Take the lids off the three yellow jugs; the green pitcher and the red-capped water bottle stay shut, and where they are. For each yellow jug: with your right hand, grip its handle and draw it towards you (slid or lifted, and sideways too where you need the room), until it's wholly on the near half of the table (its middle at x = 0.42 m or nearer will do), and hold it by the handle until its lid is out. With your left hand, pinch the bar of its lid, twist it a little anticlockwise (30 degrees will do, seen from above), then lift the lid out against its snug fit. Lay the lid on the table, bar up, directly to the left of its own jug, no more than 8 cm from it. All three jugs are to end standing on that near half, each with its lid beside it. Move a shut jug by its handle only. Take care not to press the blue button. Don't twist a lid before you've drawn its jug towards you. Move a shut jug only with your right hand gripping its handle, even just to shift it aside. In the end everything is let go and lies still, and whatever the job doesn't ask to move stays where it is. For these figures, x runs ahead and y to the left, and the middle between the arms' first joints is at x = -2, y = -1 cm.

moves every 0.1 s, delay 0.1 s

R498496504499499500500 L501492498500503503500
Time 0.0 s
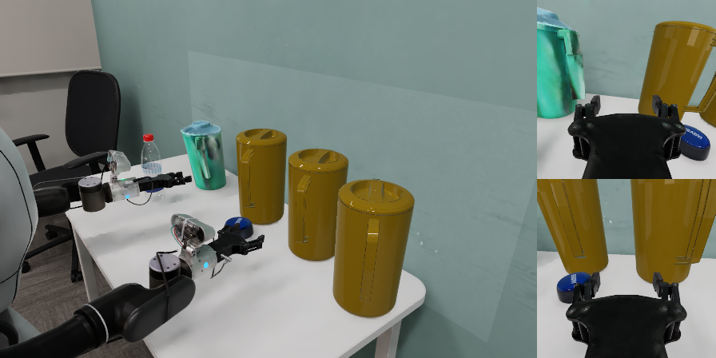C524 R491624460559508581420492559069e410610340 L440614526585502553448517583070e319603445

R496491508498498500500 L502485496500505506500
R494483513498496500500 L502472493501508509491
R493479516497495501500 L502467491500510511491
R492477518497495500500 L502460492501511510490
R492476519497495500500e517499506 L502461492501512510494
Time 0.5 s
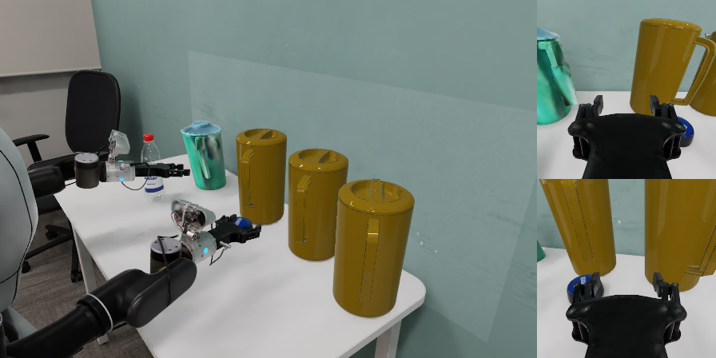C524 R488617466553513583416494554069e413610342 L441604522590519539459510590061e315599453

R492477519496494500495e519499507 L501462492502512510494
R493476519497494499495 L500461492502512510500
R493477520497494500495 L500462492501512509495
R493478520497495500500 L499462493502512509500
R493476521497495500500 L498463492502512509495
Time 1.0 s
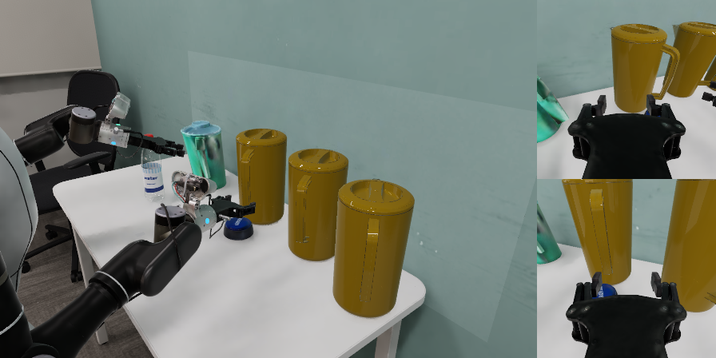C524 R485607475545520587412497547064e420609347 L440588517591536519479503598053e313590470

R492478522497495500500 L498463491502513509500
R495480521498495499500 L498467492501512508500
R496485519498496500500e518495514 L498472496501509507500
R498490515498497500500 L498479496501507506500
R499493508 L499488498501504503500
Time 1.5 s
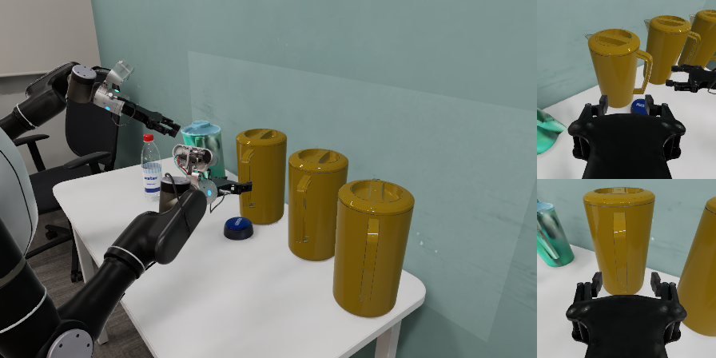C524 R482599484539524589408499540064e427607355 L439573512587549502498501600050e315578485

R500498506499499500495 L500491499501504503500
R500500507499499500495 L499491497500504503500
R499499508 L499489499500503503500
R499499507 L499492498500503503500
R499499506 L499493499501503502500
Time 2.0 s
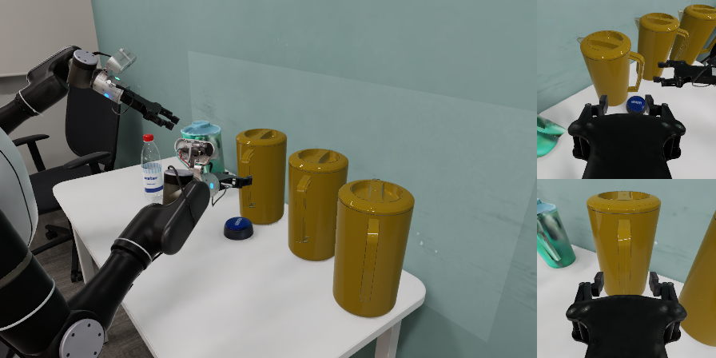C524 R483598487538525589408500539060e430606357 L438569511584553496504500600050e317572490

R500499505499499500500e508497502 L498493499500503502500
R500500505e509497502 L499493499500503502500
R502500504 L499494499
R500501503 L499497500
Le498494503
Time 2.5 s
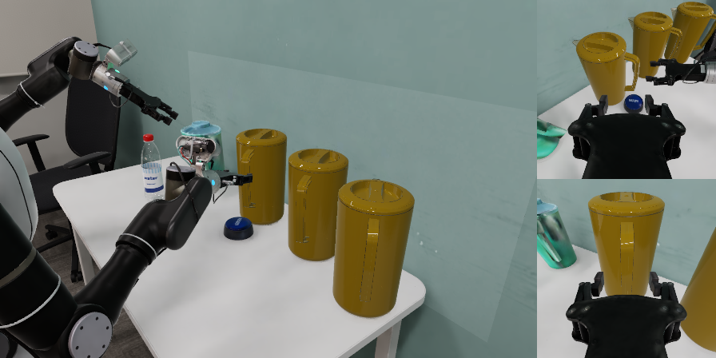C524 R483598489537526589408501538060e432605359 L438566510583555494508500600050e317568493

Le499495503
hold
hold
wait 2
R503502507
R507504514
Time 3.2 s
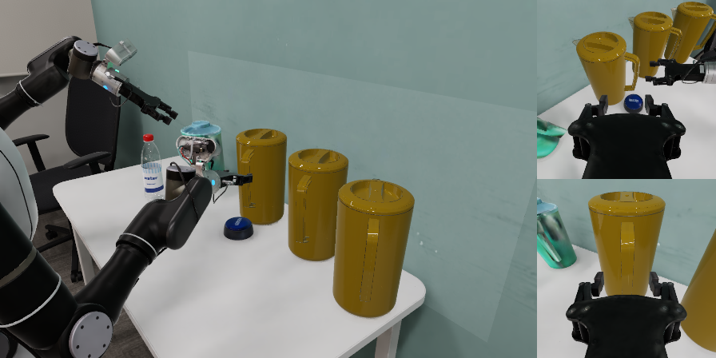C524 R483598490537526589408500538060e432605361 L438566510583555493508500600050e317567493

R510506520
R511506524
R508505519500500500482
R506503512500499500482e511493508
R503502505499499500460e509495502
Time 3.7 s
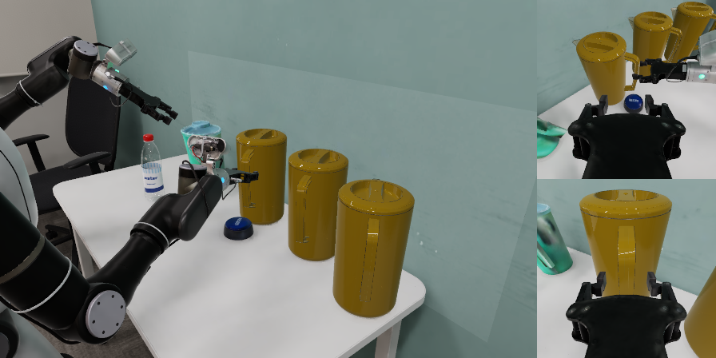C524 R487600500536525590407499537045e435602367 L438566510583555493508500600050e317567493

R503501500499500499460
R501501500500500500467
R501501499500501500482
R501501499500501500482
R500501499500500500482
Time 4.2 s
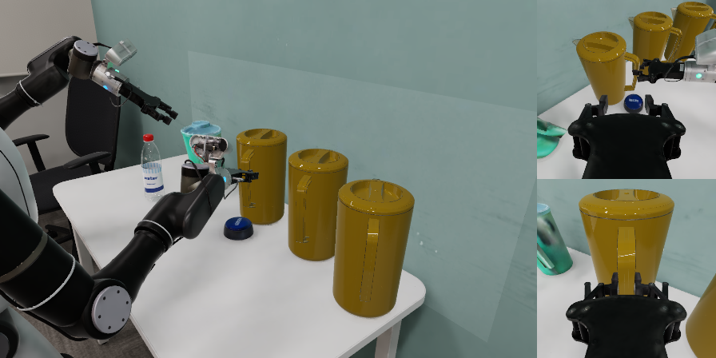C524 R488600500537525590407500538019e437601368 L438566510583555493508500600050e317567493

hold
hold
R499496506500497500490
R497490513500494500490
R496487522500491500490
R496484527500489499490 Le498495503
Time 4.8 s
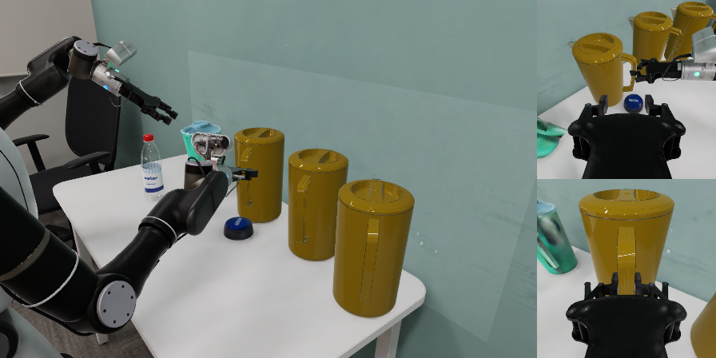C524 R486600505529527592405499530019e440599370 L438566510583555493508500600050e316567493

R490486522501488499490e522483511 Le498494503
R484489515502487499490e519486504
R476494505501484498490
R470494499501483499490
R469494491501483499490 L498499498500503502500
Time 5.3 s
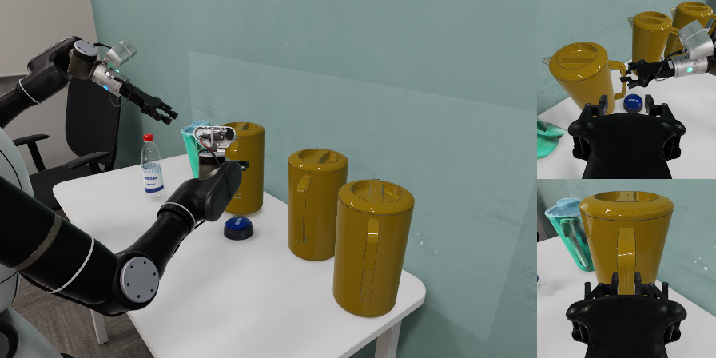C524 R475598510503527596400499504019e448593371 L438566510583555493508500600050e316565494

R469493486501482499490 L496498494500506504500
R473493481501482499490 L492497492501510505500
R475493478502483499490 L490498489502512506500
R478493475502483499490 L489499489502512506500
R478494473501483500490 L490499487502513506500
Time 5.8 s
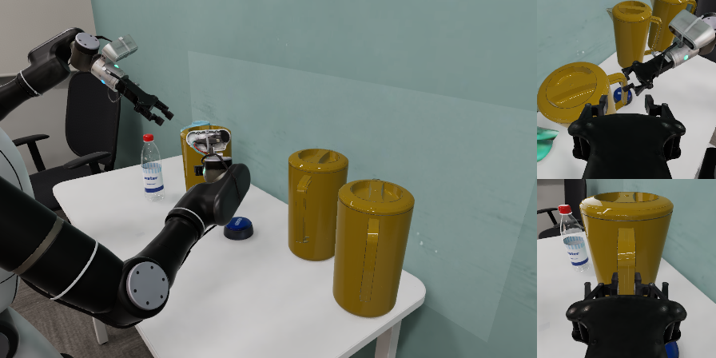C524 R460597500472527592404500471019e454591364 L434565504575563479527500596050e316558497

R481495473501484500490 L490500488502513507500e500476508
R482493472502484499490 L490501488503513506500e500475508
R482495471501484499490 L489504489503513506500
R482496472501485500490 L489505487503513506500
R490496485501491500490 L494503494502507504500
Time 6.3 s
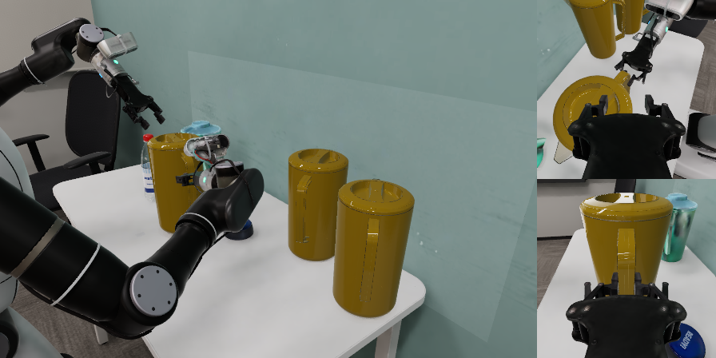C524 R450597484446527580417499444019e458588357 L428566496560572465550500586050e317549500

R492498487501492500490 L496503494502506503500e498484503
R490498484501491500490 L494505492502508503500e498481503
R490500484501492500490 L493506495502507504500
R494498490501494500490 L496504496501504503500
R494501492501495500490 L497504497501504501500
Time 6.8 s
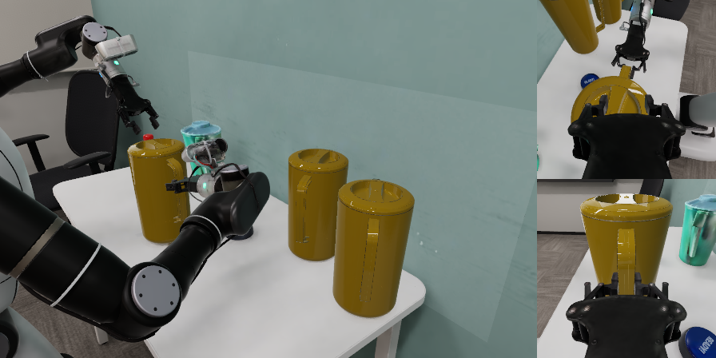C524 R445598477436526572425500433019e460587355 L425568493552576461560500580050e317543501

R495502493501496500490 L496505495502505501500e498487501
R496503493500496500490e506494496 L496505496501504502500e497484502
R496504494499497500490e507492496 L497504498502503502500
R497505494499497499490 L498504498502503502500
R496506494500497500490 L497503497501503502500
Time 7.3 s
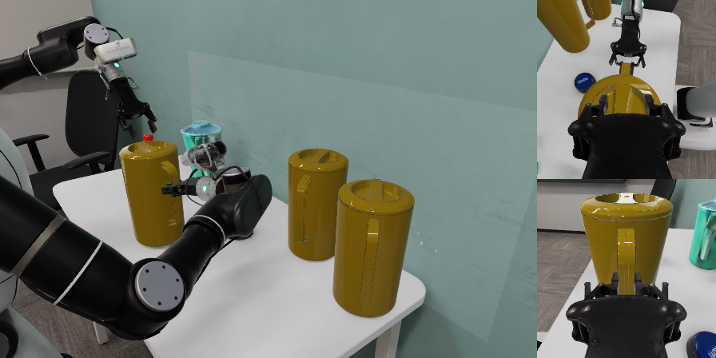C524 R443599475432525568430501429019e462585354 L424570491547578459566500575050e317539502

R495507493499497500490 L498503497500503501500e499488501
R496506495 L498502499e497486501
R497505496e505494498 L498502503
R498504498e505494499
R499503498
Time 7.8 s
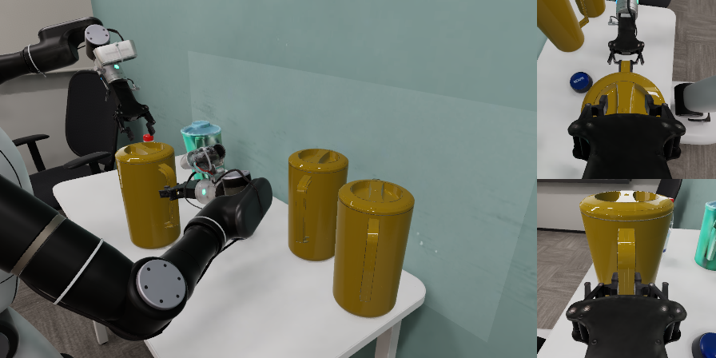C524 R442600473430525567431500427019e463584353 L423571490546578458568500574050e316536502

R499503499
R499503499
R499503499
R499503499
R499503499
R499503499
R500503499
R500503499
R500502499
R500502499
R500503499 L501506500501501500500
R500503499 L501512501
R500502499 L500521501
R500502499 L500527502
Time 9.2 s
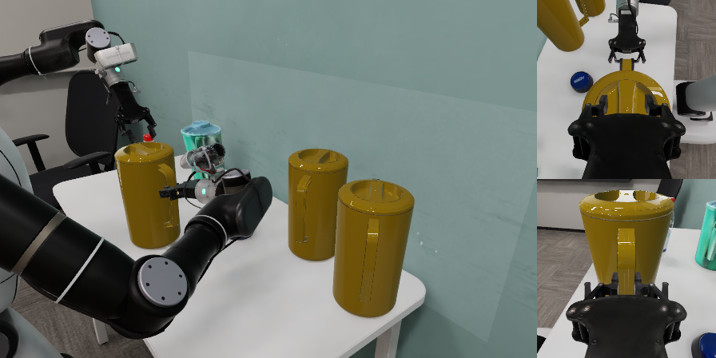C524 R442600473430525567431501427019e463584353 L424575490546579458568499573050e316537502

R500503499 L499523501499501501488e499496500
R500503499 L499516501499501501488e499492500
R500502499 L499507502501500501460
R500502499 L499502501501500501460
R500503499 L500500500500500500472
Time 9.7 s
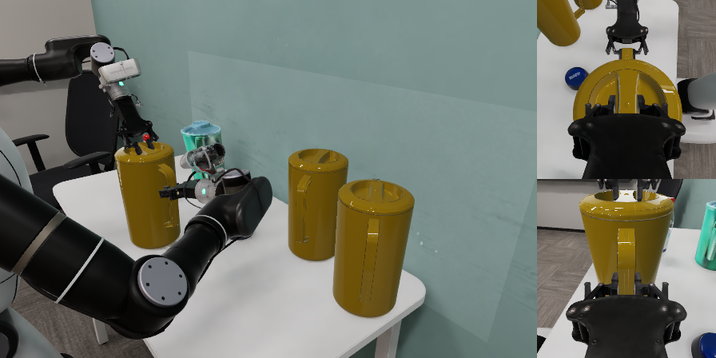C524 R442600473430526567431501427019e463584353 L423582491545579457569500572020e315536502

R499502499 L500500500500500500481
R499502499 L500500500500500500481
R499502499 L500500500500500500481
R499502499 L500500500500494500490
R499502499 L500500501500487500490
R499502499 L500500500500484500490
R499502499 L500500500501482500490
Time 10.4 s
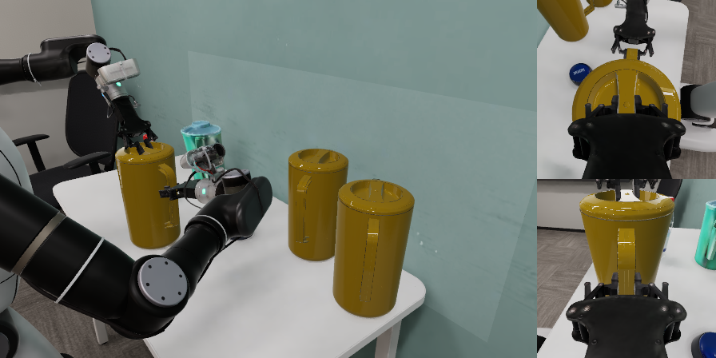C524 R442600473430526567431500427019e463584353 L424582491551579464557501582020e312536501

R499502499 L500500500501482500490
R499502499 L499500500501482500490
R499502499 L499500501501482500490
R499502499 L499500501501482500490
R499502499 L499500501501484500490
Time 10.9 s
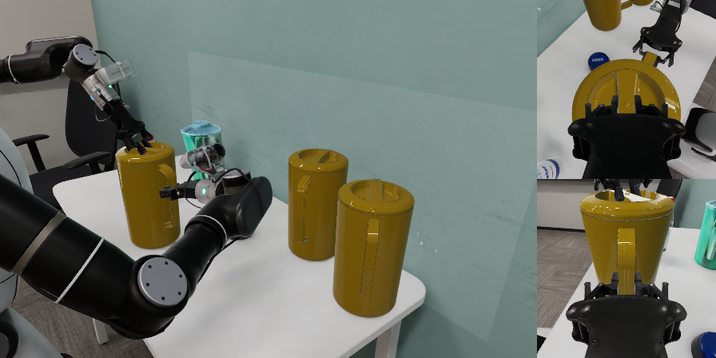C524 R442600473430526567431500427019e463584353 L424582491559579484525501597020e306536499

R499502499 L499500501501486500490
R499502499 L499497500501492500490
R499502499 L499494500
R499502499 L500488501
L501482502
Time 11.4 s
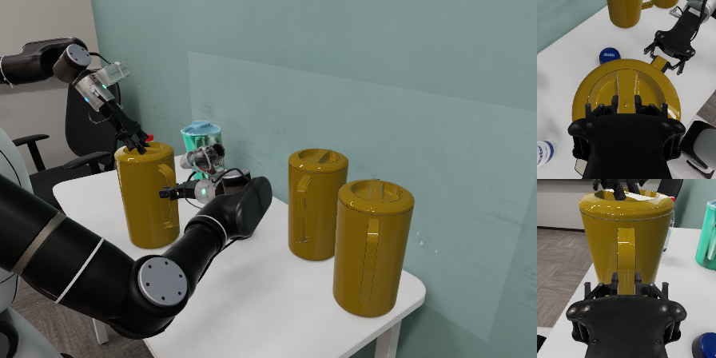C524 R441600473429526566432500427019e463584353 L423581491560580491513501599020e305537499

R502501500 L503474503
R502500500 L502471503
R502500500 L502471502
R503500500 L502473501e503487501
R503500500 L502484500e501489501
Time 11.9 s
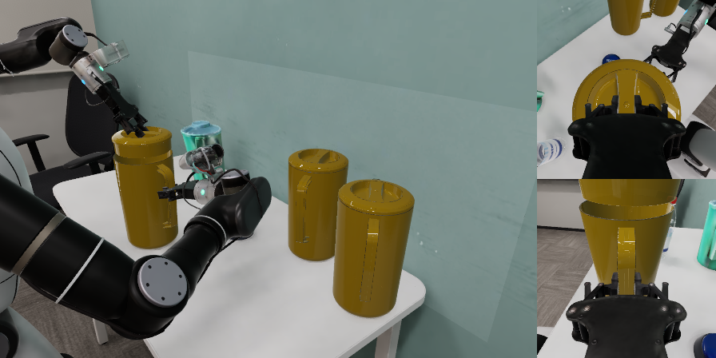C524 R441600473429526566432500427019e463584353 L424568491561579492513500599020e306534499

R503500500 L500494501
R503500500
R503500500
R502500500
R502500501
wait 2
R495497505 L494500511
R488495510500502500490 L488499522500498500490
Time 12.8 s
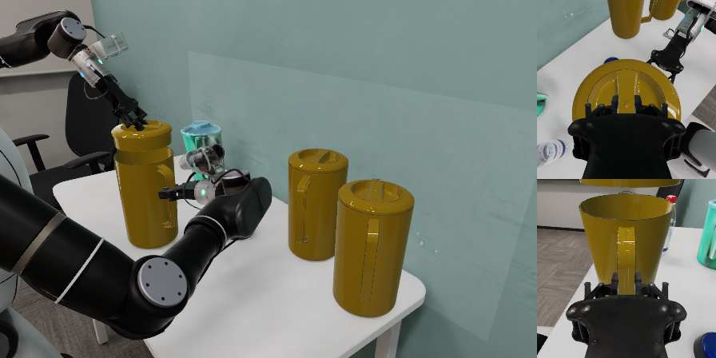C524 R441600473430526566431500427019e463584353 L423567492561579491514500599020e305532499

R477493516501503500490 L484498531500496500490
R470491519501503500490 L483497531500497500490
R466491520501502501490 L483497532500497500490
R466491520502502501490 L483498532500497499490
R467491520502503501490 L482498532500496499490
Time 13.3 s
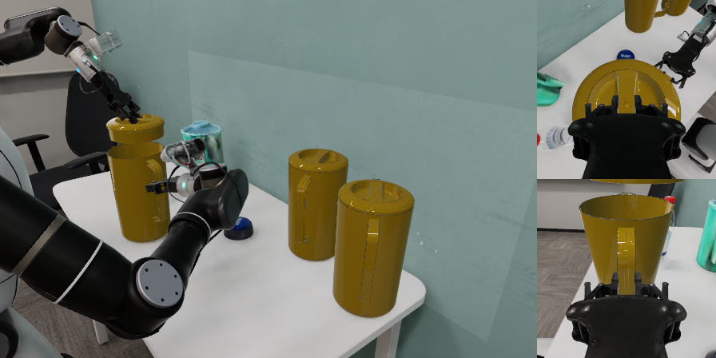C524 R429600482435528571426499432019e460587357 L414566508561579495509500600020e298530496

R467491520502503501490 L481498532500496500490
R467491520502502501490 L482498531500497500490
R466491520502502501490 L482498532500496500490
R467491520502503501490 L481498532500496500490
R467491520503503501490 L481497531500496500490
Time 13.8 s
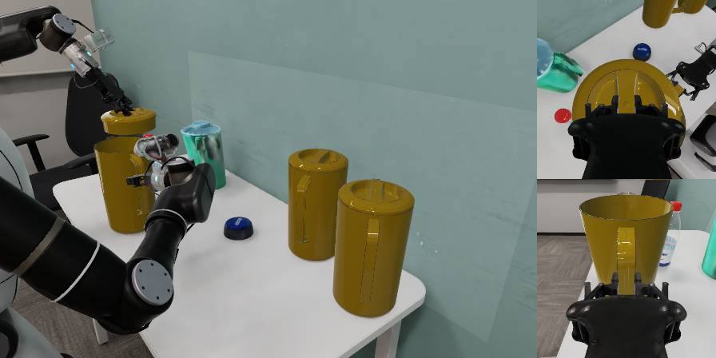C524 R415600492440528575422499438019e454591363 L405565523562579498503500600020e293530493

R467491520503503501490 L481498531500496500490
R467491520502503501490 L481498531501496500490
R467491520502503501490 L480498531500495500490
R467491520502503501490 L480497530500496500490
R468491520502503501490 L479498531500496500490
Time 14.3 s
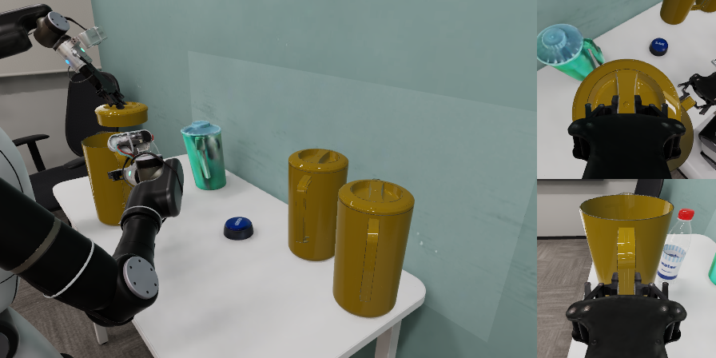C524 R400600502446528580417500444019e445595371 L394564539561579502496500600020e291530492

R468491520502503501490 L479498530500495499490
R468492520502503501490 L478498530500494500490
R468493521501503502490 L478498529500495500490
R469495520501503502490 L479498529500495500490
R470496520502503501490e486496520 L478498529500494500490
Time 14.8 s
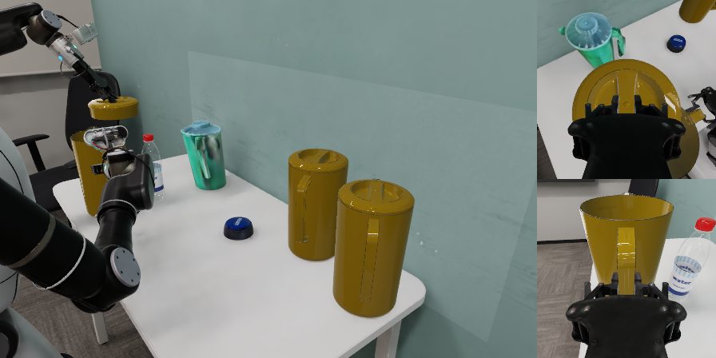C524 R386600512452527583414500450019e436596380 L383563553561579508487500599020e291529491

R474498516501502501490e491494517 L478498528500494500490
R478500513501502500490 L477498527501494500490
R485501510 L476498526501493500490
R489503506 L474499525500493500490
R496503503500500501540e506494505 L472499524500492499490
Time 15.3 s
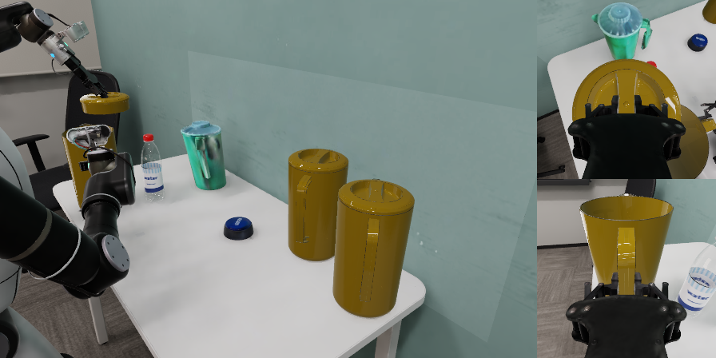C524 R377600519454525585412501453019e431595386 L371562567559579515476500597020e290529491

R498502500499500500540e510493503 L472499524500491499490
R506497493500500499535 L471500522500491500490
R509489486502500500515 L471501521500491500490
R517489480501501501500 L470505519500491500490
R522488477501502501500 L470509519500490500490
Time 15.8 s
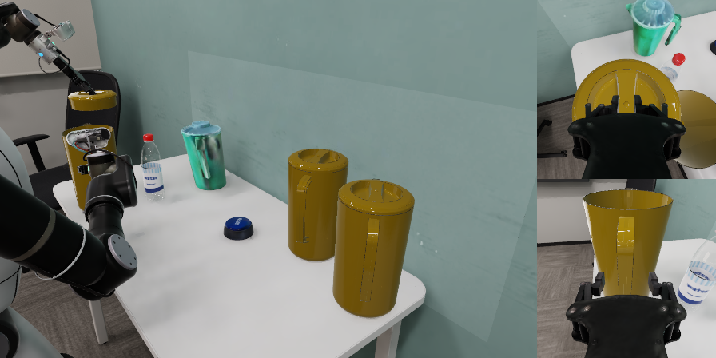C524 R380601513455527585412501453058e436595382 L356562578557579524461500592020e289529490

R526487478502503501500e522501476 L471517516500491500490
R526489478502503501500e522499476 L473521513500492501490
R527490479501503500500 L476527508500493501490
R527490480501503501500 L480530505500494500490
R528490481502503501500 L484535501499495501490
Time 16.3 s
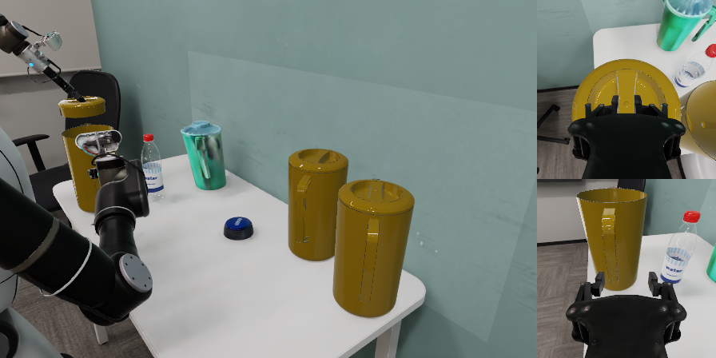C524 R394599502460527587409501458058e445596369 L343573584554578533448500585020e285530487

R529492482502503501500 L488537498499497501490
R529491482501503501500 L492538495500498501490
R530492482501504501500 L492538494
R530492483502504501500 L496538491
R530493484502504501500 L497538491499499502490
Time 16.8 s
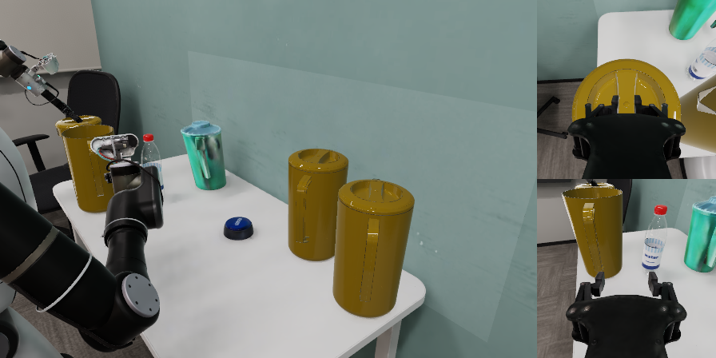C524 R409599492465527590407500463058e451595357 L339590583552578535444500583020e281529484

R531493484501504501500 L498538490
R531492484501504501500 L499537490
R531492484502504500500 L498538490
R530493484502504500500 L498538490
R530494484501504501500 L500538490
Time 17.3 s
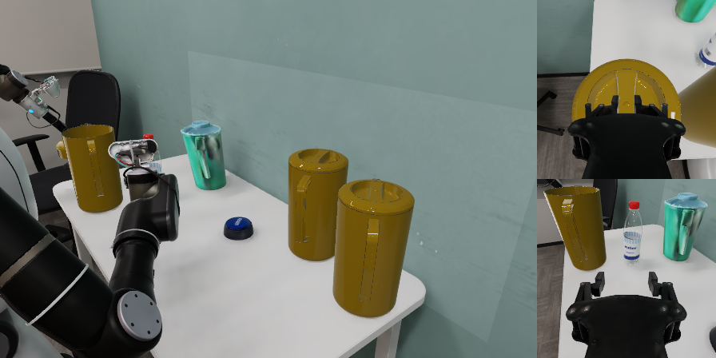C524 R425598484471527592405501470058e455592344 L338608579551578536443499582020e281530484

R531493484501505501500e500497478 L500538491
R531493484502505500500e499497478 L499538491499500500490
R531493484502505500500 L497538492
R531494484501506500500 L498537493
R531493484501506500500 L499535494
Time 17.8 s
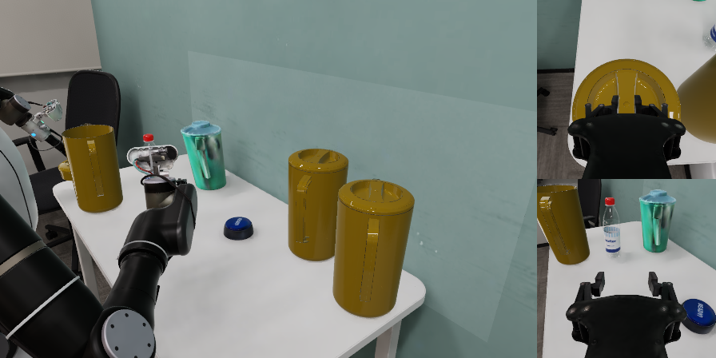C524 R442598475480527594402501479058e456589333 L338626575551578535443500582020e284532486

R530493484501506501500 L499530496
R531493484502507500500 L498525497
R531494484502507500500 L499518498
R531495484501507500500 L499513499
R532494484501507500500 L500507500500499501529
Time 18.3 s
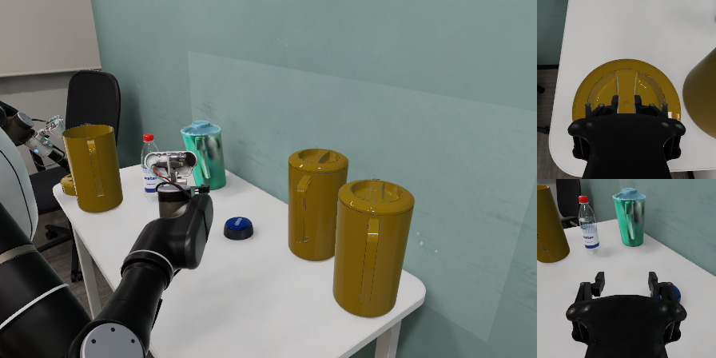C524 R458598466491527596400501491058e456585323 L338637574551579535443500582020e288535489

R531493484502507500500 L500503500500499500529
R531494484502508500500 L501491499500500500525
R531495484501508500500 L501482499500501500508
R531494484501508500500 L504470502
R531493484501509500500e495496488 L505466502
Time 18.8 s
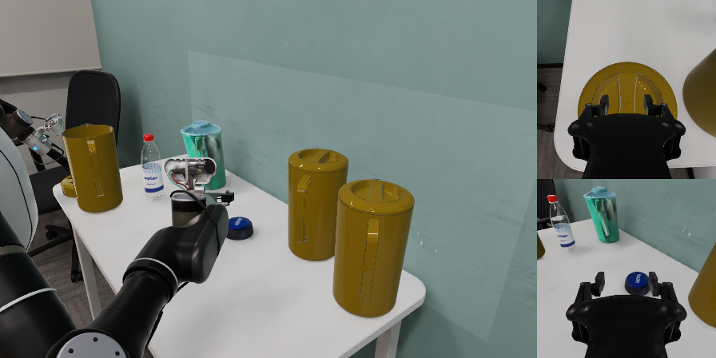C524 R474597458504527596400501504058e456580315 L337631574550579535443500582048e286533488

R531494484501509500500e494497489 L506462504502501498500
R531494484502509500500 L507462505502502497500
R533495484502509500500 L507463505501502497500
R533496484501509500500 L507462507502502498500
R533495485501509500500 L507463507502502498500
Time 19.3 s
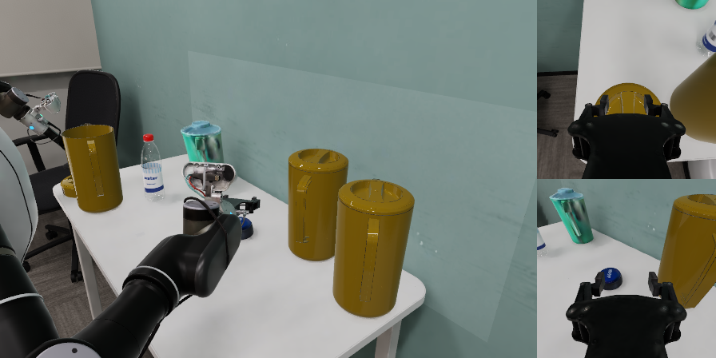C524 R490597449520527594402501520058e454578310 L339613577553577535444500583048e281530484

R533495486501509500500 L507463507502502497500
R534496487501509500500 L506463508502502497500
R533496487502509500500 L506463509502502498500
R531496490502508500500 L505466509502501498500
R527497493501507500500 L505470508502501497500
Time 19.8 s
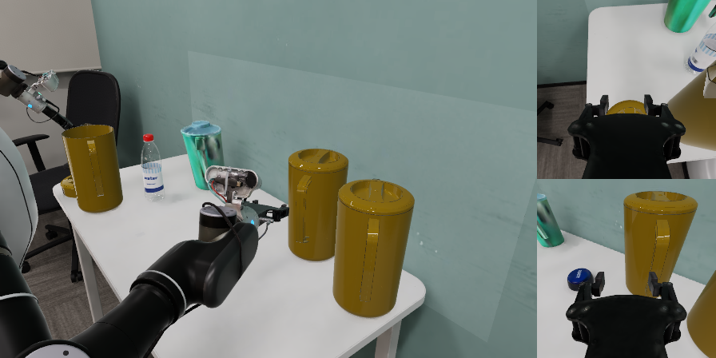C524 R506598442534527590406501535058e454576308 L342595580557574535447500585048e280529482

R522495496501506500500 L503476507
R512494500502503500500 L502487505
R509494503 L504489503501501499500
R508495504502501500500 L504490502
R507495504 L503488503501501499500
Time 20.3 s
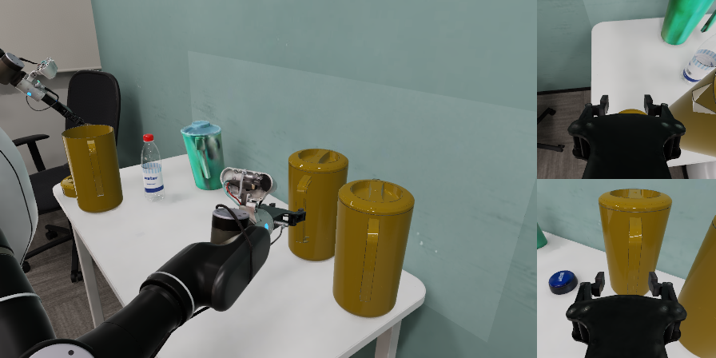C524 R514598441539527588408501540058e454577310 L343587582559573536448500586048e280529483

R505496505501502500500 L503491502
R505496504 L503492502
R504495504 L503492501500501500500
R505495504 L503492501
R505496504502501500500 L503492502501501499500
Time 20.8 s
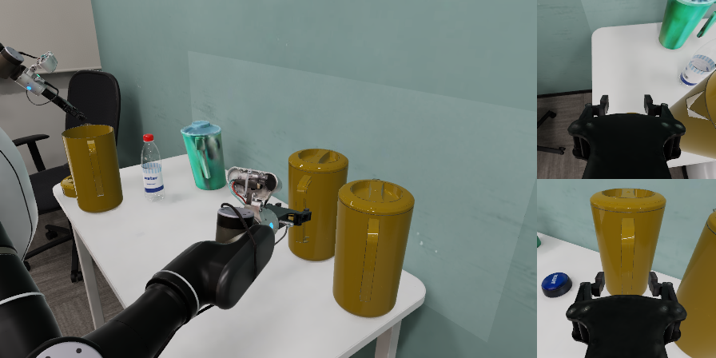C524 R516598442540527587409501542058e455578312 L343583582559572535449500586048e280529483

R503496503 L503495501
R500495503 L502498501
R500494503
R500494503
R500494502
R499494502
R499495502
R499495502
R500495502
R500494502
R500494502
R499494502
R499494502
R499494502
R500495502
R500495502
R500495502
R500495502
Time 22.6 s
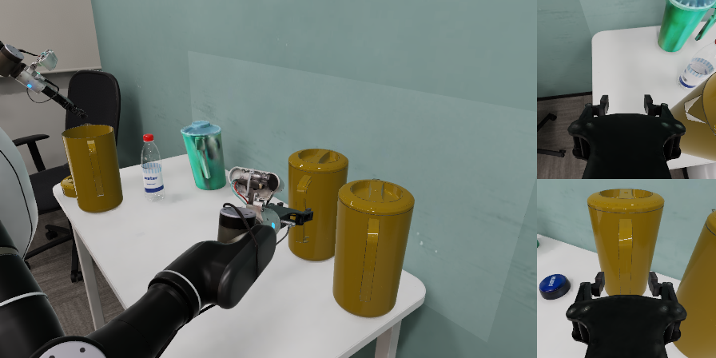C524 R517599443541527587409501542058e455580314 L344582583560572535450500587048e281529483

R504497509 L503492500500501499500
R507499517 L507483499500503499500
R509500524 L514474497501504498500
R511500527 L519471495501505498500
R509499522501500500484 L523473490501507498500
R506498515501500500484 L526475486501507498500
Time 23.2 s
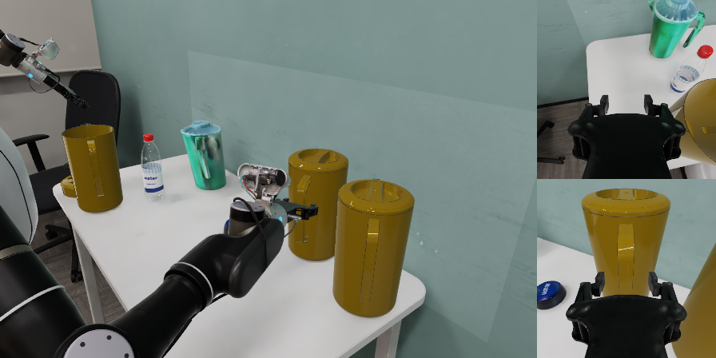C524 R521600452541526587409501543054e457583322 L351571580565570530457500591048e282529485

R503497507501500500460 L526479483501507498500
R501497503501500500460 L528482481501508498500
R500497502501500500467 L528486479500508499500
R500497502501500500482 L528487478500508499500
R493492498501496500482 L528489477501508499500
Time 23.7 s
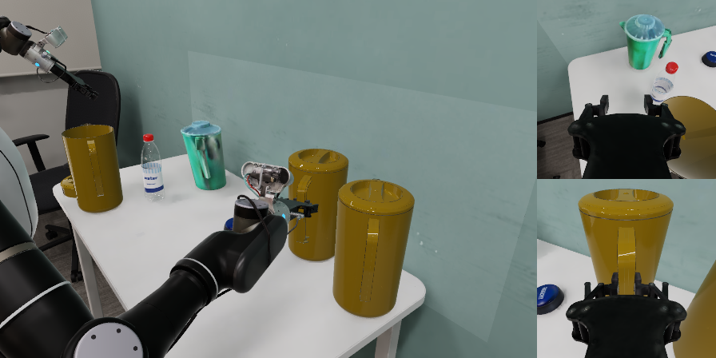C524 R522600454541526587410501543019e458583323 L364563571570568522470500595048e283529486

R486487493501493500482 L528491477501508500500
R478485488501489500490 L528493476500508500500
R472483486502486499490 L528494475500508500500
R470484484502485499490 L527495475500507500500
R470487483502484499490 L528496474500508500500
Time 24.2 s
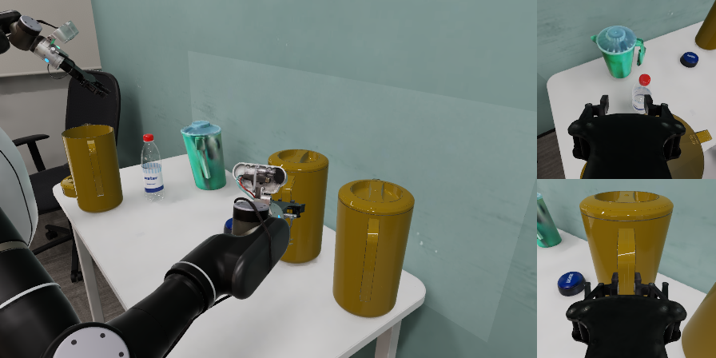C524 R510598447522528594403500522019e458577315 L378559559572568513482500598048e285529487

R470489484502484499490 L528497475500508500500
R470491484502484499490 L527497474500507500500
R469492486502484499490 L527498474500507500500
R469492487502484500490 L527499474500508500500
R468491491502484500490 L527500474500508500500
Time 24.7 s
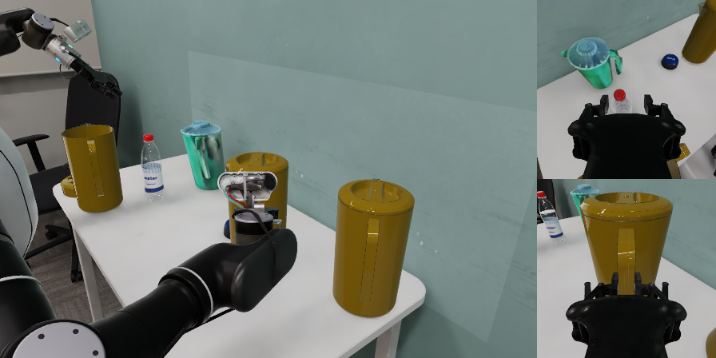C524 R493597438492527596400500492019e458569307 L391559547573568503496500600048e288530489

R468492494502484499490 L526499473500507500500
R468493504502484499490 L526500473500507500500
R470492514502484500490 L526500473500508500500
R471491521502485500490 L525501473500508501500
R471491523503486500490 L525500472500508501500
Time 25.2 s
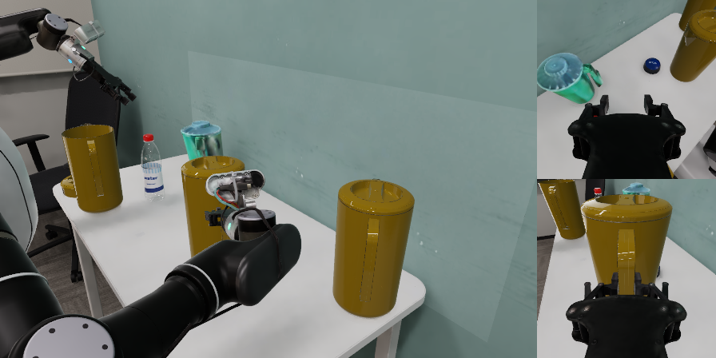C524 R476597440465528589407500464019e460571312 L404559534572569494509500600048e293530493

R471491524503486500490 L524501472500509501500
R472492525502486500490 L523502472500509501500e516507509
R473493526502486500490e507516537 L523502472500508501500e516508508
R472496526502486500490e506513538 L523503470500509501500
R474503524502487501490 L522504470500510501500
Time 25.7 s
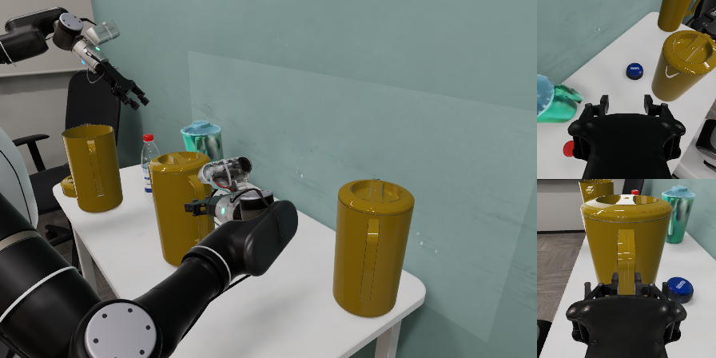C524 R461597451443527578419500441019e463579327 L416560520569570483524500597048e301532497

R476509522502488500490 L522504470500509501500
R486506513501493500490 L520505470501509502500
R495502505 L520505470501510503500
Re505493499 L519505469501511503500
Re506491498 L518506470501510502500
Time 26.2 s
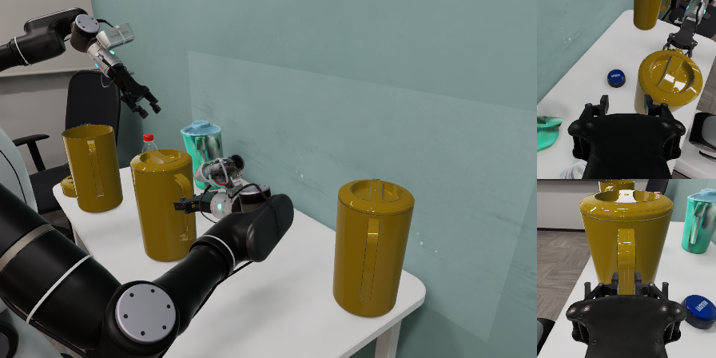C524 R455599457435526572426500433019e464581336 L427562505563573472541500591048e311533501

L517507470501510502500
L516508469501512503500
L514508468501512503500
L513509469502512503500
L507506481501507502500e512491501
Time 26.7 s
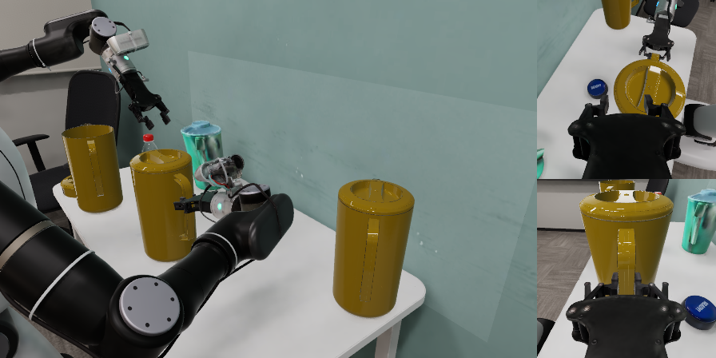C524 R455599457435526572426500433019e466579336 L435566489553576462558500581048e322533503

Re505493498 L505506484501506502500e509490501
Re505492498 L505507484503507502500
L505508480502508502500
L503505488501505501500
L501504490501504502500
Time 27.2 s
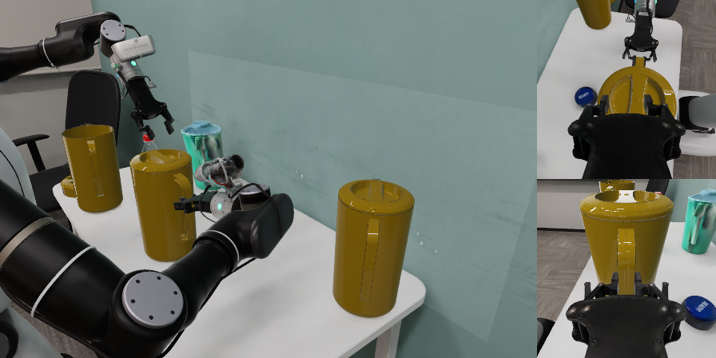C524 R455599457435526572426500433019e467577336 L437568482546578459567500574048e328530503

L501505490501504502500e505489500
L501505490501504501500e505488499
Re504494498 L500505494502503501500
Re504493498 L501503493501503501500
L501503492501503501500
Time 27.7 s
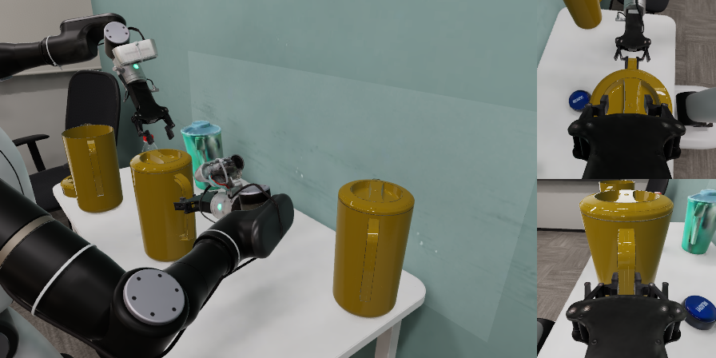C524 R455600457435526572426500433019e467576335 L438570477542580457572500570048e331527503

L500504493501503501500
L500504493501503501500e504490499
L500502495e502490499
hold
hold
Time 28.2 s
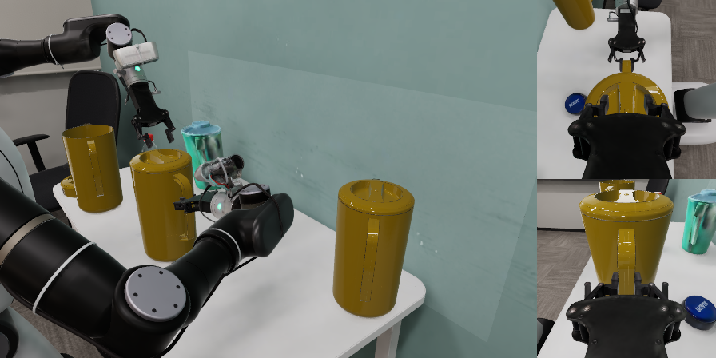C524 R455599457435526572426500433019e468576335 L438571475540581457574500567048e332526503

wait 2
L499507500
L499513501
L498521502
L498526502
L498522501499500501490
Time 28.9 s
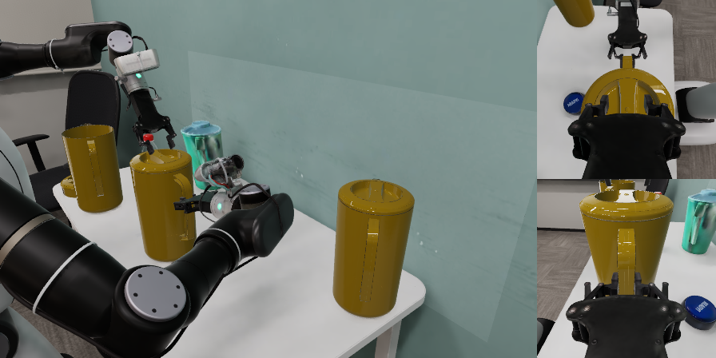C524 R455599457435526572426500433019e468576335 L438578475540581457574499567048e332527503

L498515501499500501490
L500507502500500500460e499496500
L500503501500500500460e499494500
L500501502501499500472
L500500501500499500481
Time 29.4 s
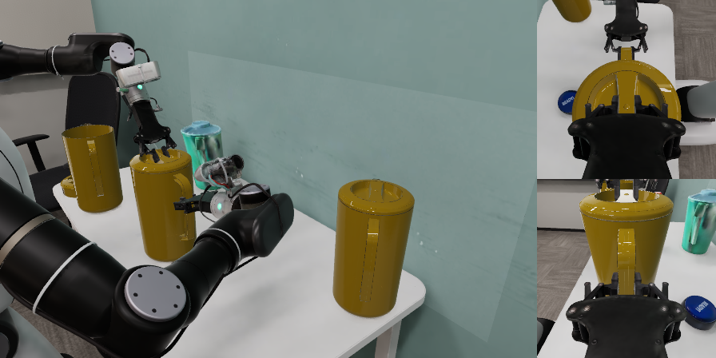C524 R455600457435526572426500433019e468576335 L438582475540581456574500567020e331527503

L500500501500500500481
L499500501500500500481
L500500502500494500490
L500500502500488500490
L499500501500484500490
L499500501500482500490
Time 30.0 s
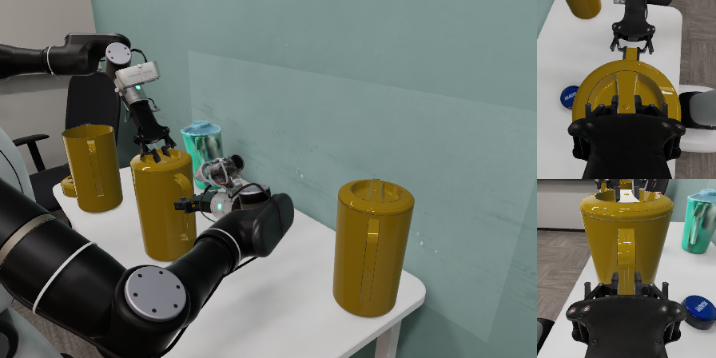C524 R455600457435526572426500433019e468576335 L438582476546581462563500577020e329528503

L499500501501481500490
L499500501501481500490
L499500501500482500490
L499500501500482500490
L499500501500484500490
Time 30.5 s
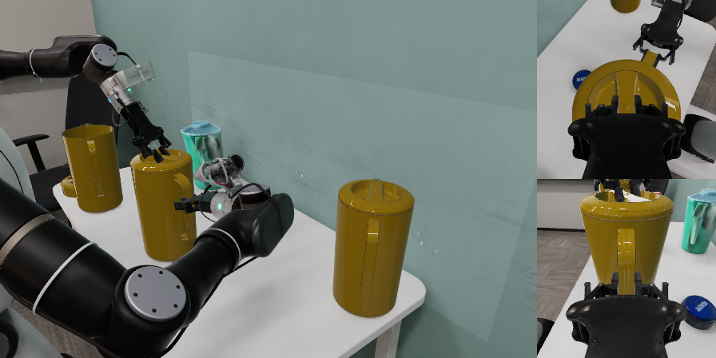C524 R455599457435526572426500433019e468576335 L439582476556581481533500595020e324531503

L499500500500486500490
L499497500500492500490
L499495500
L500489501
L501483501e500484500
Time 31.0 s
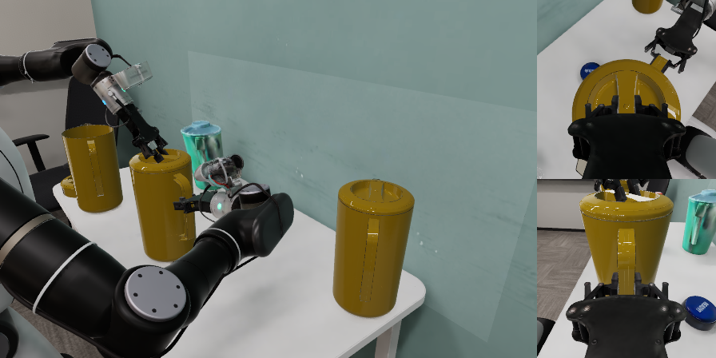C524 R454599457435526571426501432019e468576335 L438581476557581487521501598020e324532503

R502501500 L502475501e500479499
R502502500 L502470503
L500473502
L501474502
L501484501
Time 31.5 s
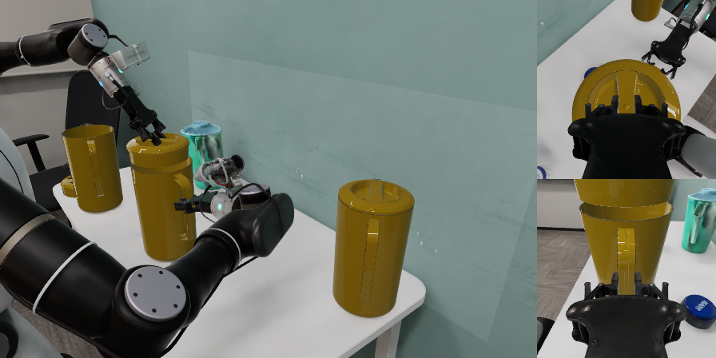C524 R455600457435526572426500433019e468576335 L438569476557581487521501598020e324526503

L501493501e499491499
Le499493499
L500499503
L500499502
L501499502
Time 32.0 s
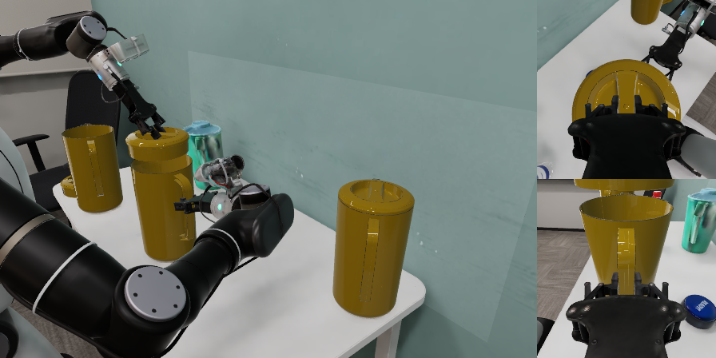C524 R455600457435526572426500433019e468576335 L438567476557581488521500598020e324523503

L501499502
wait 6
R500499500500500500540 L497499508500497500490
R500499500500500500540 L494497516500494500490
R507499493500501500535 L491495525500490500490
R513499486499501500515 L489495529500489500490e484493497
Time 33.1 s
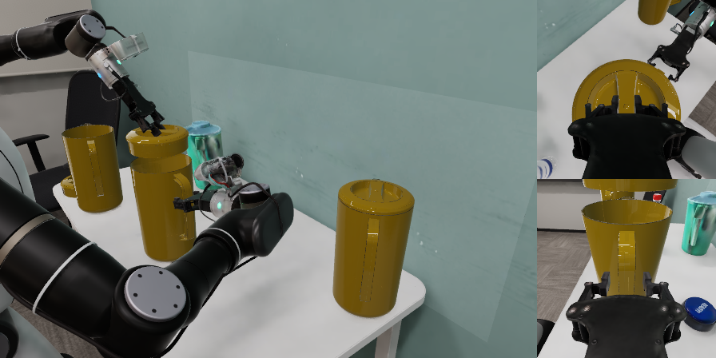C524 R455598456435525572426501433056e468575334 L436566482558581492513500599020e321523502

R521499480499503500500 L488496531500489500490e483491496
R525499477499505500500 L488496532501488500490
R527500475498507499500 L487498531501488500490
R526500476499508499500e499484474 L487499530500488500490
R526501477499509500500 L486501529500488500490
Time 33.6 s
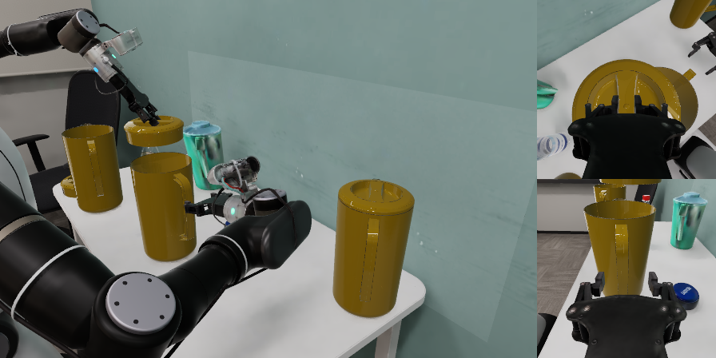C524 R467595446442524578420501440058e467570324 L430564497559581505492500600020e314522501

R526504476498510500500 L485502529500488500490e485494495
R527504476498511500500 L484505528500488500490e485493495
R527504476498512500500 L484507529500488500490
R527504476499512499500 L483512525500489500490
R527504476499512499500 L483515523500489500490
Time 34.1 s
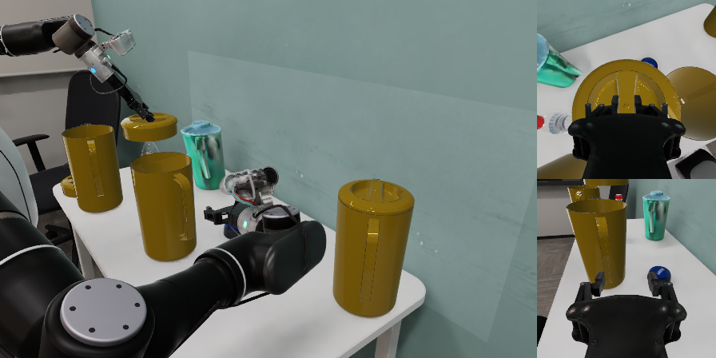C524 R481594434459524588410501457058e465562312 L423567512557580518471500596020e307522499

R527505476498513500500 L483522517499490501490
R527506476498513500500 L484525513499491501490
R526506476498511500500 L485529508500491501490
R527505476498511500500 L487531504500491501490
R528505476498511500500 L489534498499493501490
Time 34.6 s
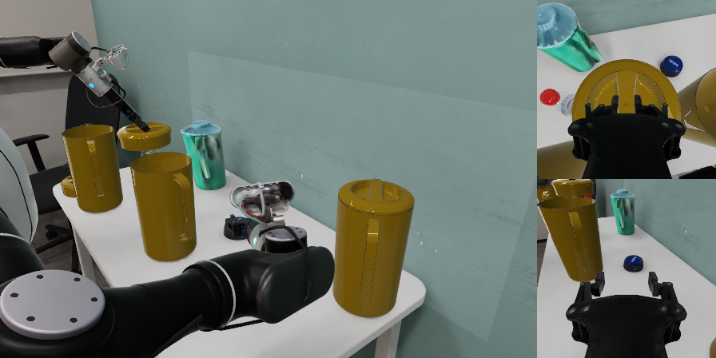C524 R496594423479524595402501478058e461552302 L416579519553580528454499589020e302525497

R527505476498510500500 L491534497499494501490
R528506476498510500500 L492534494499494501490
R528506475498510500500 L492534492499494501490
R528507474498509500500 L493534490499495501490
R528507474498509500500 L494534489499496501490
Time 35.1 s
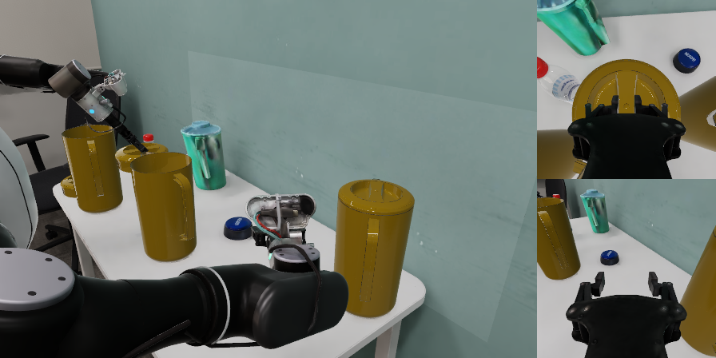C524 R510593412495524597400501495058e459545298 L413594518549580534444500583020e302528497

R528506475498509501500 L495534488499496501490
R528506475498508501500 L495533488500496501490
R529505475498507500500 L496533488500496501490
R529505474498506500500 L496534488499496501490
R529505475499506500500 L496534489499497501490
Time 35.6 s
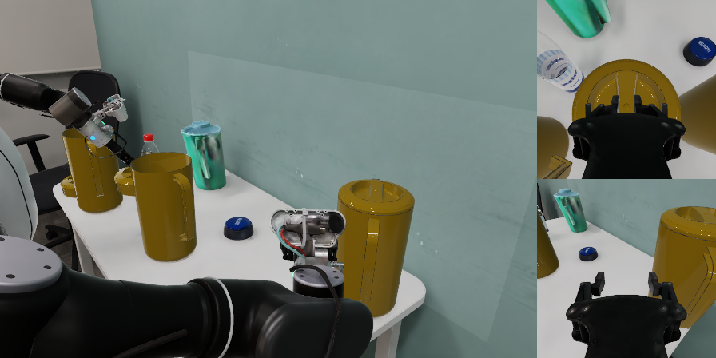C524 R524594401507525597400500507058e459543297 L411610513547580538437500578020e305532499

R529504476499507500500 L495534490499497501490
R529504477499507500500 L495534491499497501490
R529504478499506500500 L496533492500497501490
R519504486499504500500 L497521495
R518503490499503500500 L497519496499498501490
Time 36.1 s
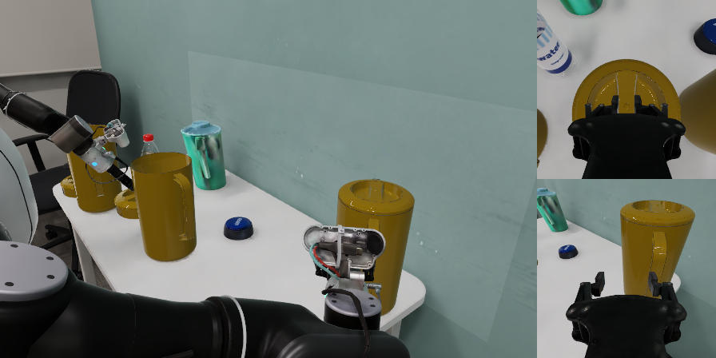C524 R537594391517525595402500517058e459545298 L410625509544581539434500575020e311537500

R519504491499504500500 L498519497
R520504491499504500500 L497521496
R512504493 L497513498
R509503498500502500500 L498511498
R507504501 L499511498500499500490
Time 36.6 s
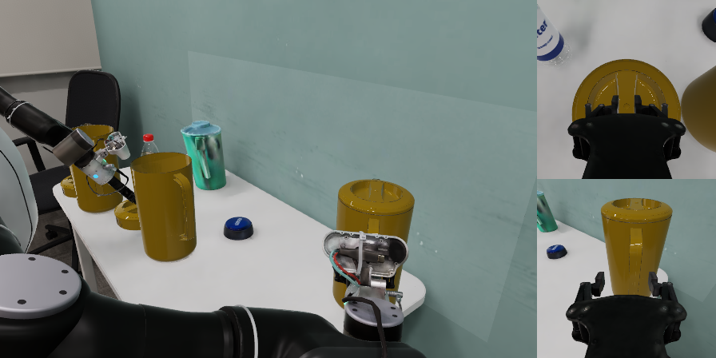C524 R544595389521525595402501521058e460548300 L410631509544580540433500574020e313539501

R506505502 L499512498
R506504501 L498510499
R505503500499501500500 L498509499
R505503500 L499509498
R505504501499502501500 L499508498
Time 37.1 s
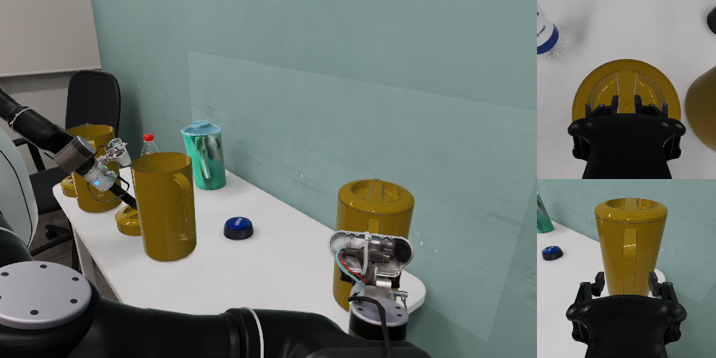C524 R546595390522525594403501522058e461551301 L410636508544581540432500573020e315541501

R504504501 L499506499
R502503500 L499504499
R501503499 L499502500
R501503498
R500504498
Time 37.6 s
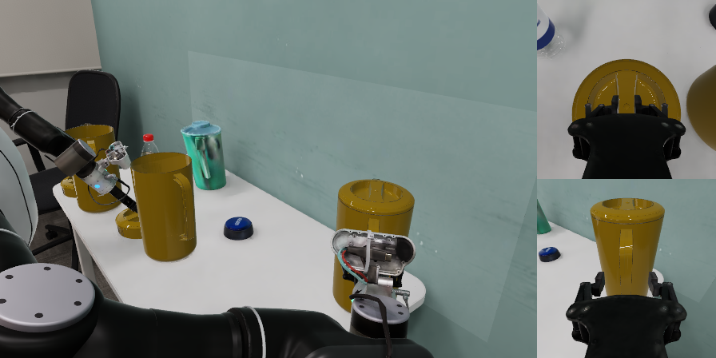C524 R547596391523525594403500524058e461552302 L410637508543581540432500573020e316542501

R500504498
R500503499
R500503499
R500503499
R500503499
R500503499
R500502499
R500502499
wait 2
R502505507 L500500499500499500529
R504508514 L500500499500499500529
R505508522 L501490499500500500525
R508507524 L502481499500501500508
R506505519501500499484 L504469501
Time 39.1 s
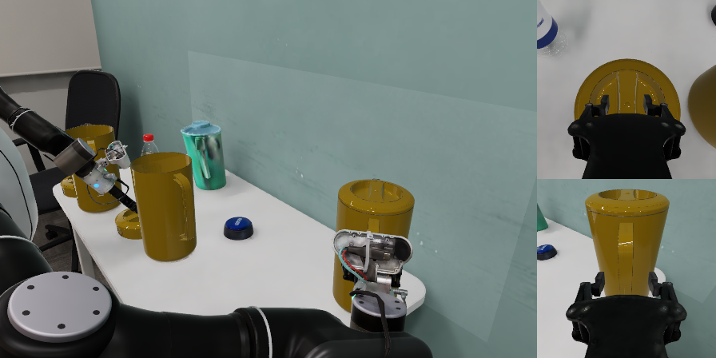C524 R549600398523526594403500524058e463556306 L409635508543581540432500573048e314540501

R505502512501500499484 L504463501501502499500
R503501505500500500460 L506460503501503498500
R501499502500500500460 L506461503501503498500
R500499500500500500467 L507461504502503497500
R500499500500500500482 L507461504502504497500
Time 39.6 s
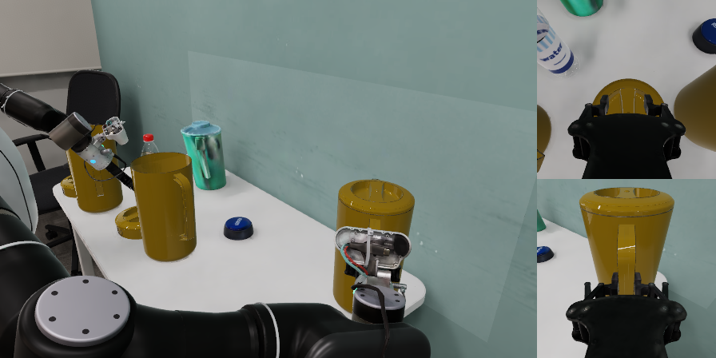C524 R550601401523526594403500524019e464559309 L411617510545580540435499576048e308535500

R493495500500498500482 L506462505501505497500
R486491500500496500482 L507461506502505497500
R476489501500494500490 L507462507502505497500
R469488502501493499490 L508462506502505496500e489498495
R465490502501491499490 L508462507502505496500e490499495
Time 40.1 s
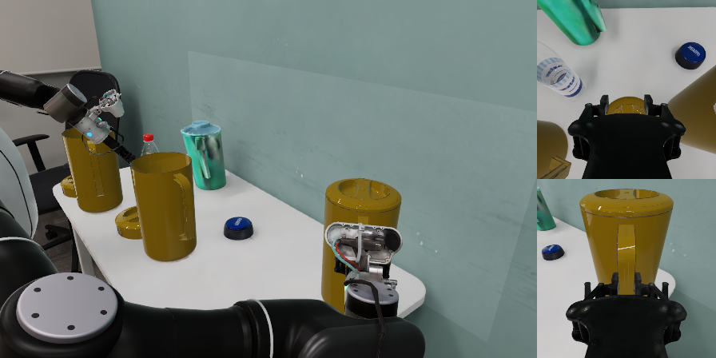C524 R541598401516526595401500517019e463555305 L413599513552577538442500581048e302530497

R465493502500491500490 L509463505502506497500
R465494502500492500490 L511462502502508497500
R465494502501492499490 L513462500502509496500
R465497500501491500490 L514465493502510497500
R465497498501491500490 L516467488501511497500
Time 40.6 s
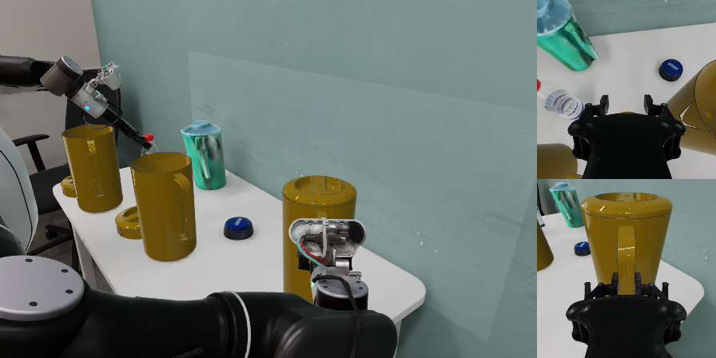C524 R523597401501526596400500501019e460546299 L418582512561574530455500589048e300529496

R467497494501493500490 L519471482501513497500
R466497492500493500490 L519474480501513498500
R466498489500493500490 L519478476501514499500
R467497488501494500490 L520480475501514499500
R469498485500495500490 L519484472500513499500
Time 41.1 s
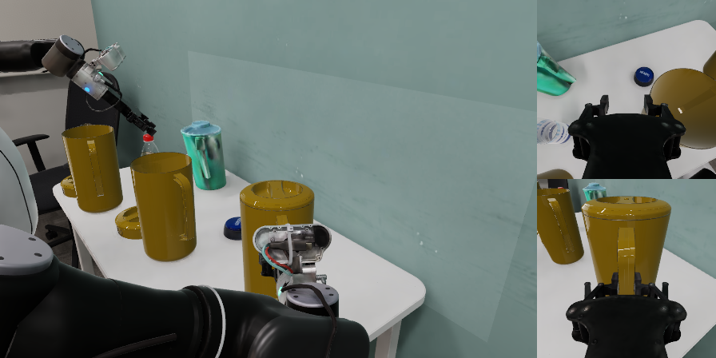C524 R506597396490526596401500489019e457536296 L428570501568572515479500598048e304526498

R470499483500494500490 L519485471500513499500
R471499482500495500490 L519487470500513500500
R472499481500496500490 L519488470501513500500
R472500480500496500490 L519490470501513499500
R472501479500496500490 L518491469500513500500
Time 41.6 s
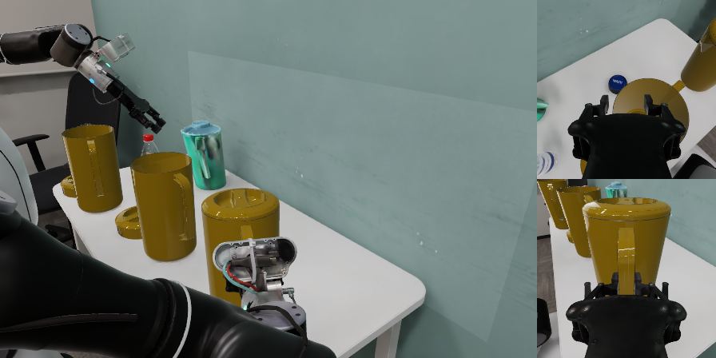C524 R492597387482526595402501481019e454526294 L437565485570572499502500600048e313523501

R472503479500496500490 L518492469500512500500
R472505480500496501490 L519492469500512500500
R474510481500496501490 L518493468500513500500
R475515482499496501490 L518494468500513500500
R484511488499497501490 L518496468500512500500
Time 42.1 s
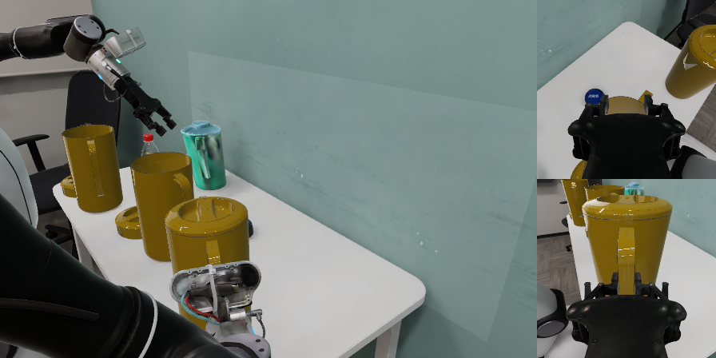C524 R480599377476525594403502475019e452520294 L446562469567572482525500597048e325520502

R492505495 L518496468500512500500
R498502499 L517496468500513500500
R498502499 L517497468501513500500
R498502499 L516498468501512501500
R498502499 L516498467500513501500
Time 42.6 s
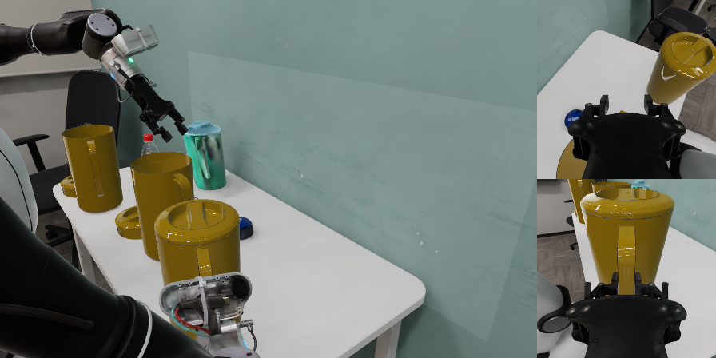C524 R478600376475525593404501474019e452520294 L454560452561573468547500589048e340517501

R498502499 L516499468500513500500
R498502499 L516500468500513500500
R498502499 L515501467500513500500
R498502499 L515501467501513500500e532502490
R498502499 L514502467501514500500e532503489
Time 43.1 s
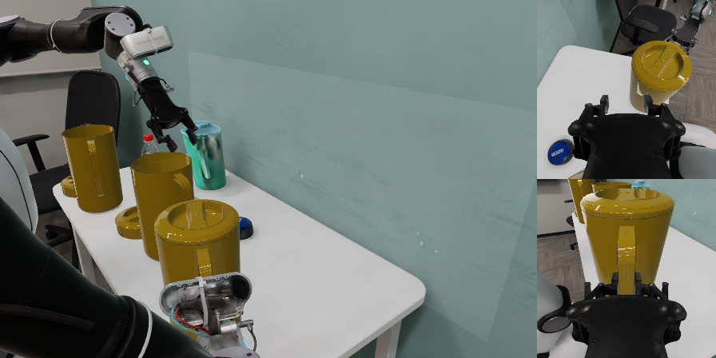C524 R478600376475525593404501474019e452520294 L462561436551574455567499575048e355514497

R498502499 L514501465499515500500
R498502499e496503496 L514504467499514500500
R498502499e496503496 L513506467500514500500
R498501499 L511508467500514500500
R498502499 L511509467500515500500
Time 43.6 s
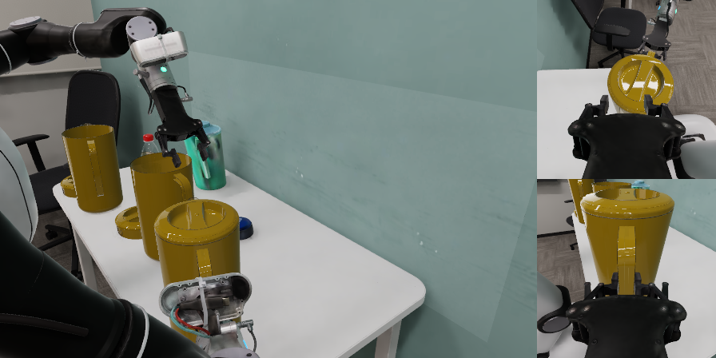C524 R478600376475525593403501474019e451521293 L468563418537573443584499554048e370515489

R498502499 L507507481500509501500
R498502499 L505507484500507501500
R498502499 L505507481500509500500
R498502499 L504509478500509500500
R498501499 L503505489500505500500e510508493
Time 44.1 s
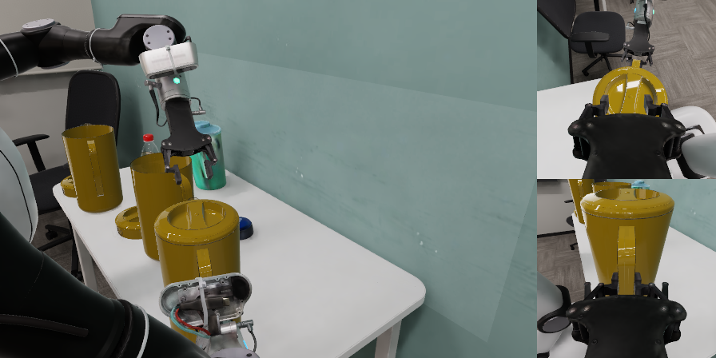C524 R478600376475525593404501474019e451521293 L471567407526574437592500538048e380516482

R498501499 L502505491500504500500e508509495
R498502499 L502504488499505500500
R498502499 L500505487499505500500
R498501500 L501504492499504500500
R498501500e496502496 L501504493500504500500
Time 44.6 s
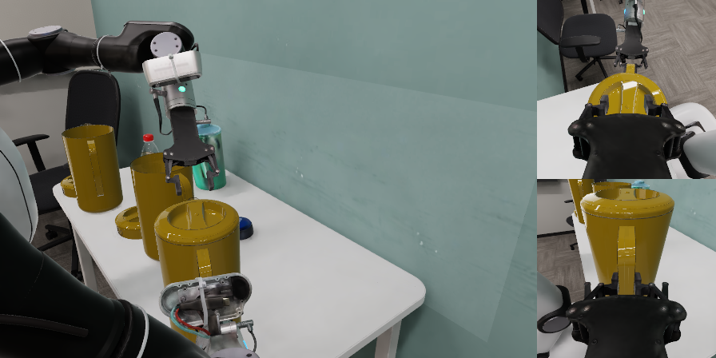C524 R478600376475525593404501474019e451521293 L471569403521573435595500531048e384519479

R498502499e496503496 L501504493500503500500
R498501499 L500504492500503500500
R498501500 L500504493500503500500
R498501500 L500503495
R498501500 L501501498
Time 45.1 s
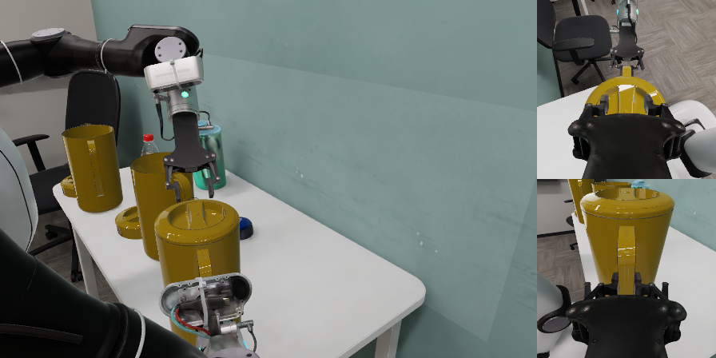C524 R478600376475525593403501474019e450522292 L471571400518573435596500527048e386520476

R498501500
R498501500
R498501500
R498501500
R498501500
R498501500
R498501500
R498501500
R498501500
R498501500
R498501500
R498501500
R498501500 L500506500
R498501500 L500513501
R498501500 L501521501
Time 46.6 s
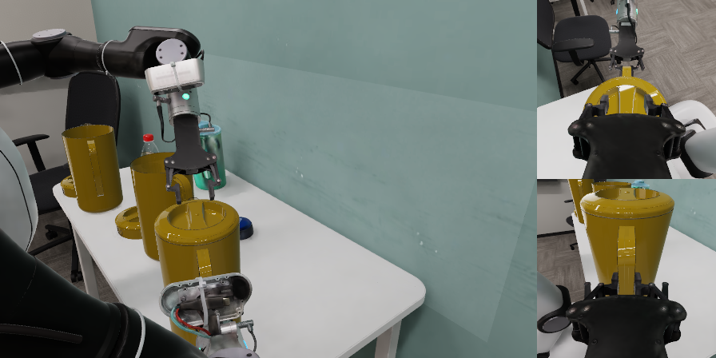C524 R478600376475525593403501474019e450522292 L472573400518573434596500527048e387521476

R498501500 L501525501
R498501500 L500521500500501500490
R498501500 L500515501500500500490
R498501500 L500507500499500500460
R498501500 L500502500500500500460
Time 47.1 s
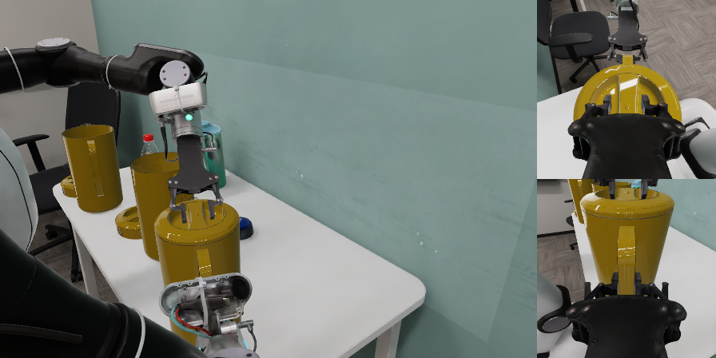C524 R478600376475525593403501474019e450522292 L472581400518573434597500526028e387525476

R498501500 L500500501500500500472
R498501499 L501500501500500500480
R498501499 L501500501500500500480
R498501500 L501500501500499500480
R498501500 L501500501500493500490
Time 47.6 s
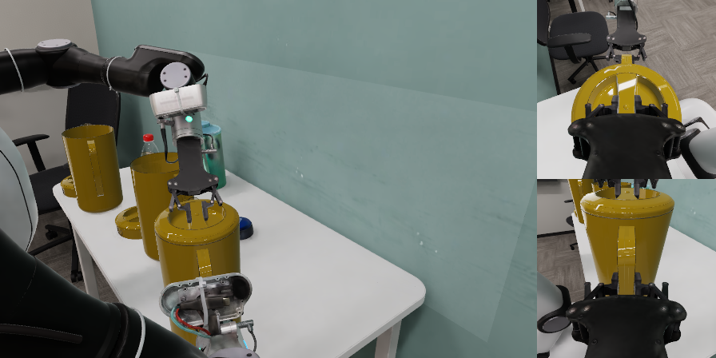C524 R478600376475525593403501474019e450522292 L472582400517573434597500525020e386526477

R498501499 L501500501500487500490
R497501499 L500500501500484500490
R497501500 L500499501500482500490
R497501499 L500499501500482499490
R497501499 L499500501500482499490e491517511
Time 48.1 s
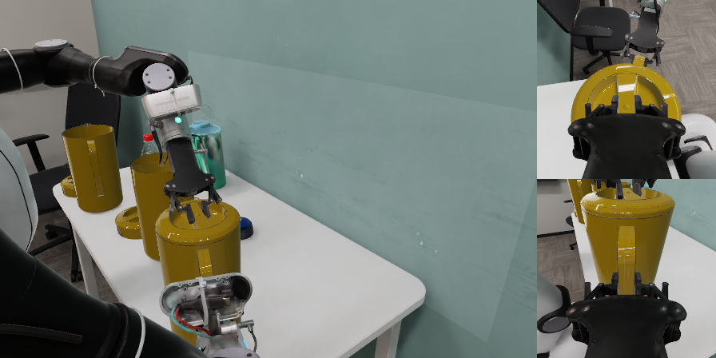C524 R479600376475525594403501474019e450522292 L473582401536573442585501553020e382528482

R497501499 L499500501500482500490e493521508
R497501499 L500499500500482500490
R497501499 L499499500500483500490
R498501499 L499499500500485499490
R498501499 L499497500500492500490
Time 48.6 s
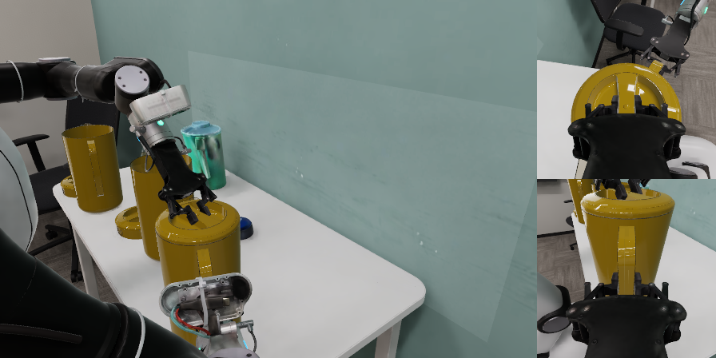C524 R478600376475525594403501474019e450522292 L473582401552573456564500577020e380535484

R498501499 L500494500
L501488500e500485501
L502482501e499479502
L504474503
R502499501 L503472504
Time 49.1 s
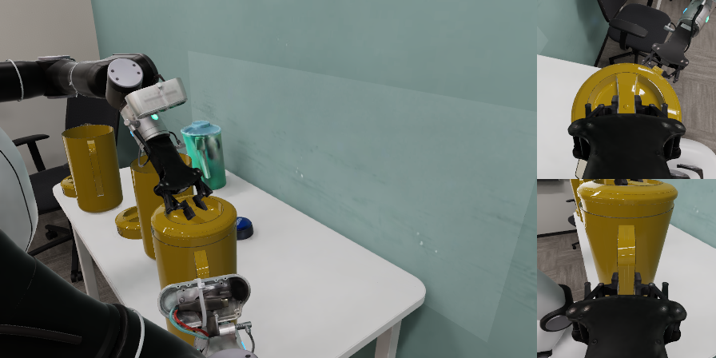C524 R477601376474526593404500473019e450522292 L472576400552574457563501577020e381532484

L503472503
L502473502e498476500
L501483501e498481500
L502493503
L501499502
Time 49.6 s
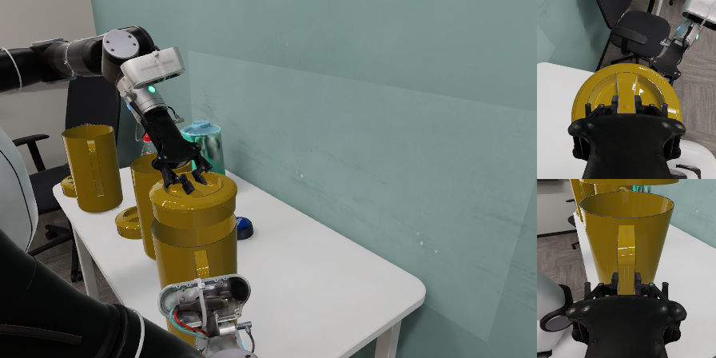C524 R477601376474526593404500473019e450522292 L472567401553573457563500578020e380525484

L501499502
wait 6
L493497505
L486495509500499499490
L478493513500498499490
L472493515499498500490e474489518
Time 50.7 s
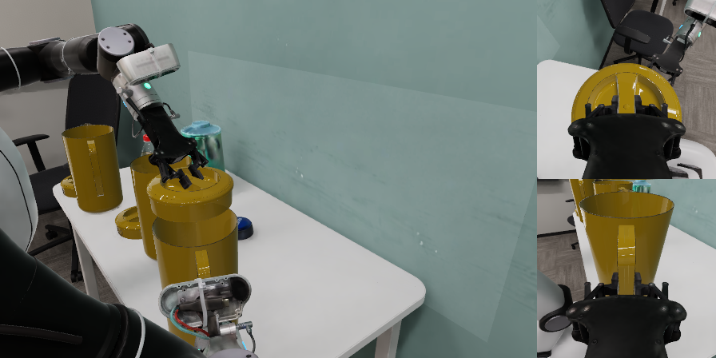C524 R478601376474526593404500473019e450522292 L468565405554573459561500579020e375524488

L471494517500498500490e471486518
L472497520501498500490
L471500519500498500490
L472500520
L472503519500498500490e466491513
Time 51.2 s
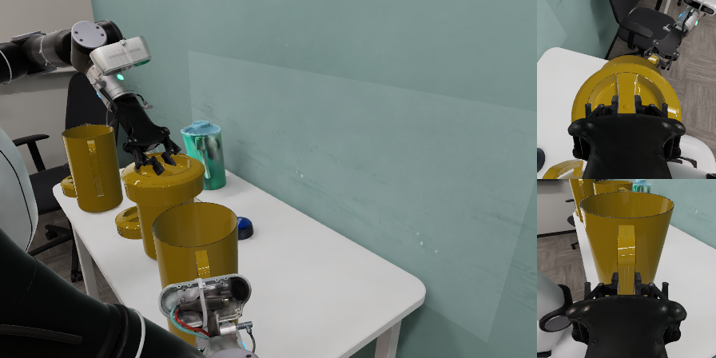C524 R478601376474526593404500473019e450522292 L454564416556573461557500582020e360522496

L473505520e465490511
L475511520501497500490
L476516519501496500490
L480524514500497501490
L485529512500496501490
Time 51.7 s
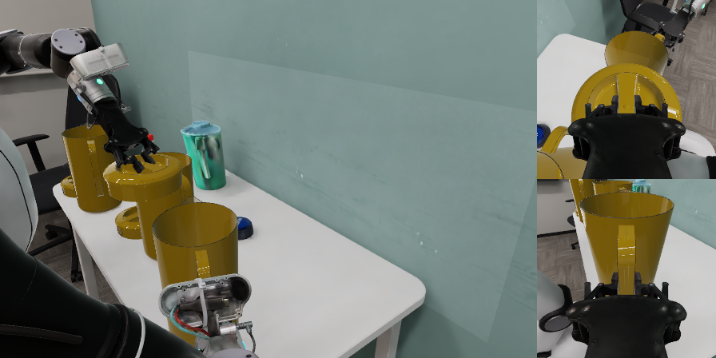C524 R478601376474526593404500473019e450522292 L443569426559573465552499585020e345523501

L490534509500495501490
L492535507500496500490
L495536504499496501490
L497537502499496501490
L499537500499496501490
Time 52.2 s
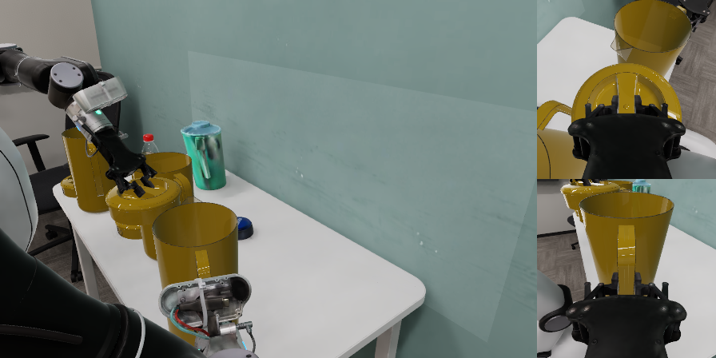C524 R478601376474526593404500473019e450522292 L441586431562573471544499590020e341531503

L499537499499497501490
L501536499500497501490
L502537500500496501490
L502536499499496501490
L502537499499496501490
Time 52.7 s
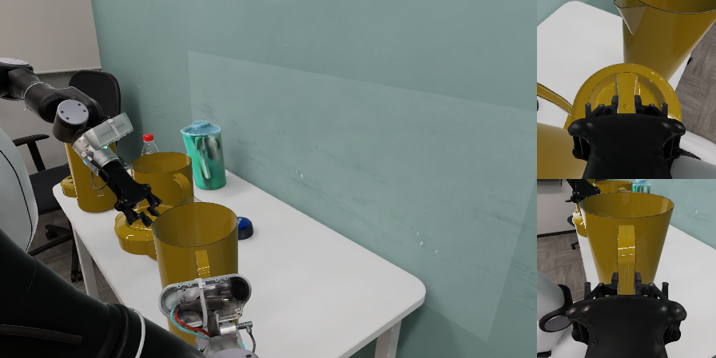C524 R478601376474526593404500473019e450522292 L442604432564573475538499593020e343540502

L503536499500496501490
L502537499499497501490
L502536499499497501490e503525494
L501537500500497501490e503526493
L500522498
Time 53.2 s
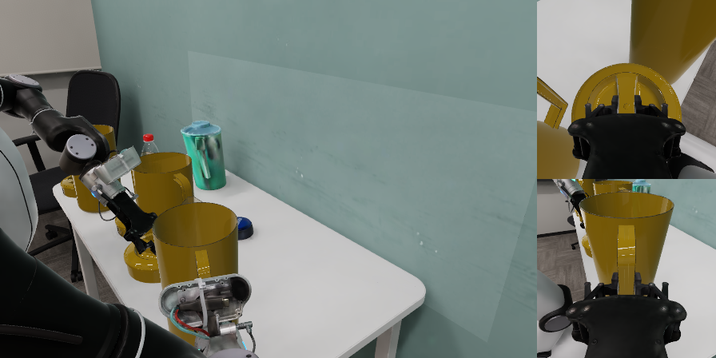C524 R478601376474526593404500473019e450522292 L444621433565573479532499595020e346550500

L500520498499498501490
L502521498
L500523498
L500513499
L500510498500499500490
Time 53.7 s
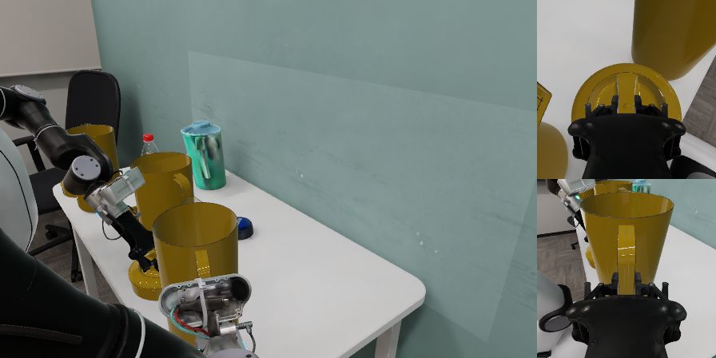C524 R478601376474526593404500473019e450522292 L445630433565573479530500595020e347556498

L501511498
L499512497
L500510498
L500508498
L500508498
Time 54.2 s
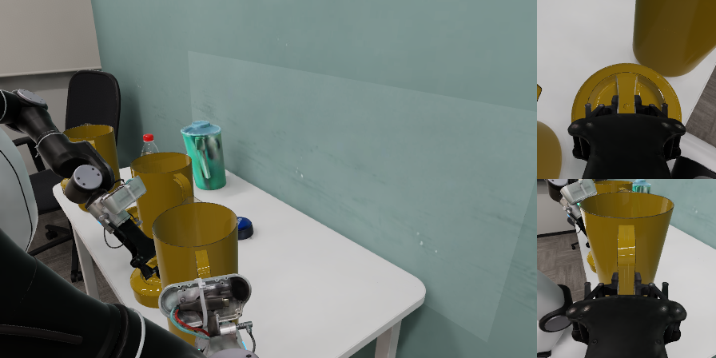C524 R478601376474526593404500473019e450522292 L445635433566573480529499596020e348558497

L500508498
L500507497
L499504498
L499502498
L500501498
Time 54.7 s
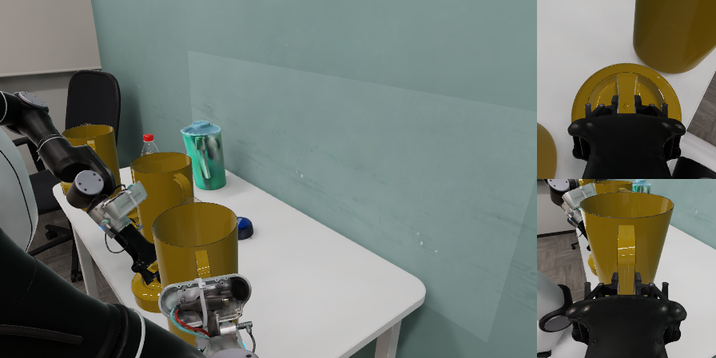C524 R478601376474526593404500473019e450522292 L445637432566573480529500596020e348559496

hold
L500500498
L499500498
L499500498
L500500498
L500500498
L499500498
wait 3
R500500500500500500540 L500500498500500500529
R500500500500500500540 L500499498500500500529
R499501499499500500535 L500499499500500500525
R499501499499500500516 L500500499500500501508
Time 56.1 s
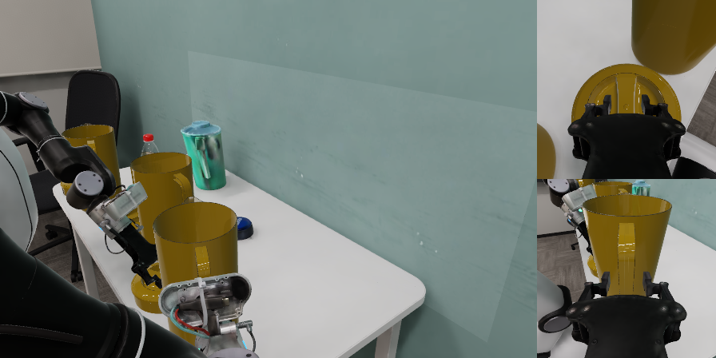C524 R478601376474525593404501473056e450522292 L445637432566573480529500596047e348559496

hold
hold
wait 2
R502496495500503501500 L500491501
R503490490500505501500 L500482501
R504482481500507500500 L501468500
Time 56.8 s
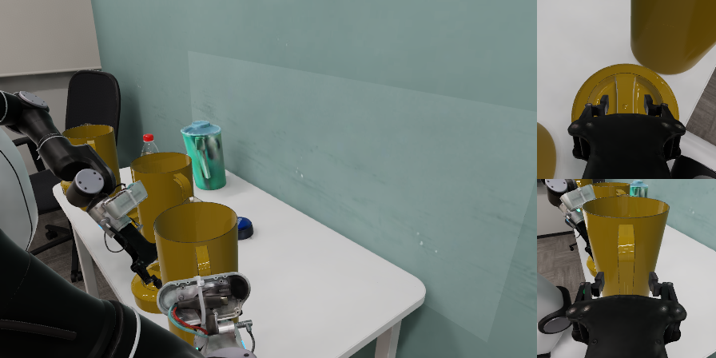C524 R479598374478525594403500477059e448518292 L445634432565574480529500596048e348557497

R505476476500510500500 L501459499
R505480480499509500500 L502463499
R502485486499506500500 L501472499
R500492493e488497495 L500486500e495500501
R499498497e493503494 L501494500e496503500
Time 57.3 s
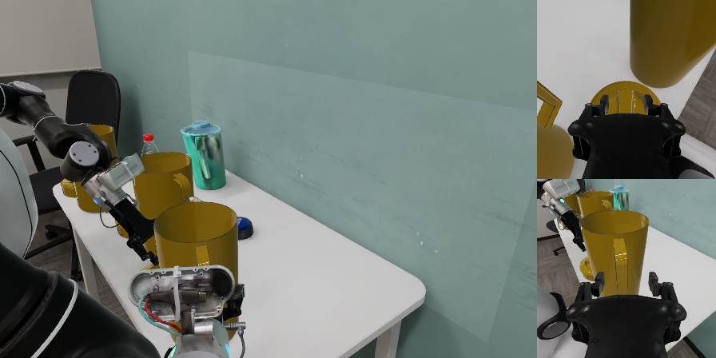C524 R481590366490527596401500489059e442509291 L446620432565573481529499596048e347553499

hold
hold
hold
hold
hold
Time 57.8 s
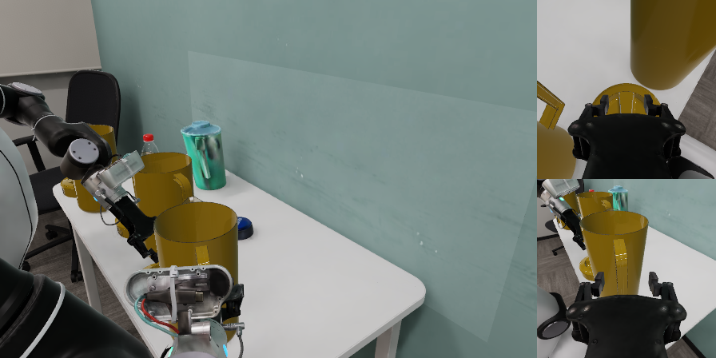C524 R481590366490526596401500490059e440509290 L446620432565573480529500596048e346553499

hold
hold
hold
hold
hold
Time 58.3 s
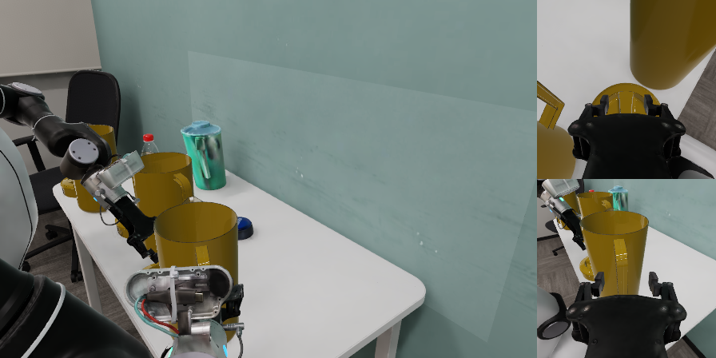C524 R481590366490526596401500490059e441509290 L446620432565573480529500596048e346553499

hold
hold
hold
hold
hold
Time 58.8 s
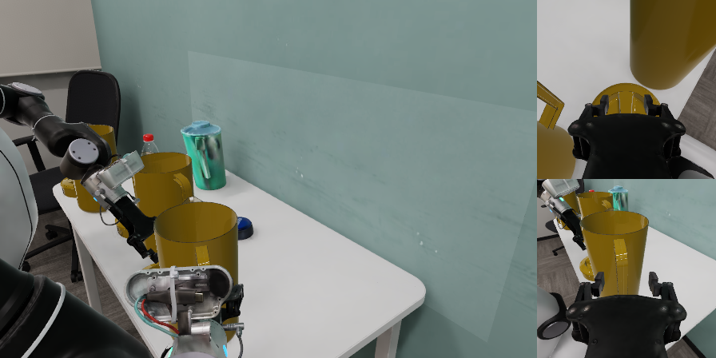C524 R481590366490526596401500490059e441509290 L445620432565573480529500596048e346553499

done
